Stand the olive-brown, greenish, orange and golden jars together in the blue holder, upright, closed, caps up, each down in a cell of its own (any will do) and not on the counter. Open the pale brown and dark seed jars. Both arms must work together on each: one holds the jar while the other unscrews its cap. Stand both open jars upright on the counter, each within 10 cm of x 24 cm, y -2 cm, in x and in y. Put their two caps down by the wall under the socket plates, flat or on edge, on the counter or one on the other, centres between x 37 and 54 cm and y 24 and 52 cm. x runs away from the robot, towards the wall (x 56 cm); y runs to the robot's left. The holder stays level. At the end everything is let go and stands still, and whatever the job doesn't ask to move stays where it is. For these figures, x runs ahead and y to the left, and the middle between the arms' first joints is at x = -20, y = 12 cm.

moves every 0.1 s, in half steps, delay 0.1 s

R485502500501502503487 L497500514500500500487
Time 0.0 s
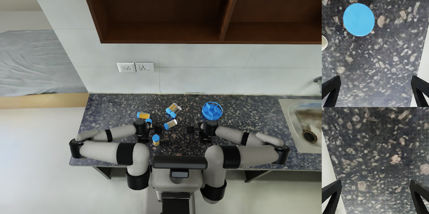C557 R560771369502600498504502600089e611682315 L468772370501600497496497400089e411684320

R477502504504506506487 L494500521498502499487
R438508503504512517493 L480498559500502500494
R409508506508516523500 L478498582500504500500
R379514500510516530500e483570547 L475496609500506500500e520506541
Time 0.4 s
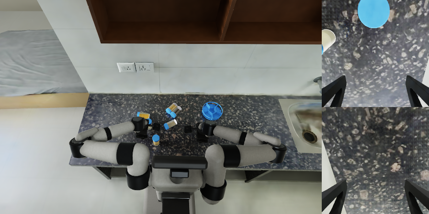C557 R549772370493600502512499599075e610690320 L463771382501600499496499400076e412684323

R366520495508518533500e477590547 L477496616498508499500e525514549
R367516504508522533500 L475492626500508500500
R368518507510522534500 L480494624503508499500
R361522491507520535500 L481500615498508499500
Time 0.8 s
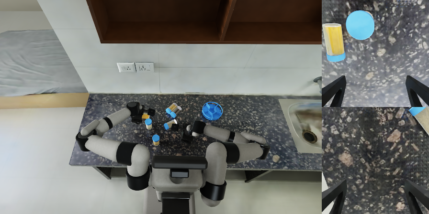C557 R526775372473596511525496597075e605708327 L455769405500600501492500400076e416687331

R361520491505520535500e431628506 L481502615498508499500
R374514496506520533500e431600500 L487504607499508497500
R393510508508518527500 L494506595499508497500
R425510500502512520500 L505510562496506498500
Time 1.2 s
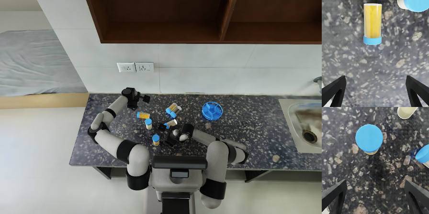C557 R497778371452585522541500591075e592733328 L446766432499600503488503401076e425693342

R453506498504508512500 L514510536496504498500
R483502504505504504500 L517510511496504498500
R499506502 L521506502
R505502504 L512506496
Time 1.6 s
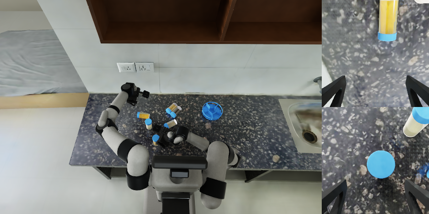C557 R490779371447582524543501590075e586740326 L446767437499600502487502401076e430696347

R505502504 L510506496
R506502502 L510506497
R506502502 L505504498
R504502502 L503504497
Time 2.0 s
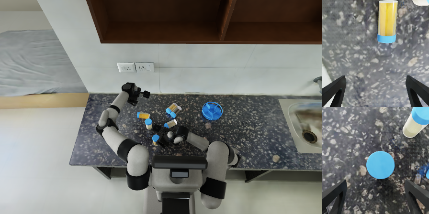C557 R490779371448582524543501590075e586740326 L447767437500600502486501401076e430696348

hold
hold
hold
R489518511
R478538521
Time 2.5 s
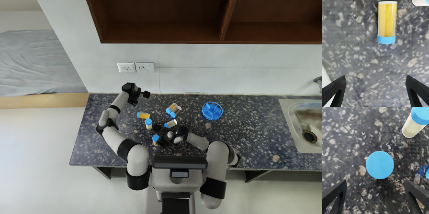C557 R490781371448582525544500590075e585741326 L448768436500600501486501401076e430696348

R471548525
R464544524e462524504
R470534516e466526499
R476524505
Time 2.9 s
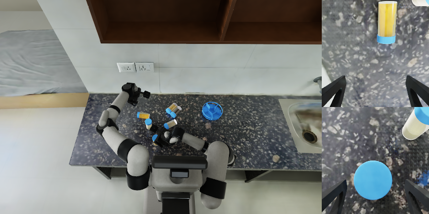C557 R485790376449582525543499590075e581743328 L448768436500600501486501401076e430696348

R488510504
R495502502
R496500500499500502460
R496500500499500502460
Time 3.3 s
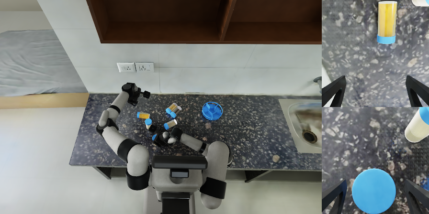C557 R483791377448582525544500590061e578744327 L448768436500600501486501401076e430696348

R498500499498500499460
R500500500498500499460
R500500500500502500460
R500500500500500500460
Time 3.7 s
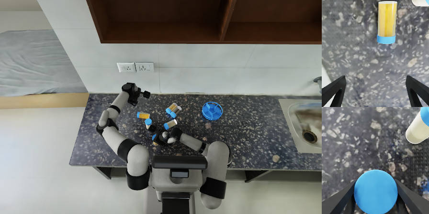C557 R483791376448582525544501590047e578745328 L448768436500600501486501401076e430696348

hold
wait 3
R505480504
R507456505500502500490
R537444532502510496490
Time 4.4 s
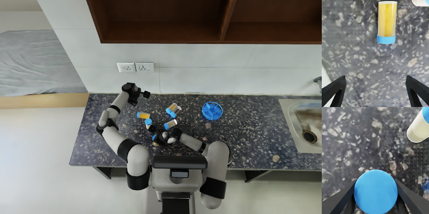C557 R484789375449583523543502590047e579744328 L448768436500600501486501401076e430696348

R569446558502518494490
R594458577503522493490
R604470574500524489490
R607478576500524489490e524484503
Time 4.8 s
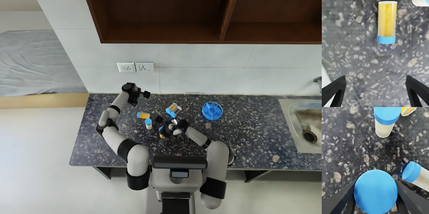C557 R501780390457585531557499582047e582742329 L448768436500600501486501401076e430696348

R601476576501522492490
R604484574500522489490
R606490580500524489490
R607494578497524490490
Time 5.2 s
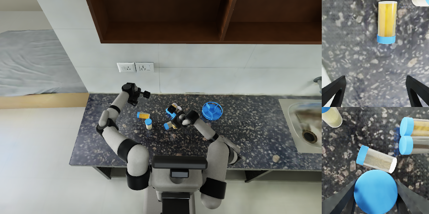C557 R522777406469587538570494571047e587738331 L448768436500600501486501401076e430696348

R607492578499524491490
R606490580500524489490
R604490583502522490490e516444530
R605488586502522490490e512440535
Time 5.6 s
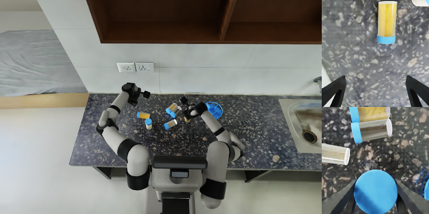C557 R543777422481590540580490559047e590730335 L448768436500600501486501401076e430696348

R610484586502524490490
R604486583502524490490
R602484584504524491490
R588480581503520493490
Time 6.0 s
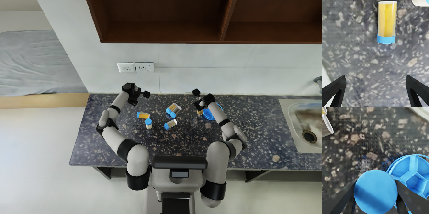C557 R564778436495591541588485545047e589721341 L448768436500600501486501401076e430696348

R578480573503518493490
R550482553504512495490
R522484535503506497490
R505490519
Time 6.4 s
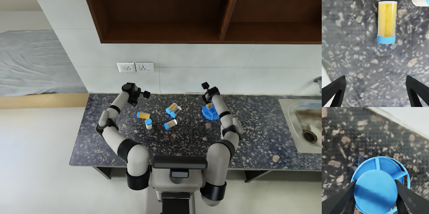C557 R580776447504591541592480534047e584713348 L448768436500600501486501401076e430696348

R497490512
R495492507
R498494504
R500494504
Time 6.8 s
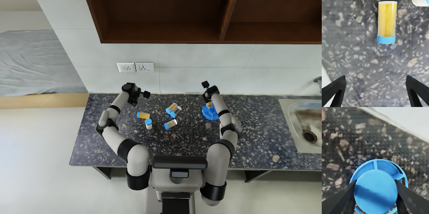C557 R580775449505591542592479534047e582712350 L448768436500600501486501401076e430696348

R500496504
R500494504
R499496502
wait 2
R491512494
R483522489
R487532490
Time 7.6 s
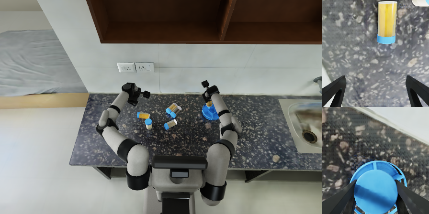C557 R579775449505590544591478534047e582713350 L448768436500600501486501401076e430696348

R493538491
R497532497
R498528499
R490520504
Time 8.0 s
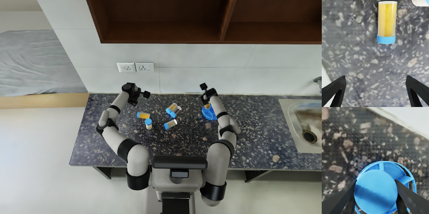C557 R577782448504590542592480534047e580716350 L448768436500600501486501401076e430696348

R479512509
R479506509501500503490
R485500509504500506490
R501504503506500511490
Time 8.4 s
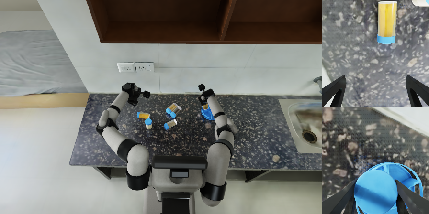C557 R574784449503590543592481534047e578717350 L448768436500600501486501401076e430696348

R509514495507500514490
R519524486507502516490
R521526485506502517490
R513518490502500512490
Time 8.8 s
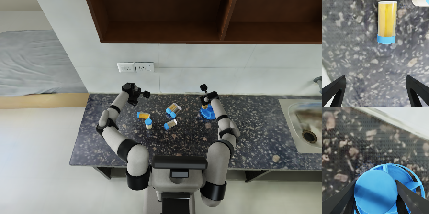C557 R576785449493587549594489533047e582720347 L448768436500600501486501401076e430696348

R505508493
hold
hold
hold
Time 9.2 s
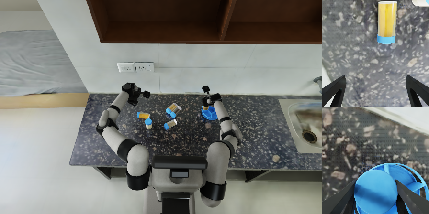C557 R577787448492587548594491532047e585721345 L448768436500600501486501401076e430696348

R496502498
R496502498
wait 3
R506504496504500506490
R515508491507500514490
R522514489508500516490
R529518486506502511490
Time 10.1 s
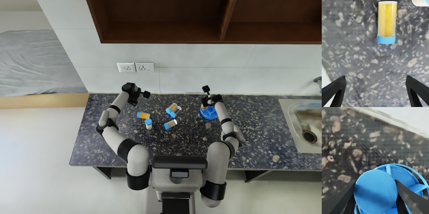C557 R578787448484584552594497533047e587723343 L448768436500600501486501401076e430696348

R515518489503502508490
R506512496502500505490
R503508499
R502508501
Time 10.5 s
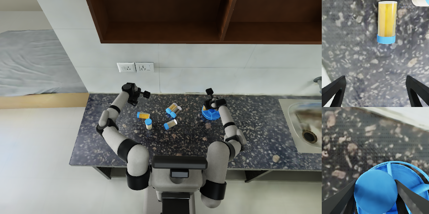C557 R579789446481582554594500533047e589725340 L448768436500600501486501401076e430696348

R504506502500500500514
R504504500500500500512
R500502500500500500511
hold
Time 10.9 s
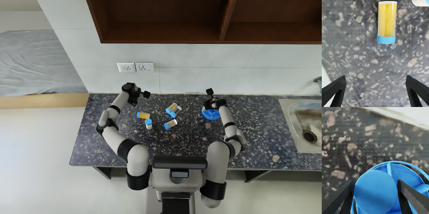C557 R580790446481582554594501533057e589725340 L448768436500600501486501401076e430696348

hold
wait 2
R503480497
R505458493
R473450481502496501519
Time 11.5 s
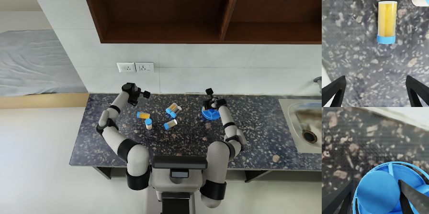C557 R578787446479582553594502534057e590725339 L448768436500600501486501401076e430696348

R453454468501492498519
R406482451498484499510
R383502444497480501500
R364514436495478502500
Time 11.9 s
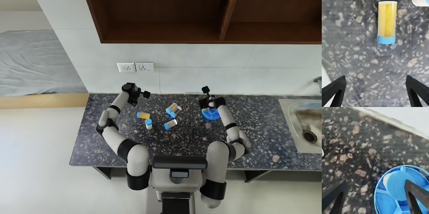C557 R563778439475581553591500543075e593727335 L448768436500600501486501401076e430696348

R365512439496478500500
R364504442500478500500
R363502444499478502500
R364504442497478501500
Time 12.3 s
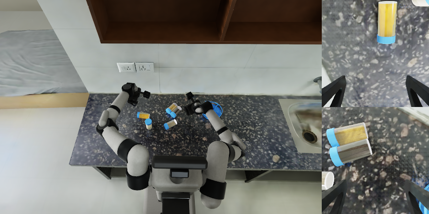C557 R536780428468582548583500556075e588733334 L448768436500600501486501401076e430696348

R364502442497478501500
R361498444500476500500
R365498445500476500500
R366496448500478500500e433528512
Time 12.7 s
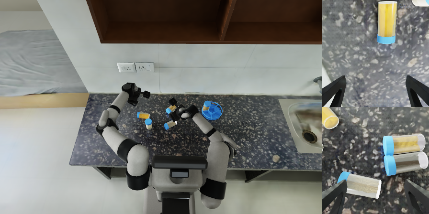C557 R508781416460582540572501569075e578738336 L448768436500600501486501401076e430696348

R367494450502480501500e424528512
R370498447499480502500
R383504448498480499500
R423500471501488498500
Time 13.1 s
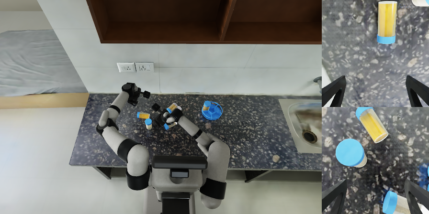C557 R482780406454582534562502579075e566741339 L448768436500600501486501401076e430696348

R451498482500492500500
R481498494
Re491506496
R503504499e494508493
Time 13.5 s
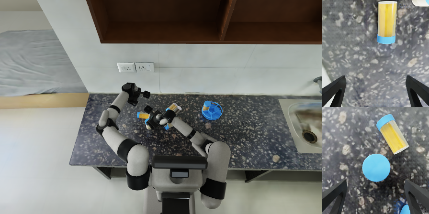C557 R476779404453582534559500581075e561742340 L448768436500600501486501401076e430696348

R499506491
R497498497
hold
hold
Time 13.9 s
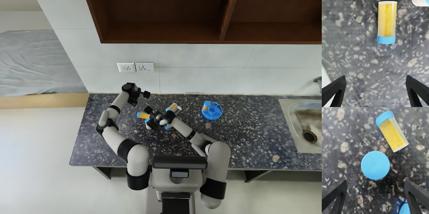C557 R476780403453582533559501581075e560742340 L448768436500600501486501401076e430696348

hold
R488518508
R475536518
R472548521
R467544517
R472532515
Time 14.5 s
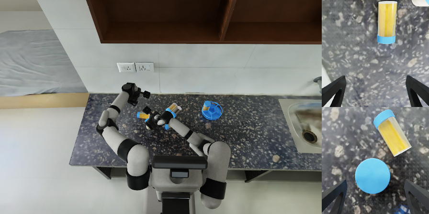C557 R472787407453582533560501580075e557742341 L448768436500600501486501401076e430696348

R481524510
R488510504
R494504500
R496502498501498498460
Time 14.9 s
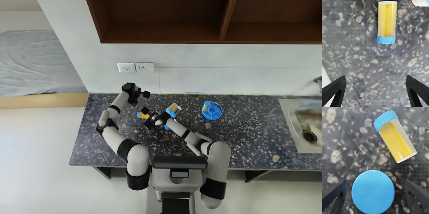C557 R469791409453582533560502580075e553741342 L448768436500600501486501401076e430696348

R498502499501498498460
R498502499501498498460
R500504500501500498460e496506494
R500502500500500500460e496506494
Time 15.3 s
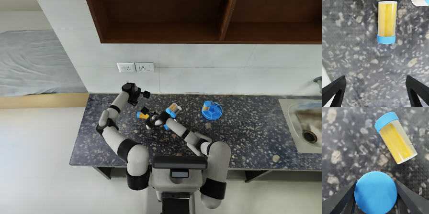C557 R469791409454582534559500581047e553741342 L448768436500600501486501401076e430696348

R498502495497500501460
hold
hold
hold
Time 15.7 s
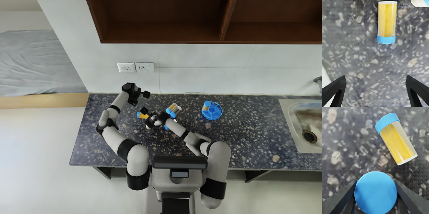C557 R468791409454582534559500581047e552741342 L448768436500600501486501401076e430696348

hold
R504480500
R508456501
R543436515506508500490
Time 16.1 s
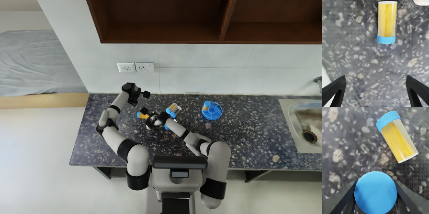C557 R469788407454583532558502581047e554742341 L448768436500600501486501401076e430696348

R582432527510514497490
R619452531511520494490 L508510497
R628466524509520493490 L516522492
R631478523509520495490 L533554477
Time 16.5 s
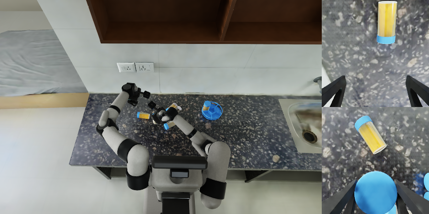C557 R485776412458581541566496575047e562742339 L448768436500600501487501401076e430697348

R632484526509522495490 L553576470e506524500
R635494524509522493490e561512460 L562596465e514534503
R633498524509520493490 L570600466
R633500524509520495490 L561600477
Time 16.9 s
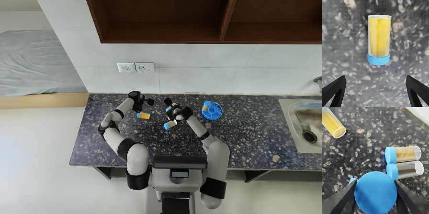C557 R515773418469579553577489562047e577744332 L456787429498600500488500401076e432704348

R635498524509520495490 L545600486
R632496526510518496490 L523582496
R628496524510518496490 L512566498
R631496523509520495490 L513542505
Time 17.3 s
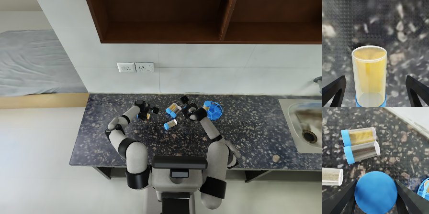C557 R540772423479577561585483551047e587743325 L461803426499600499487499401076e436712348

R627494521509518495490 L516526509
R627494523510518496490 L517512507502500496460
R630496525510518496490 L515502506502500496460
R606510519506516496490 L513500505503502499460
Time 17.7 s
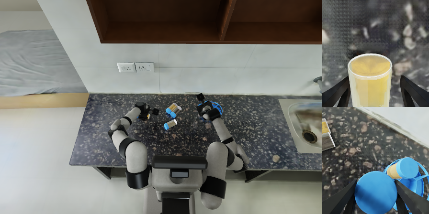C557 R566771428490573568590477537047e594741320 L461807427499600499487499401053e439715349

R581518513504512495490 L511500505503502499460
R537522509503506499490 L511500505503502499460
R512524503 L511500505501502498460
R503510503 L512500503
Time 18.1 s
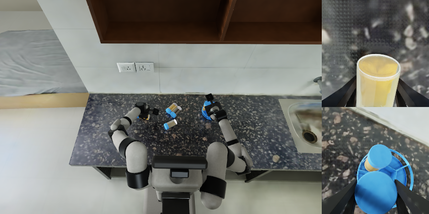C557 R580776430496572569592476530047e597740317 L461807427499600500487500401044e439715349

R500502504 L510500502
R500496504 L506500500
R502496505
R500494506
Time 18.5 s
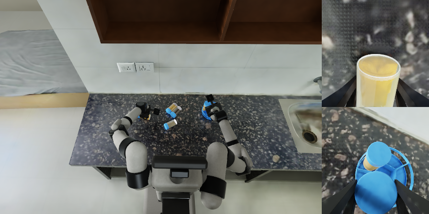C557 R581776430497572569592476530047e597741317 L463807427500600500486500401044e440715349

R500494504
hold
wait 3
R497512501
R493524501501500498490
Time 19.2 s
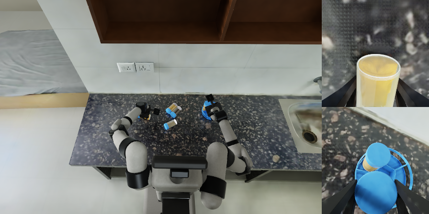C557 R581776431497571570592475529047e597741317 L463807427500600500486500401044e440715349

R492532499
R494530498
R494520489
R485510483
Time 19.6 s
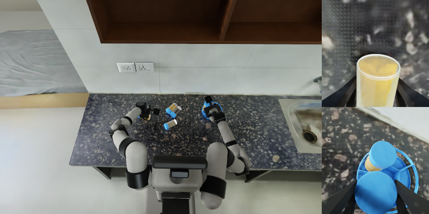C557 R580781430497571570592474529047e596742316 L463807427500600500486500401044e440715349

R483508484497498501490
R489508489497500503490
R499510497491500507490
R503514503486500514490
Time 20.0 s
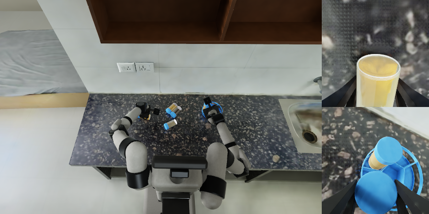C557 R577783428496572569592476530047e595743316 L463807427500600500486500401044e440715349

R511516509485500516490
R512512513488500514490
R509504510493500508490
R502496505
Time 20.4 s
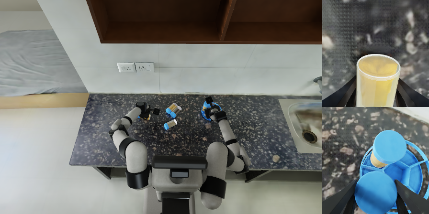C557 R580787430490578562594487532047e595741319 L463807427500600500486500401044e440715349

R497496501
hold
hold
hold
hold
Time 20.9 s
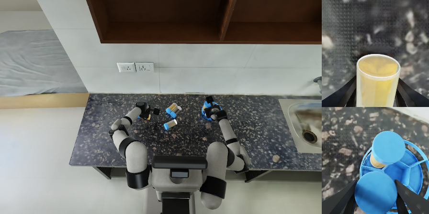C557 R580786430489578562594487532047e595740319 L463807427500600500486500401044e440715349

hold
hold
R505504504493500506490 L504476500502502501490
R511508511487500512490 L507452499504504502490
R516508515487502512490 L530440490521530513490
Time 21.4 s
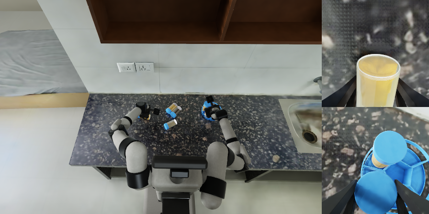C557 R581787431486580558594493533047e595739321 L464804427500600501484501401044e438713349

R511504515491502511490 L544440483534550522490
R503508508494500509490 L561452477541564525490
R503510503496500505490 L559456477544566529490
R499510502 L558452480546566530490
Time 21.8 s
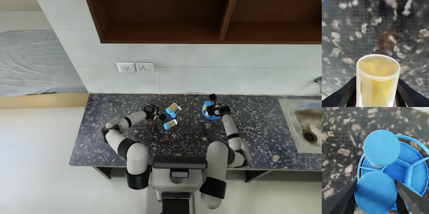C557 R583788433482582554595500532047e595736325 L477795422488595530443519420044e433705346

R497508501 L563448482545566527490
R497504501501498498514 L566448481545566527490
R500504500501498498512 L567450478545566527490
R500504500500500500510 L574450476546568525490
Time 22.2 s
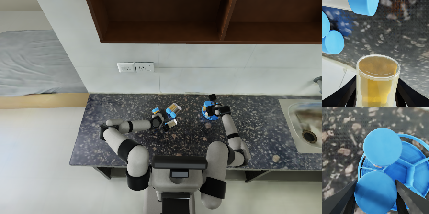C557 R582789433481582554595501532056e595736326 L490786417493577563409521464044e433698345

L584448478546570525490
R504482495 L594450476540568523490
R503460493 L597450474537564520490
R469438485496486505519 L570464481527546513490
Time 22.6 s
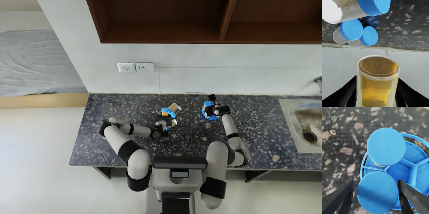C557 R580786432479582553594503533057e596734326 L504777413514555582401505514044e435692346

R452428480491476507519 L549478485518530509490
R410424477486462514511 L531488489507516503490
R381432473481454516500 L517496494502506501490
R372438470478450517500 L510498496
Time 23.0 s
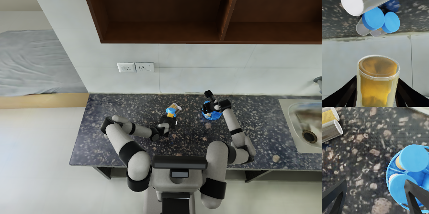C557 R564773427461584537583515554075e599725330 L509775411522550584403499526044e437690347

R376432476480452518500 L510500496
R382432478482452518500 L510500496
R375430477482450518500 L511500494
R385436481484454517500 L509500495
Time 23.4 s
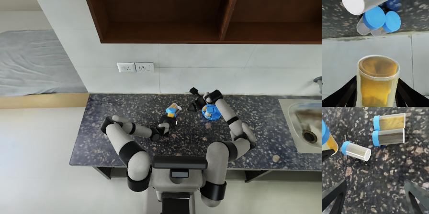C557 R541763420443581508559534573075e596713339 L510774411523550584404499526044e437690347

R390438483485458516500 L506500496
R423456488489470511500 L503500497
R447472492495482507500
R477490497498492504500
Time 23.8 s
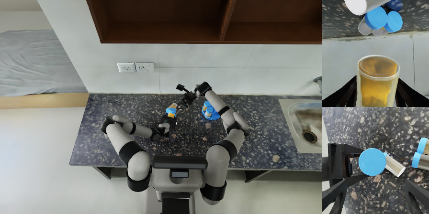C557 R520751416435574484533547582075e587703348 L511775411523550583404499527044e438690347

R498504499
R502506501
R500504500
R503504499
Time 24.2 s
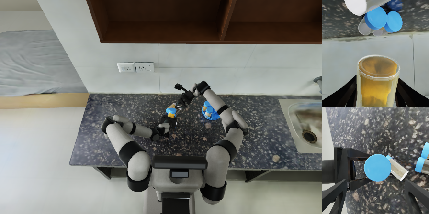C557 R520751416435574483532547582075e586704349 L511775411523550583404499527044e438690347

R503504499
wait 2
R487520495
R476542490
R467556486
R456554482
R463538489
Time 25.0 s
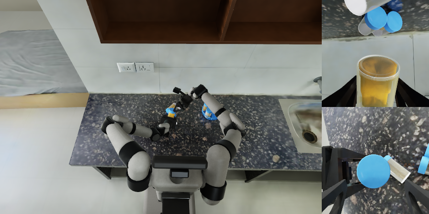C557 R515761414435574482533548581075e584708349 L511775411523550583404499527044e438690347

R473526493
R487512499
R495502502
R499500502500500500460
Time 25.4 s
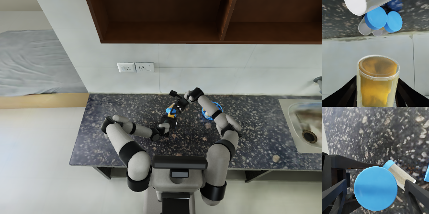C557 R512764413435574482532548582075e582711349 L511775411523550583404499527044e438690347

R499500502500500500460
R499500502501500498460
R499500502503500499460
R499500502500500500460
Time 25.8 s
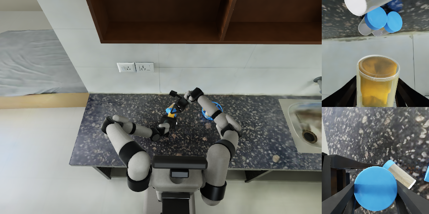C557 R512764413435574482532548582047e582711349 L511775411523550583404499527044e438690347

R499500502500502500460
hold
hold
hold
hold
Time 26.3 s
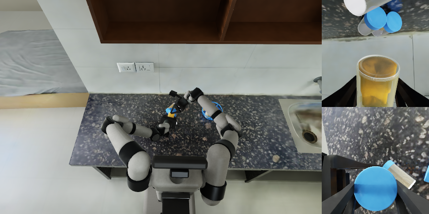C557 R511764413435574482532548582047e582711349 L510775411523550583404499527044e438690347

L500500500500500500525
L500500500500500500525
L500500500500500500523
L500500500500500500505
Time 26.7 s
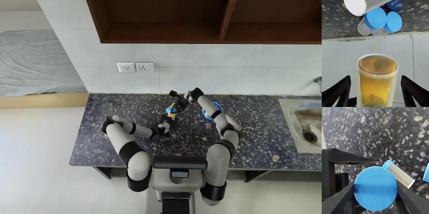C557 R512765413435574483533548582047e582711349 L510775411523550583404499527067e438690347

hold
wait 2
L496494488
L493486475
R514498503502502501490 L484476455496498494500
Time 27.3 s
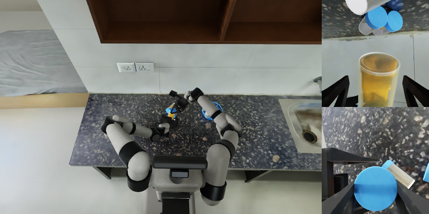C557 R512765413435574483533548582047e583712349 L513773408525550583404500529068e437688346

R527496509503506499490 L465472449495492491500
R563494521505516498490 L459492468482480471508
R595492532505524498490 L460514492468468452508
R623494537506532496490 L462528502459464440505
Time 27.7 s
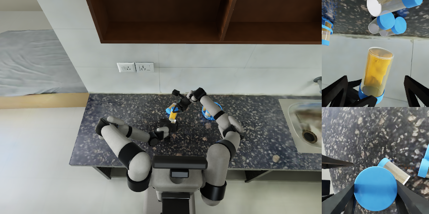C557 R521763417434575490539545580047e587712346 L510770401528554579405524518075e431688342

R631494538506534496490 L457536500458464440500
R634492537506534496490 L464538494458464438500
R634492537506532496490 L464538494458464438500
R634492537508532497490 L464540492458464440500
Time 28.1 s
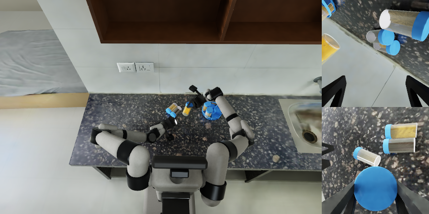C557 R547761424436576509558541571047e596711340 L506775402537561570426565483076e423698336

R633492539508534497490 L465542490455466441500
R635494540506534496490 L467540491452464444500
R631494538508534497490 L467538491451464446500
R631500540509534495490 L471536492450464447500
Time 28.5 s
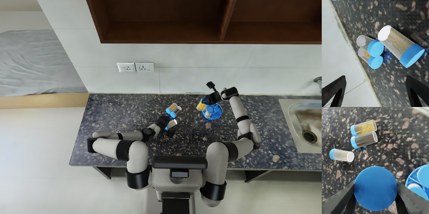C557 R573759433442576527574536557047e600710337 L502781402549564560467577446076e418706331

R633508539509534495490 L469538492449462449500
R624536535508532497490 L468536494447462450500
R615552536508532497490 L465538495446462452500
R576574525505526498490 L460540497445464456500
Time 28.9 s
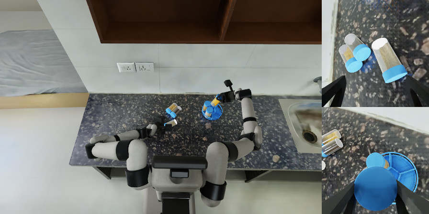C557 R600764440453576545587531539047e600711337 L500785402560562551512555418076e416713327

R546576519505520498490 L464542492443464455500
R518552514504508500490 L466538493446466457500
R505534504 L469536492451470461500
R500510504 L473528493467480474500
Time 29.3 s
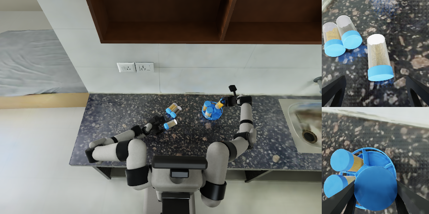C557 R606777442458576549590530531047e596714340 L497791402569558542544512411076e415717324

R500498504 L478520495480486485500
R503496503 L484510496490492494500
R506496502 L486506498
R506496502 L486506498
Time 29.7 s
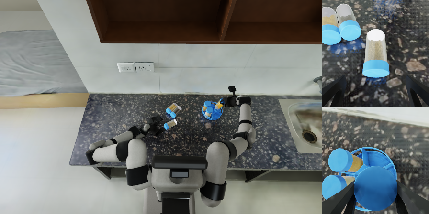C557 R605778442458576550590530532047e595715340 L496792402571557542549502413076e415719323

R505494504 L486506498
R503496503 L486506498
R499496502 L486506498
L486506498
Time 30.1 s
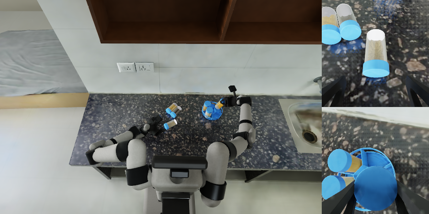C557 R606777442458576550590529532047e595714340 L495793402571557542550501413076e415719323

L489504500
L496502500
hold
hold
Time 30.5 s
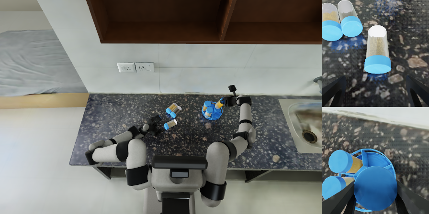C557 R606777443458575550590529532047e595715341 L494793402570557542550501413076e415719323

R503516497
R506530496
R508536497
R499532497
R506516502
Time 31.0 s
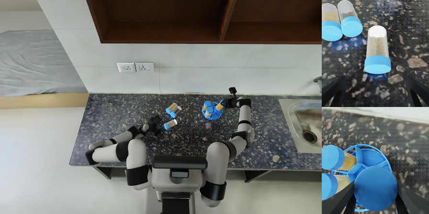C557 R607784441458576550590529531047e593715342 L494793402570557542550501413076e415719323

R519502508
R516498509
R501498507502500496490
R483504506502498490490e519508480
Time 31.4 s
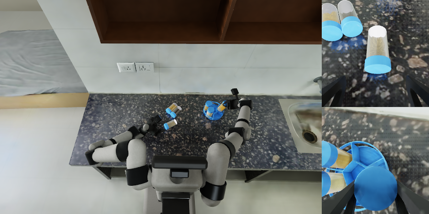C557 R611784442459576551591528531047e590713345 L494793402570557542550501413076e415719323

R489510500502500484490
R496520490501500481490
R498528484500502478490
R495526485498502488490
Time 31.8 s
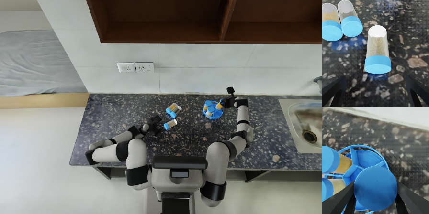C557 R608783444467578553593517533047e594715341 L494793402570557542550501413076e415719323

R499520487
R500506496
hold
hold
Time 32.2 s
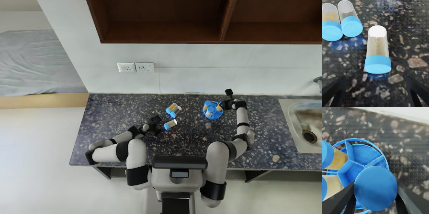C557 R607787443470579553594514532047e595718338 L494793402570557542550501413076e415720323

R490504498499500491490 L515518506
R482510497500498483490 L528538511
R477512497502498484490 L552546517
R484518491501500487490 L576538516500504494500
R493520491500500489490 L566524518500504494500
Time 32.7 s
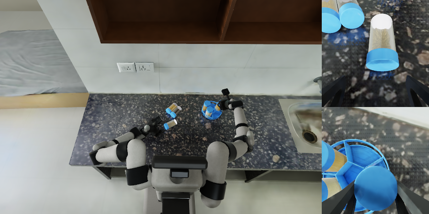C557 R604788443478581554594504533047e596720337 L497803405569559542551501414076e419725325

R496516494499500493490 L550514516
R499512497 L535502510502502496460
R498508499 L526496504502502496460
R501508498501500498514 L521494502501502498460
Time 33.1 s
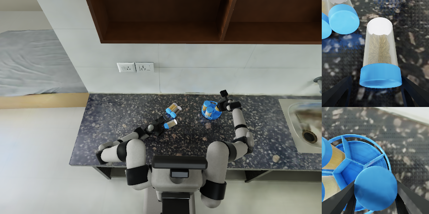C557 R604789442480582554595502532047e596721336 L501805406570558541551500414047e423730326

R501506498501500498512 L518494503503502499460
R500506500501500498511 L518494503503502499460
L518494503501502498460
L514496502
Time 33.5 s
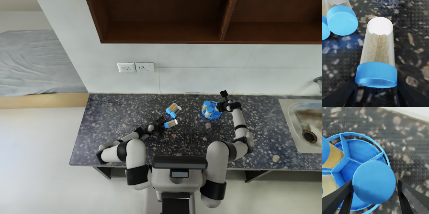C557 R604790442481582554595501532057e596721336 L502805406571558541550501413047e423730327

L509498499
L504498500
R502490496
R502480494
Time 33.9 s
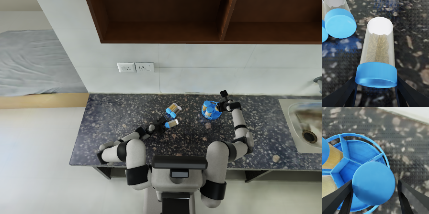C557 R603790442481582554595500533057e597721335 L503805406571557541550500413047e424731327

R501456487
R511440479
R510444465
R510460450
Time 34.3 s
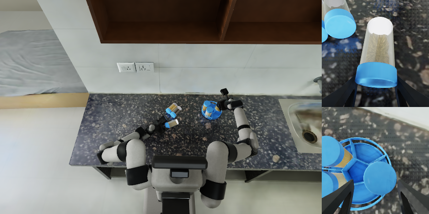C557 R602781440480581554594501534057e601719332 L503805406571557541550500413047e424731327

R512488460
R512504481
R506504496
hold
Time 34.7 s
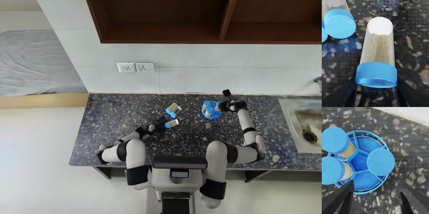C557 R604777434481582554594500533057e606717326 L503805406571557541550500413047e424731327

hold
R490498492502496505523 L500478500502500501490
R478496485505490509523 L503454499504502502490
R449496466512476518513 L504446500523522513490
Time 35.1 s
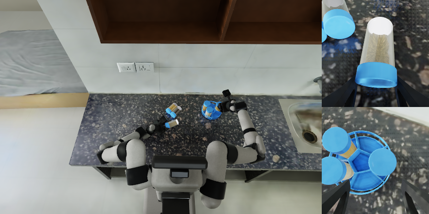C557 R601777433477580555593502536078e608718323 L507801406573556539548500412047e423729328

R432496451518466525500 L490462503537538530490
R416506431520458530500 L491478496545548538490
R404514422521452534500 L496482494549552539490
R401524419522450537500 L502482494551556538490
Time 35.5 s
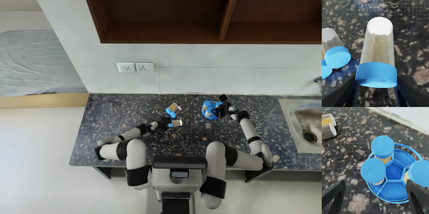C557 R586775425449565557580511559079e612719313 L509795405571561535519531407047e422723330

R402530422524450536500 L504482495550556537490
R402542423524450536500 L510484496550554537490
R404548429524450536500 L512488496550554537490
R402558432525452538500 L526484493549558533490
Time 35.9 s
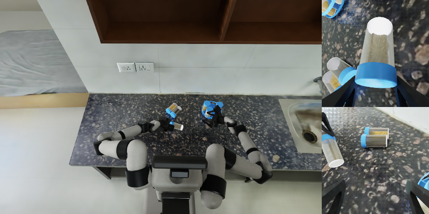C557 R565780409415534539546513588079e608730306 L512792403565570530465563430047e423716335

R398564433525450540500 L529480492547560532490
R407556443522456537500 L526482493548560530490
R417542455521462532500 L525484493547562528490
R443518477519474523500 L525486493546562525490
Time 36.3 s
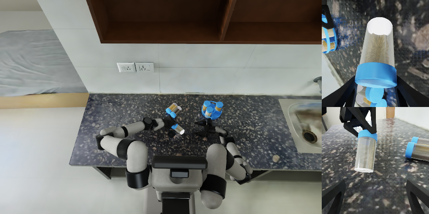C557 R549793396402509516516507598079e596746308 L517789400561574527432567471047e426711339

R461508489512484513500 L528482494545564523490
R484500498507492505500e491494529 L531480493545566523490
R498498504e506484522 L528480494543568522490
R503494503 L528482490541570521490
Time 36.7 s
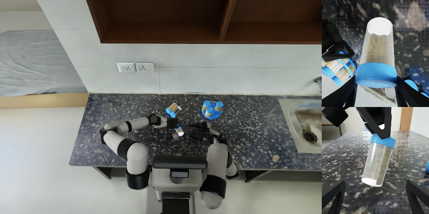C557 R541795393400499504504502600079e587750315 L522786398558578523420550534047e432705345

R506496502 L527484492543568522490
L528484490543568522490
L529484488541568521490
Re506488513 L525488491539564520490
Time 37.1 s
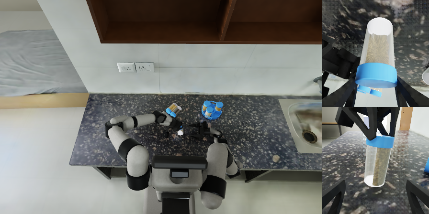C557 R542795393400500505505501600079e588749316 L528784396555581520443519580047e439700350

Re507486514 L523492492537560521490
R505500504 L514508493521538513490
R505498504 L508518497507516503490
L498518499e516492504
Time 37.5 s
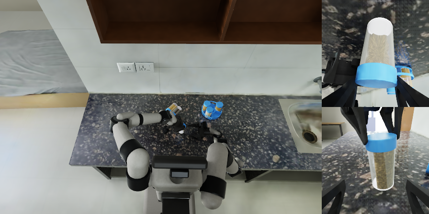C557 R541795393400500504504501600079e589748317 L531784396553582520466499594047e444696353

L494512493e512488503
hold
L504490506
L502496501
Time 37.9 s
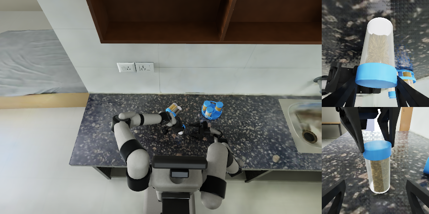C557 R542794393400500505505500600079e589747317 L530787395552583519467499595047e446695353

hold
hold
hold
hold
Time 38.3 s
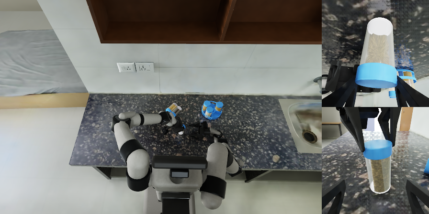C557 R542795393400500505505501600079e589747317 L530787395553583518468499595047e446695353

R486502503
R472504504
R449506508
R429508510
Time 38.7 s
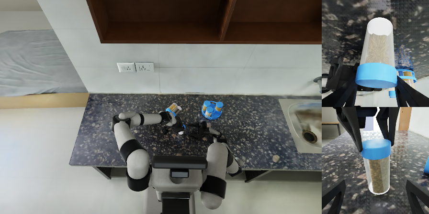C557 R538796394400501507507501600079e588748317 L531786395553583518468500595047e446695353

R432504509
R446500506
R464498505e493496512
R473498502e497494512
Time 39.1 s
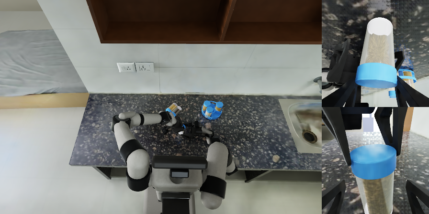C557 R526797395400500505505501600079e584749319 L531786395553583518468500595047e446695353

R488498504503498499460
R497498503502500501460
R500498500500500500460
R498498499500500500460
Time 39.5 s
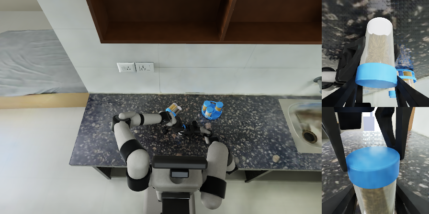C557 R525797395400500505505501600044e584748320 L531786395553583518468500595047e446695353

R498498499500500500460
R496498500500498500460
R496498500500498500460
hold
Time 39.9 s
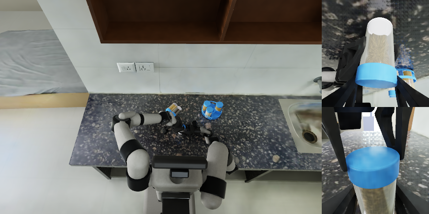C557 R526796396400500505505501600044e584748320 L531786395553583518468500595047e446695353

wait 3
L499500502499490502490
L499500502500480500490
L495500507502458501490
L496498505502440501490
L491498505500432500490
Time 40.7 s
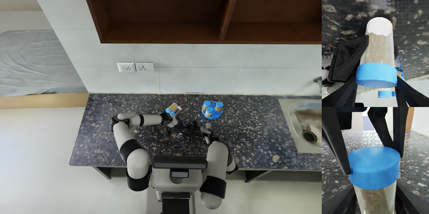C557 R526797396400501506506501600044e585748320 L531786395547583529448500586047e444697353

L490498504500432500490
L490498503500430500490e489524491
L490498503500430500490e496528494
L491500501500432500490
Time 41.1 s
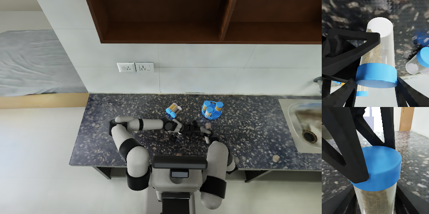C557 R526796396400500506506501600043e584748320 L531786396528583549413499550047e442702351

L490500503500430500490
R506500500 L498498499500430500490
R504500500 L501496498500432500490
L502496496500436500490
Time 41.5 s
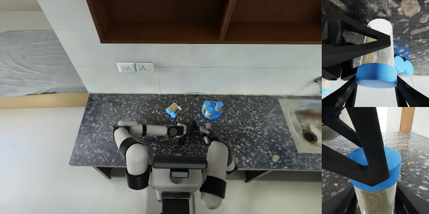C557 R525796396400499505505501600043e584748320 L529786397497582557400500495047e445712350

L502496496498438499490
L502488496500464500490e534500512
L503476499500488500490e516470515
L499468502
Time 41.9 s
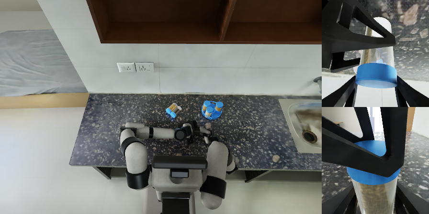C557 R525796396400500505505501600043e584748320 L529784396482583553405500468047e451717351

L499472502
L497482501
L494494500e500482504
L492500499e500484504
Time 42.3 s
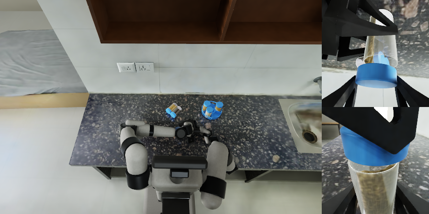C557 R525796396400500505505501600043e584748320 L529779397482583553406501467047e452713353

L494500500
hold
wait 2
L461500527
L427498552496498498490
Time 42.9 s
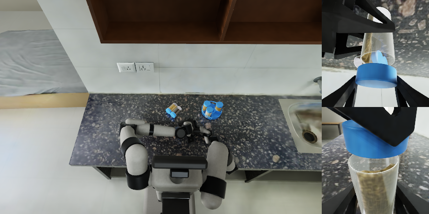C557 R525796396400500505505501600043e584748320 L529779397482583554405500468047e451710353

L383512580496492500490
L371526590497492501490e444464484
R506500511500510500490 L367542584495494502490e455472484
R513500522500518500490 L366542586495492502490
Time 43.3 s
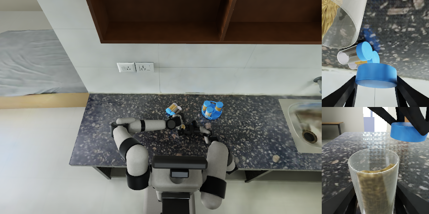C557 R525796397400500507507501600043e585748320 L508784412484585550406501467047e441706351

R527500541497534501490 L371534588496492500490
R538500556496546500490 L374536583496492500490
R546500562496552500490 L372542575493492501490
R550498563496554500490 L372542575493494501490
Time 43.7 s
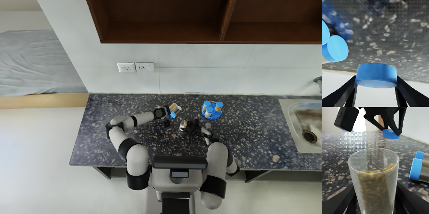C557 R532796407407501536536502593043e587749317 L485790430482587547407501464047e438705350

R547498564495554502490 L378538578494494500490
R545498564496552500490 L391538577496496498490
R544498561497550501490 L425538569497500497490
R541498558497548501490 L444536559495500496490
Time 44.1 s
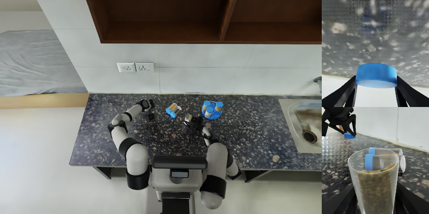C557 R540796419424502565565505576043e588749314 L460796445479588543409499459047e442707352

R523502533497528501490 L482526529495502496490
R498504510499508502490 L518532503495504496490
R498512504 L535534504498506495490
R501514503 L522536498
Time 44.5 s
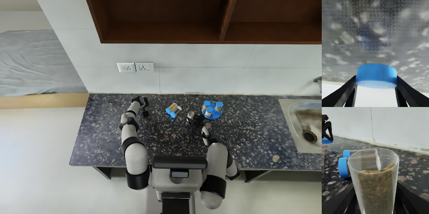C557 R545797425437503577577507563043e586750314 L452801451480588542409499459047e454710357

R499510502 L510538491
L512526492
L520510498
L521500502
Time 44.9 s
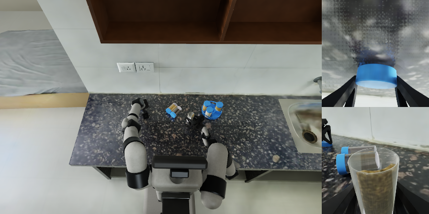C557 R545799425437503577577507563043e585751314 L451807450479589541409498458047e456716357

L521500502
L519500501
L520502499
L514500502
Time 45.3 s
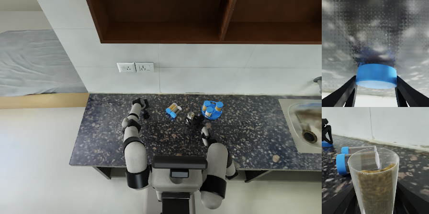C557 R545799425437503577577507563043e585751314 L452807450480589541409499458047e456716357

L510500502
L506502500
hold
L496502498
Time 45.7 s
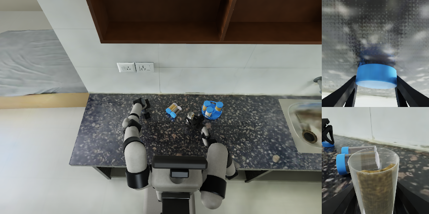C557 R545799425437503577577507563043e585751314 L454807451481589541409500459047e456716357

L496502498
L496500498
L496500498
L494500498
L494500500
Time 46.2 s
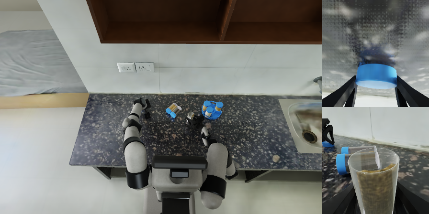C557 R545799425437503577577507563043e585751314 L455807451482589541409500460047e456716357

L493498501
L492500499
L494500500
L496498500
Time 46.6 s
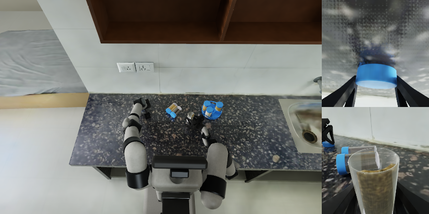C557 R545799425437503577577507563043e585751314 L455807451482589541409500460047e456716357

hold
hold
hold
hold
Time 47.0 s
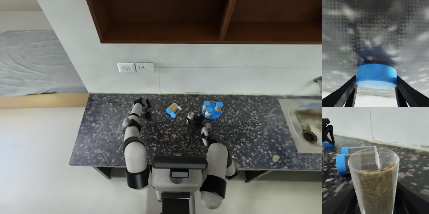C557 R545799425437503577577507563043e585751314 L455807451482589541408500460047e456716357

R500500500500500500530 L497500501500500500520
R500500500500500500530 L498500499500500500520
R500500500500500500526 L498502499500500500518
R498498499502500501507 L499500502
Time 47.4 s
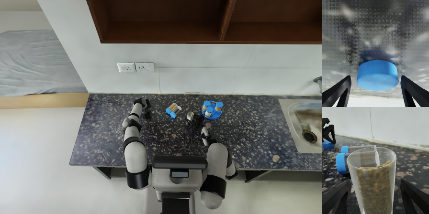C557 R545799425437503577577507563071e585751314 L455807450482590541408500460065e456716357

L497498503
hold
hold
R511490489 L503480497
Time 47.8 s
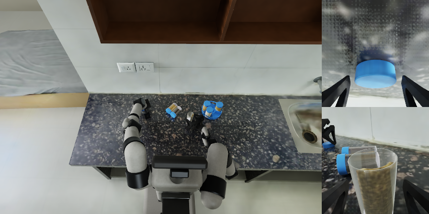C557 R545799425437503577577507563071e585751314 L454807451481589541409500459065e456715357

R521482476 L504460495
R536468448492498493500 L497438501506484490500
R550460425483498482500 L487428501508468481500
R546452413469490466505 L506458485505454465511
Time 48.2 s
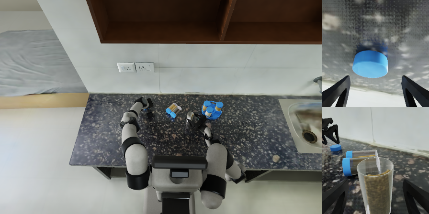C557 R550790417436507576577505564071e597742308 L460799448488590541412509453065e452708356

R533474436470490466505 L504484491504468474511
R528460431467486459500 L508504480501466470506
R518472449473492472500 L500510483500474478500
R526454437470488462500 L513506477501464470500
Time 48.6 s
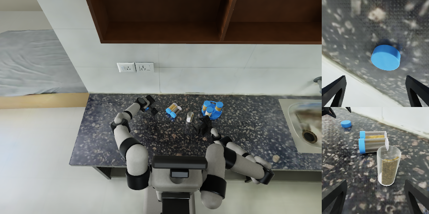C557 R554784404435536567572503569075e613719304 L465795448498590543429529436075e443706353

R534450421456488450500 L535502478504448452500
R525442433465486458500 L545504469502442442500
R527460466482492471500 L541508469500444442500
R511492479488498487500 L537502474498444441500
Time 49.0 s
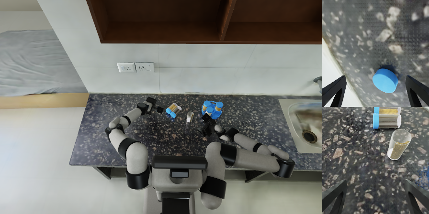C557 R559775392445567549566499575075e618692305 L475796443514587547468548418075e436711348

R498498488 L540502475494446439500
R500502496 L544506471489450437500
R500502496 L545506469485452436500
R498502495 L542508470483452435500
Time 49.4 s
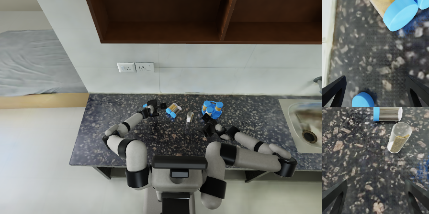C557 R560774390447571547566499575075e618689305 L487794438537577552530543415075e432722341

R498502495 L547508469481454434500
R499502497 L545510469482458437500
L546508471485462442500
L537506478489474459500
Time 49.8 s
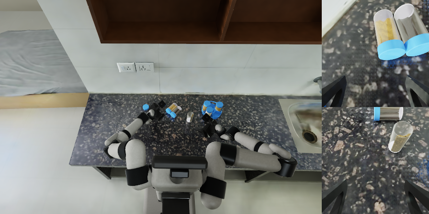C557 R560774390447571547566500575075e618689305 L494795434550565558565516426075e431732335

L536498486495486470500
L526490500500494483500
L515488506500498494500
L513490505
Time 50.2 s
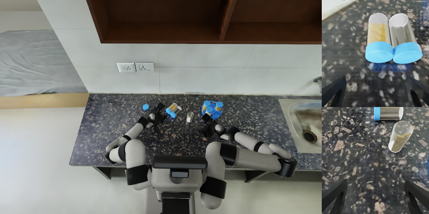C557 R560774390447571547566500575075e618689305 L497797430554559560574501432075e432738330

L510490506
L511490505
L509492504
L507494503
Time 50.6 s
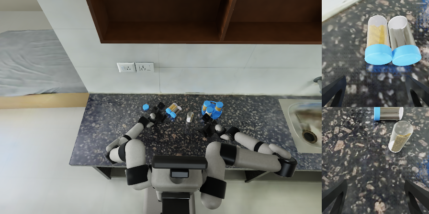C557 R560774390447571547566500575075e618689305 L498796431555559560574501432075e432738330

L503494503
L501496503
hold
hold
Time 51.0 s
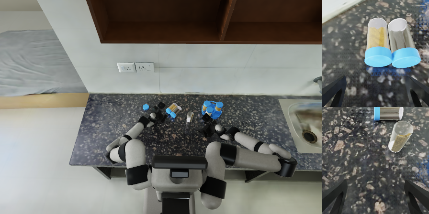C557 R560774390447571547566500575075e618689305 L499796431555558560574501432075e434739331

hold
L507510503
L511520509
L523538518
L525552523502498501500
L532534522
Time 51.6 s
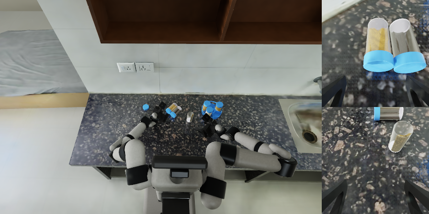C557 R560774390447571547566500575075e618689305 L502801435553558562575502434075e439741333

L535512521
L528504522
L521500524
L520500519
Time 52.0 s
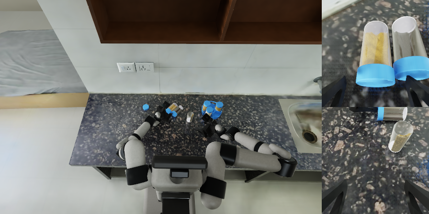C557 R560774390447571547566500575075e618689305 L507803439554557562575501434075e446742336

L517500516
L510502508500502500460
L504502502500502500460
L498504499500502500460
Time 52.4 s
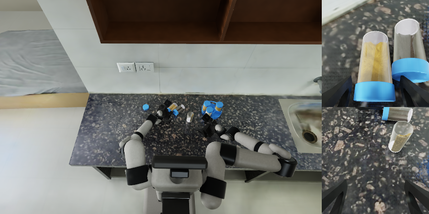C557 R560774390447571547566500575075e618689305 L510802441554557562575501434046e449742338

L498506499500502500460
L498506499500502500460
L499506497498502499460
L497506497
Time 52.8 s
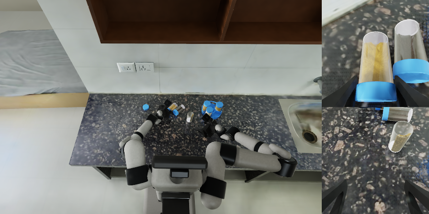C557 R560774390447571547566500575075e618689305 L510802442555557562575501433046e449742339

L499506497
L499504497
hold
hold
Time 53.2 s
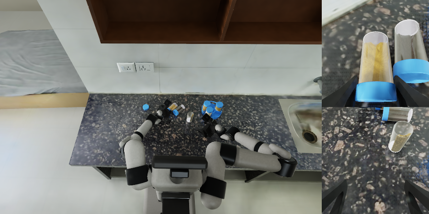C557 R560774390447571547566500575075e618689305 L510802442555557561574501433046e448741339

L498478499501502503490
L498454499
L498436488514520525490
L492432484526536547490
L487444473530544560490
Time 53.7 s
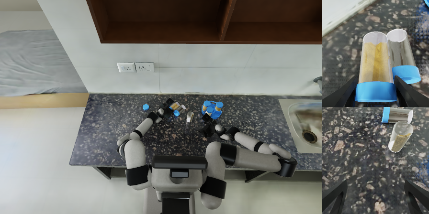C557 R560774390447571547566500575075e618689305 L514793438555560557562516423046e444736340

L485450468533546563490
L491464458533550563490
L495470453531550562490
L494482450531548562490
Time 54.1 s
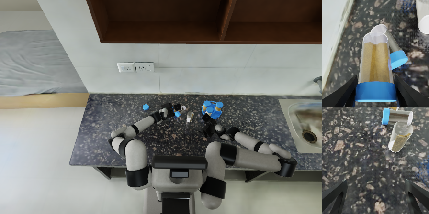C557 R560774390447571547566500575075e618689305 L516786430548569554523549416046e437724344

L499486450532548560490
L499492450531550558490
L500494452529552557490
L499492459525556555490
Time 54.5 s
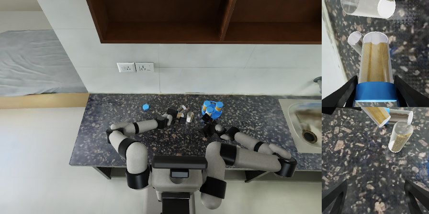C557 R560774390447571547566500575075e618689305 L518787416535577553461563433046e437709347

L509490461522560552490
L522486461520564551490
L528490457518564551490
L523492460520564551490
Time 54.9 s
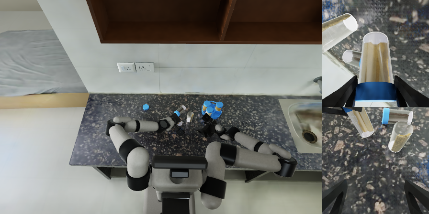C557 R560774390447571547566500575075e618689305 L519787408527582550421549463046e440698350

L521494459520564551490
L522494457518564551490
L524494456518564551490
L519504469513546538490
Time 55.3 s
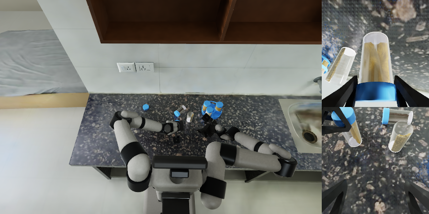C557 R560774390447571547566500575075e618689305 L522787397517584551402511515046e449687353

L516514481508528523490
L506520491504514510490
L501526492500506504490
L503518497
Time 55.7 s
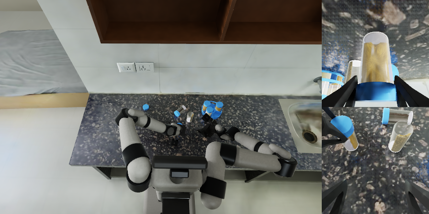C557 R560774390447571547566500575075e618689305 L524790395515584552404500527046e455684354

L505514493
L506506491
L504502495
L504500495
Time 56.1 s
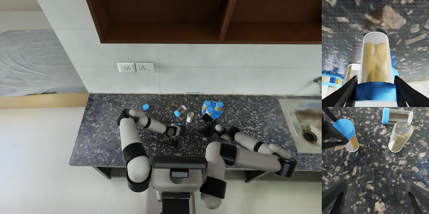C557 R560774390447571547566500575075e618689305 L524792395515584552404500528046e455686355

L504502495
L504502495
L504500495
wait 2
L500500500501500498521
L501500498501500498521
L501500498500500500519
hold
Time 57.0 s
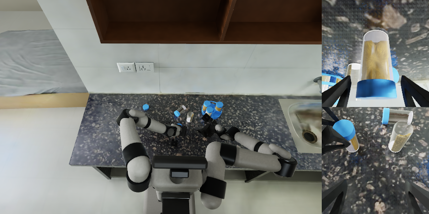C557 R560774390447571547566500575075e618689305 L524792395515584553404500527065e455686355

hold
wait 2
L497484497
L498466495
L493444501497488490500
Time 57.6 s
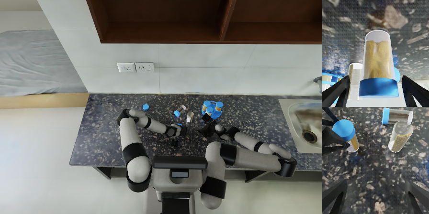C557 R560774390447571547566500575075e618689305 L525791394516584552404500529065e455685354

L477438514494472483500
L468450537489452468511
L469470546484440455511
L468490547482436449506
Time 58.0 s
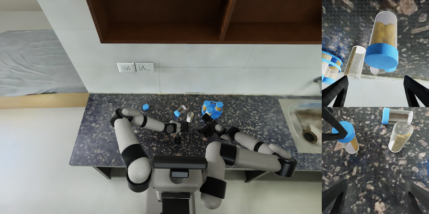C557 R560774390447571547566500575075e618689305 L525779398522583551403524503075e447684352

L466502540479436450500
L471504540480436449500
L471504544482438449500
L469508544479438450500
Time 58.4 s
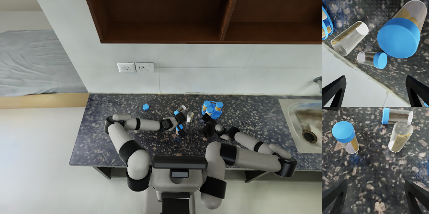C557 R560774390447571547566500575075e618689305 L523778407531580551427554459076e438696349

L467510543479438450500
R483502500 L470508542478440448500
R470504501497502497500 L470512537474442448500
R426506502494504493500e489550528 L469520535469446449500
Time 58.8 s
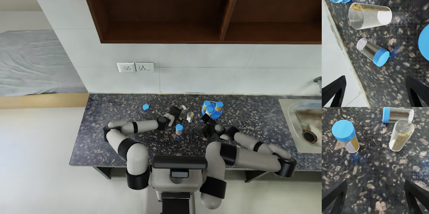C557 R558776389448573545567501574075e617693307 L520777416539575553475565428076e434711345

R394510507491508490500e479578547 L470526531468448446500
R372500517493506491500 L474540522466450445500
R375492527497506492500 L478552513466450445500
R407502512495504496500 L487556506466452445500
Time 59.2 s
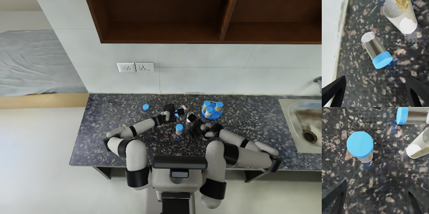C557 R540778390457580543571500571075e613705314 L517780422548569553521550416076e433724340

R435506502494502498500 L493556506467452443500
R478504502 L504546506472456446500
R492500503 L504542506475458451500
L505530504479470466500
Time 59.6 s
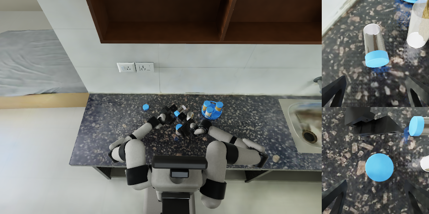C557 R528779391459581541572501570075e607716321 L515790424556561557561516423076e436740332

Re500488504 L503518503487482478500e515522489
Re500488504 L500504504496490490500
R502498505 L494496509
R503498503 L497494507
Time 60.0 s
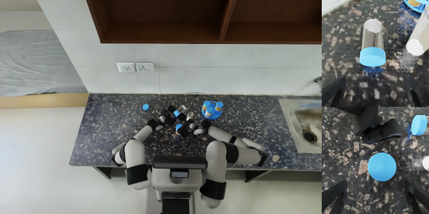C557 R528779390459582540571501570075e607715322 L515794424557558558571501429076e439745328

L500494506
L498496506
L498496506
L498498506
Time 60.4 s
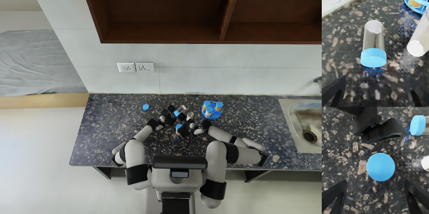C557 R528779390459582541572501570075e607715322 L515794424557558559571501430076e439745328

hold
hold
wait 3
R495522513
R490540524
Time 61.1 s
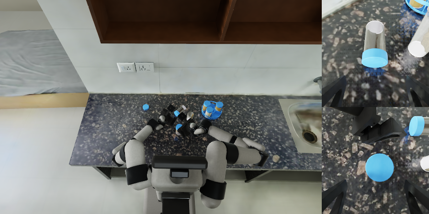C557 R529780392461582541573500569075e606716322 L515794424557558559571501430076e439745328

R479548526
R468548521
R471540514
R475528507
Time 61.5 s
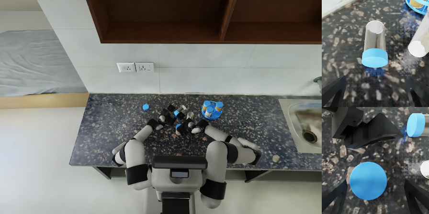C557 R527789398461582542573500568075e602722325 L515794424557558559571501430076e439745328

R483514500e488526497
R491506496e494520493
R493502495499498502460
R492498499499498502460
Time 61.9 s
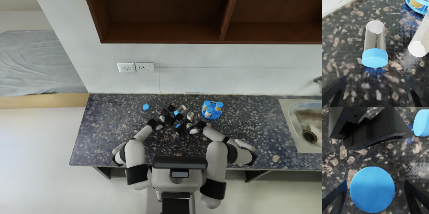C557 R525792397460582541573501569061e601725325 L515794424557558559571501430076e439745328

R496496500502498501460
R496498500502498501460
R496498498500498500460
R498500499500500500460
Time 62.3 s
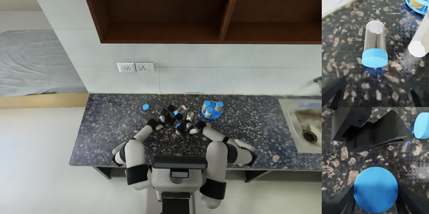C557 R525792397460582541572500569047e601725325 L515794424557558559571501430076e439745328

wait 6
R502478501
R504454502
R533426514503506503490
R569414528506512502490
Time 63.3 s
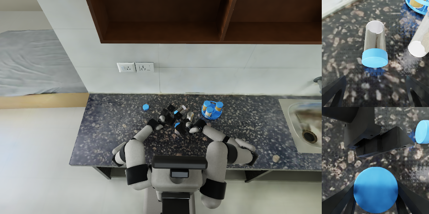C557 R524783397457581541572503569047e603722324 L515794424557558559571501430076e440745329

R593412536508516501490e548436472 L506508507
R592412533509516504490e545430469 L513516516
R597428533509518506490 L528528531
R604444531507518505490 L544534541
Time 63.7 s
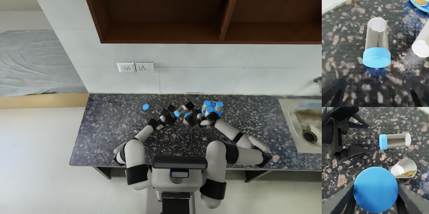C557 R543765406460576552580501560047e611709319 L516798428555559559573501431076e444746331

R615466540507516505490 L546528536
R623488541507516505490 L540518529
R632510541505518504490 L528508522
R629514539504518506490 L522506515
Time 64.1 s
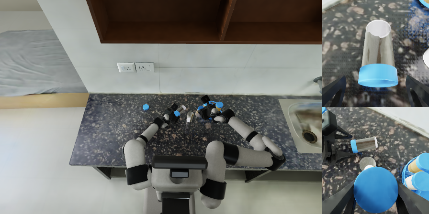C557 R562759414463571560585501552047e615699314 L522804433555558559573501431076e452747335

R627510543506518507490 L514502508501504498460
R627508543508518507490 L507498503501504498460
R612528537508518507490 L502496501502504501460
R597548533508518507490 L502498501502502501460
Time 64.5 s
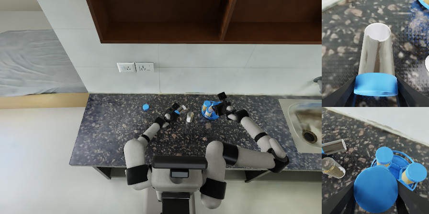C557 R591761424468565570592502539047e616699312 L524805435556558559572500431046e455746337

R555574518504514506490e491546511 L502498501502502501460
R519586506502508505490e487552512 L503498499500502500460
R500564500
R499536502
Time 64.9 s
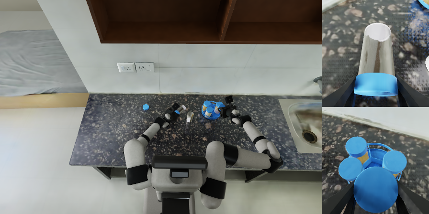C557 R598776426471562573594505533047e615706313 L524805435556558559572501431046e455746337

R501514503
R506504500
R504500500
R504500500
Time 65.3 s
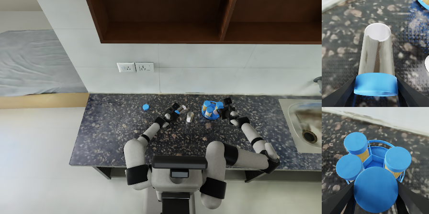C557 R598778427471562573594505533047e614709313 L524805435557558559572501430046e455746337

hold
hold
R504502500
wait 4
R495502507
R493504512
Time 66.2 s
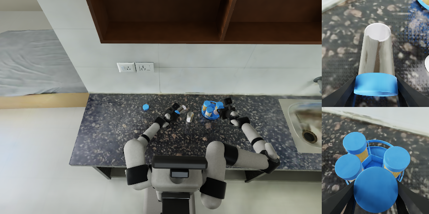C557 R599778427472562573594504533047e614710314 L524805435557558559572501430046e455746337

R492512510
R494522504
R500528500
R498526499
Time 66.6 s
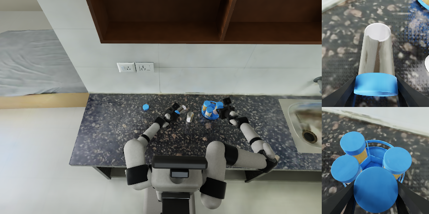C557 R598781428472562573594504533047e613712314 L524805435557558559572501430046e455746337

R501518487
R506508479
R509506478
R509506482496502498490
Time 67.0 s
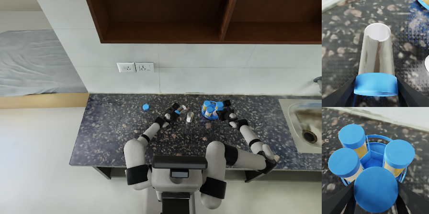C557 R599783426471561574594504533047e613713314 L524805435557558559572501430046e455746337

R500508496491502496490
R494514504483502493490
R491514511481502492490
R488512519484500491490
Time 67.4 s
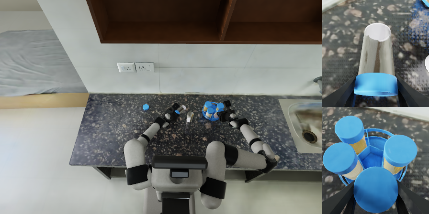C557 R599786425474570567595504532047e613713315 L524805435557558559572501430046e455746337

R492504514491500494490
R493498508
R497500501
R497500501
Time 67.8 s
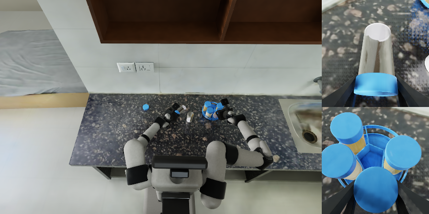C557 R599787427476573565595503532047e610714319 L524805435557558559572501430046e454746337

hold
R497504507493500497490 L498476499502502501490
R492508514485500494490 L498454499504504502490
R485504520485500494490 L491430496517522516490
R484502519487498495490 L472434489528540533490
R488506513491498496490 L459440483534550544490
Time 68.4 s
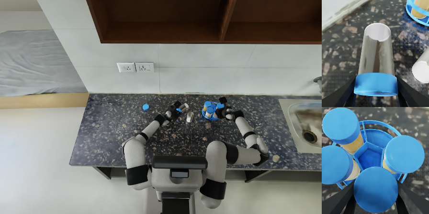C557 R598789429481580556595501532047e608715324 L527792433561557554559514420046e448740339

R490508509 L453438488539554548490
R492508503 L460430488540556546490
R496508500 L461428489540556544490
R498504499498500499514 L462430487540556544490
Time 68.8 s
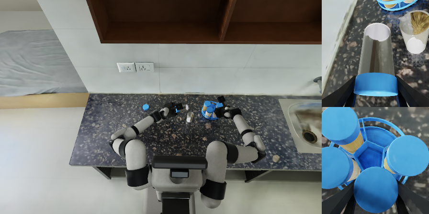C557 R597791430481581555595501532047e606715326 L522778429562563546513549414046e436724342

R498504499498500499512 L461434484540556546490
R498502499500500500511 L466434484540556546490
L468434483540556546490
R500482494 L489456469538558544490
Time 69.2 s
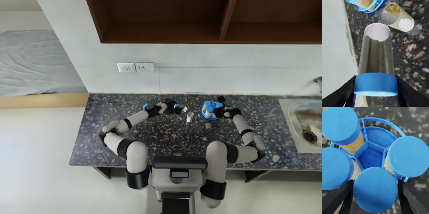C557 R597790431481581555595501532057e606715326 L518767425559570540468566432046e430710344

R499460491 L505478455538558544490
R478438474508484512523 L521496442537562537490
R456426459518470520523 L527500438536566530490
R423458434525454534513 L526500446538566524490
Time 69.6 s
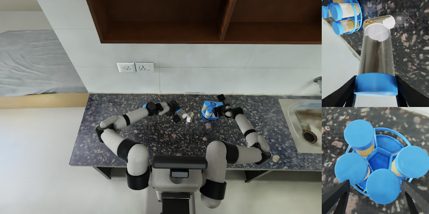C557 R592780428471577557592504540073e610711322 L521763415554577534427563475046e429699345

R402496417528442542500 L534498447537568521490
R393540407528438544500 L534510447535568521490
R391556413529438544500 L542516450535572521490
R389566418531438547500 L533530455535572521490
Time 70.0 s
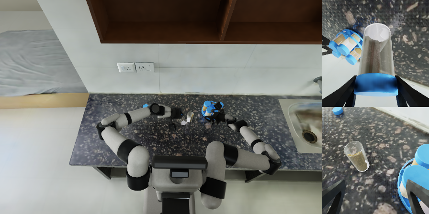C557 R571778414429549551563514576079e613711312 L526765405555578529417547529046e431696346

R391566423532438550500 L525540465535570521490
R392558430531442547500 L517554468534570522490
R396552438529448544500 L516560470533572524490
R423532462521464532500 L513562473530566523490
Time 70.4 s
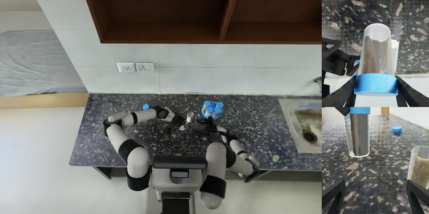C557 R549793395401509514515506599079e600738313 L529777398553582522443515580046e438696350

R446516480513480522500 L513562477528562520490
R477498497509492510500 L512548486515538510490
R500496506 L513534490504516502490e532496511
R504496506 L511516494e521490506
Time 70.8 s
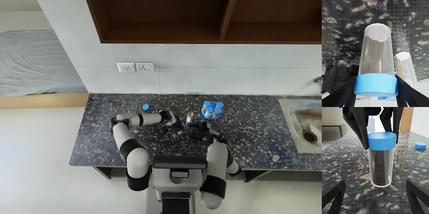C557 R541795393400498505505501600079e589747317 L529787396550584519466499594046e445698353

R505498504e503492508 L507504494
R506500502e504492506 L510496496
L508496497
L506498496
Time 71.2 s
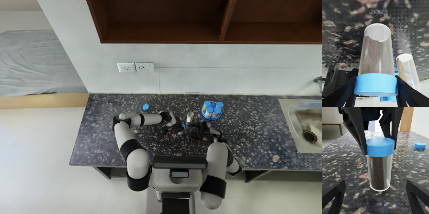C557 R541795393400499505505500600079e589746318 L529788395550585519467498594046e446697353

L506498496
L505498498
L503498497
hold
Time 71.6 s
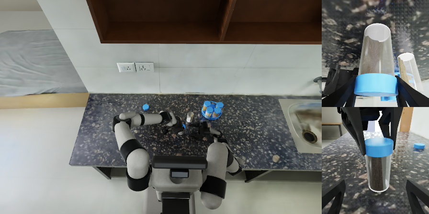C557 R542795393400499505505500600079e589746318 L530788395551584518468499595046e447697353

hold
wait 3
R486500503
R472500504
R448500505
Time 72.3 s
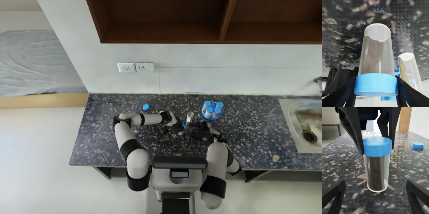C557 R541795394400499506506501600079e589746318 L530788395551584518468500595046e447697353

R430500508
R432500507
R444498505
R464496503
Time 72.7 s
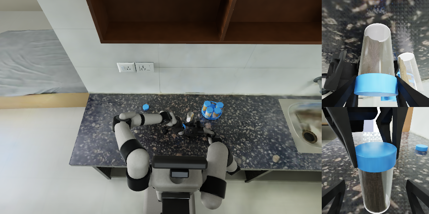C557 R529795395400499506506500600079e586747319 L530788395551584518468500595046e447697353

R471498501
R485500500500498500460
R492500499500498500460
R494498500500498500460
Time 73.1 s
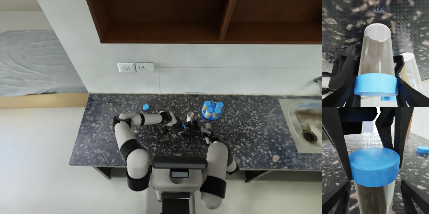C557 R526795395400499506506500600045e586748319 L530788395551584518468500595046e447697353

R496500498500498500460
R496500500500500500460
R496500500500500500460e502494505
R496500498501500498460e502494505
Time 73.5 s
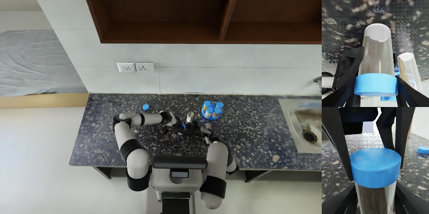C557 R526795395400499506506500600043e586748320 L530788395550585518468499595046e447697353

hold
hold
hold
hold
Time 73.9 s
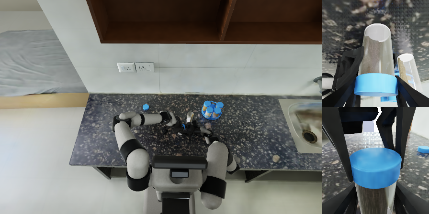C557 R526795395400500506506500600043e586747320 L530788395550585518467499595046e446697353

L501500503500490500490
L499500502500480500490
L498498506502458501490
L498496504500440500490
R496500498 L497498503500432500490
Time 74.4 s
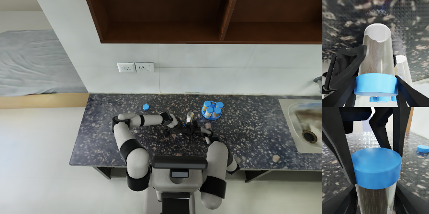C557 R526795396400500507507500600042e586747320 L530788395543585531443499582046e444698353

R496500498 L495498502501432498490e482520491
L495498502501432498490e489522491
L496496500500432500490
L496496500501430498490
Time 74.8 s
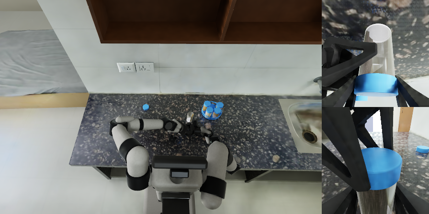C557 R526795396400500507507500600042e586747320 L530788396526584547414499551046e442703351

L498496499501430498490
L497498501500430500490
R506502500 L503498499500432500490
R506502500 L505494498500434500490
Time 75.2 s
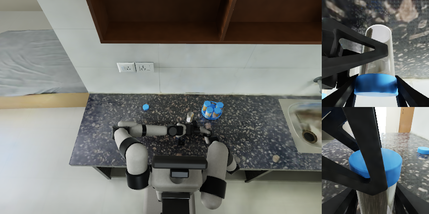C557 R525795395400499506506500600042e586747320 L528788396497584554400499495046e445713350

R504502502 L506494496500438500490
L508484497500466500490e534500512
L509472499500490500490e515470517
L507464505
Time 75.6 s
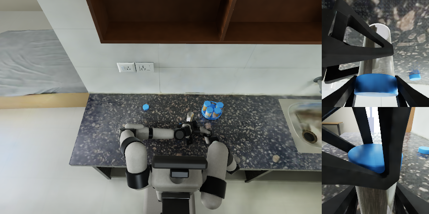C557 R525795395400500505505500600042e586747320 L528785396481585550406499467046e451718351

L503468503
L502480501
L499490502e502482505
L493500501e502486505
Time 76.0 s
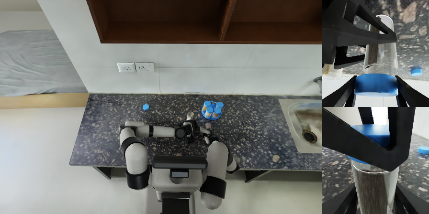C557 R525795395400500506506500600042e586747320 L529781396482584551405500467046e451714352

hold
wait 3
R500504494496500498490
R501508487495500496490
R500510485496500494490
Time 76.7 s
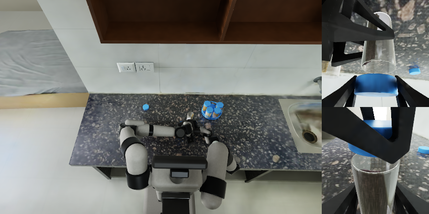C557 R525795395400501506506501600042e586747320 L529781396482584551405500467046e451713353

R500512485
R497512490
R497510497
R498506499
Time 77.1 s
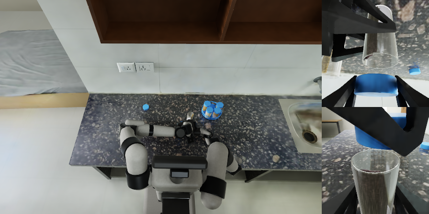C557 R526797393400503506506502600042e588746319 L529781396482584551405499468046e451713353

R496502498
R496498498
R496500498
hold
hold
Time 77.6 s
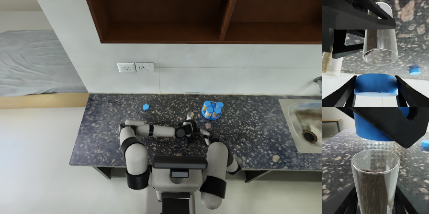C557 R525798393400503506506502600042e587747319 L529781396482584551405499468046e451713353

hold
hold
R501500498500498500531 L466496521498500499490
R501500498500498500531 L432492539498498499490
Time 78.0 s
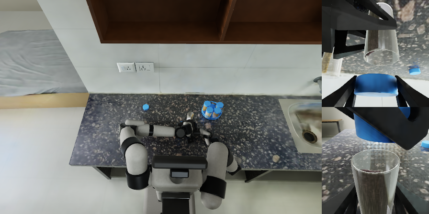C557 R525798393400503505506502600043e587747319 L529781396483584551405500468046e450712352

R502500501500500500527 L384506567498492499490
R501500503500502500508 L361524575497492501490e429456478
R510494502 L357536571497492501490e438460477
R520488499 L355532575497492501490
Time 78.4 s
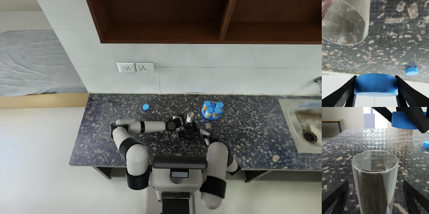C557 R525798392400503505505502600071e588746319 L509784409484585549405501468046e440706350

R539476499 L356532573497492501490
R557468497 L358530574497492501490
R561446494 L361536567496492500490
R555426497 L362536565496492500490
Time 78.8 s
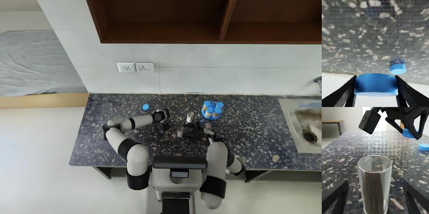C557 R534790392400502505505502600071e594742316 L485790424483587547406501465046e434703347

R541432499 L362534565496492500490
R527452498 L362532565496494500490
R512478496 L366532564496494500490
R502494496 L379532563
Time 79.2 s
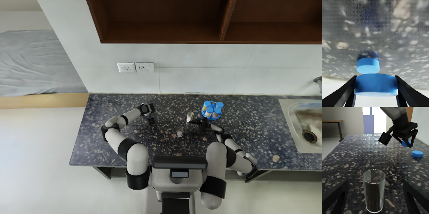C557 R541780392400503505505501600071e602734314 L455797437480588543408498460046e436705348

L417534555498500495490
L433536548498500495490
L471538525
L512544503
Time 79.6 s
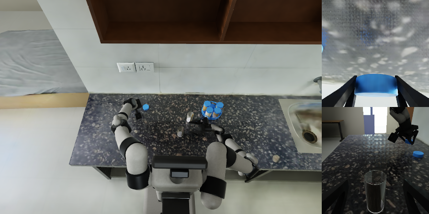C557 R540780392400503505505501600071e603734314 L434802447477588542410497457046e445710354

L535542499498504495490
L523532496
L504518495
L497508497
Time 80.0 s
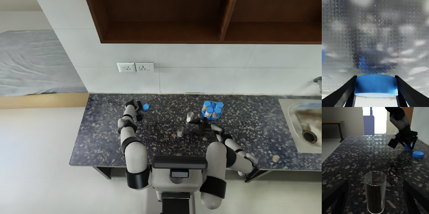C557 R540779392400503506506502600071e603734314 L438809446480589541409499458046e450715356

L503498503
L506498502
L506498502
L503498503
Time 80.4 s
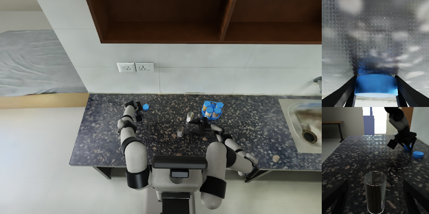C557 R540779392400503506506502600071e603734314 L438809446480589541409499458046e450716355

L503498503
hold
hold
hold
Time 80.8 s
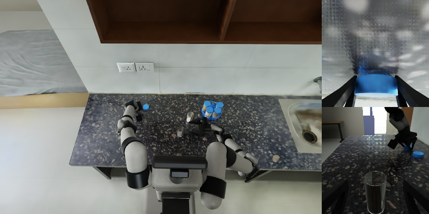C557 R540779392400503506506502600071e603734314 L439809447481589541409499459046e450716355

L500500500498500499521
L500500500500500500521
L502500501500500500519
L494498500
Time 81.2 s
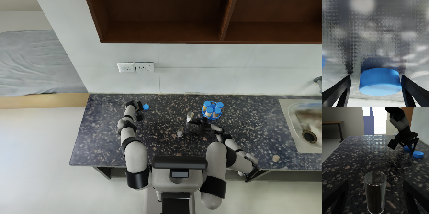C557 R540779392400503506506502600071e603734314 L440809447481589541409500459064e450716355

L492500499
L495502496
L497502497
L496482498
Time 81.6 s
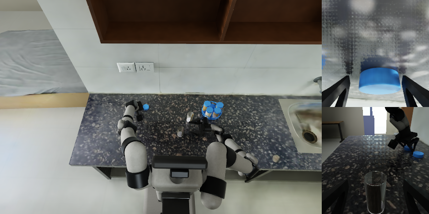C557 R540779392400503506506502600071e603734314 L440809447481589541409500459066e451714356

L495464496
L491424501
L464428505505496504500
L458408502505494504500e428436475
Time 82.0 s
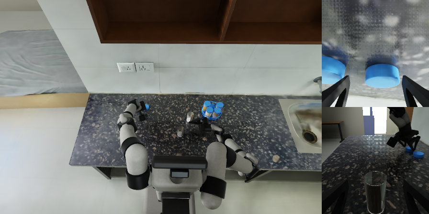C557 R540779392400503506506502600071e603734314 L445803445484590540408501461066e450707356

L474410494503496503500e426438470
L479418487
L470448499503494503500
L464480498502494505500
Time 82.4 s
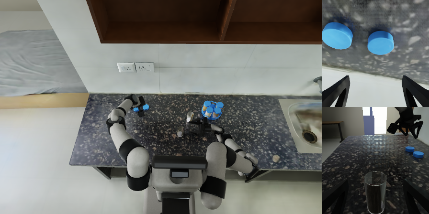C557 R540779392400503506506502600071e603734314 L444786445483589542408501461066e440696352

L480500496
L481504494
L481502494
L483500495
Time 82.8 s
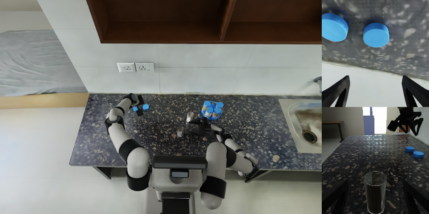C557 R540779392400503506506502600071e603734314 L443786445483589542408501461066e439695351

L484500496
L494500500
hold
hold
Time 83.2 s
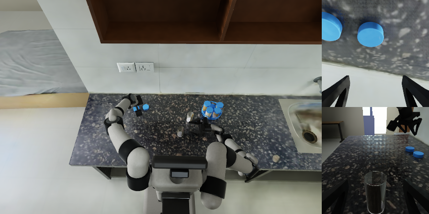C557 R540779392400503506506502600071e603734314 L441786445481589542408500460066e438695351

hold
hold
hold
hold
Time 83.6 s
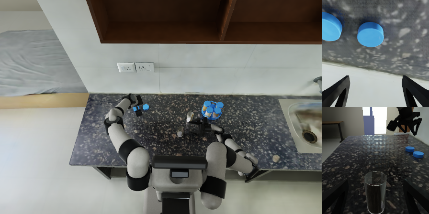C557 R540779392400503506506502600071e603734314 L441786444481589542408500460066e438695351

hold
hold
hold
hold
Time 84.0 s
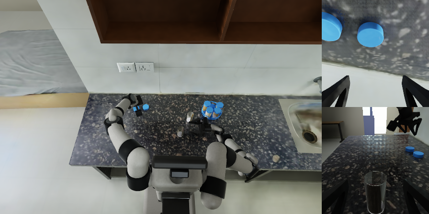C557 R540779392400503506506502600071e603734314 L441786444481589542408500460066e438695351

hold
hold
hold
hold
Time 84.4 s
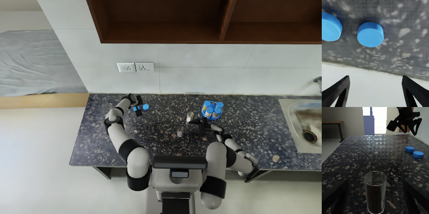C557 R540779392400503506506502600071e603734314 L441786444481589542408500460066e438695351

done
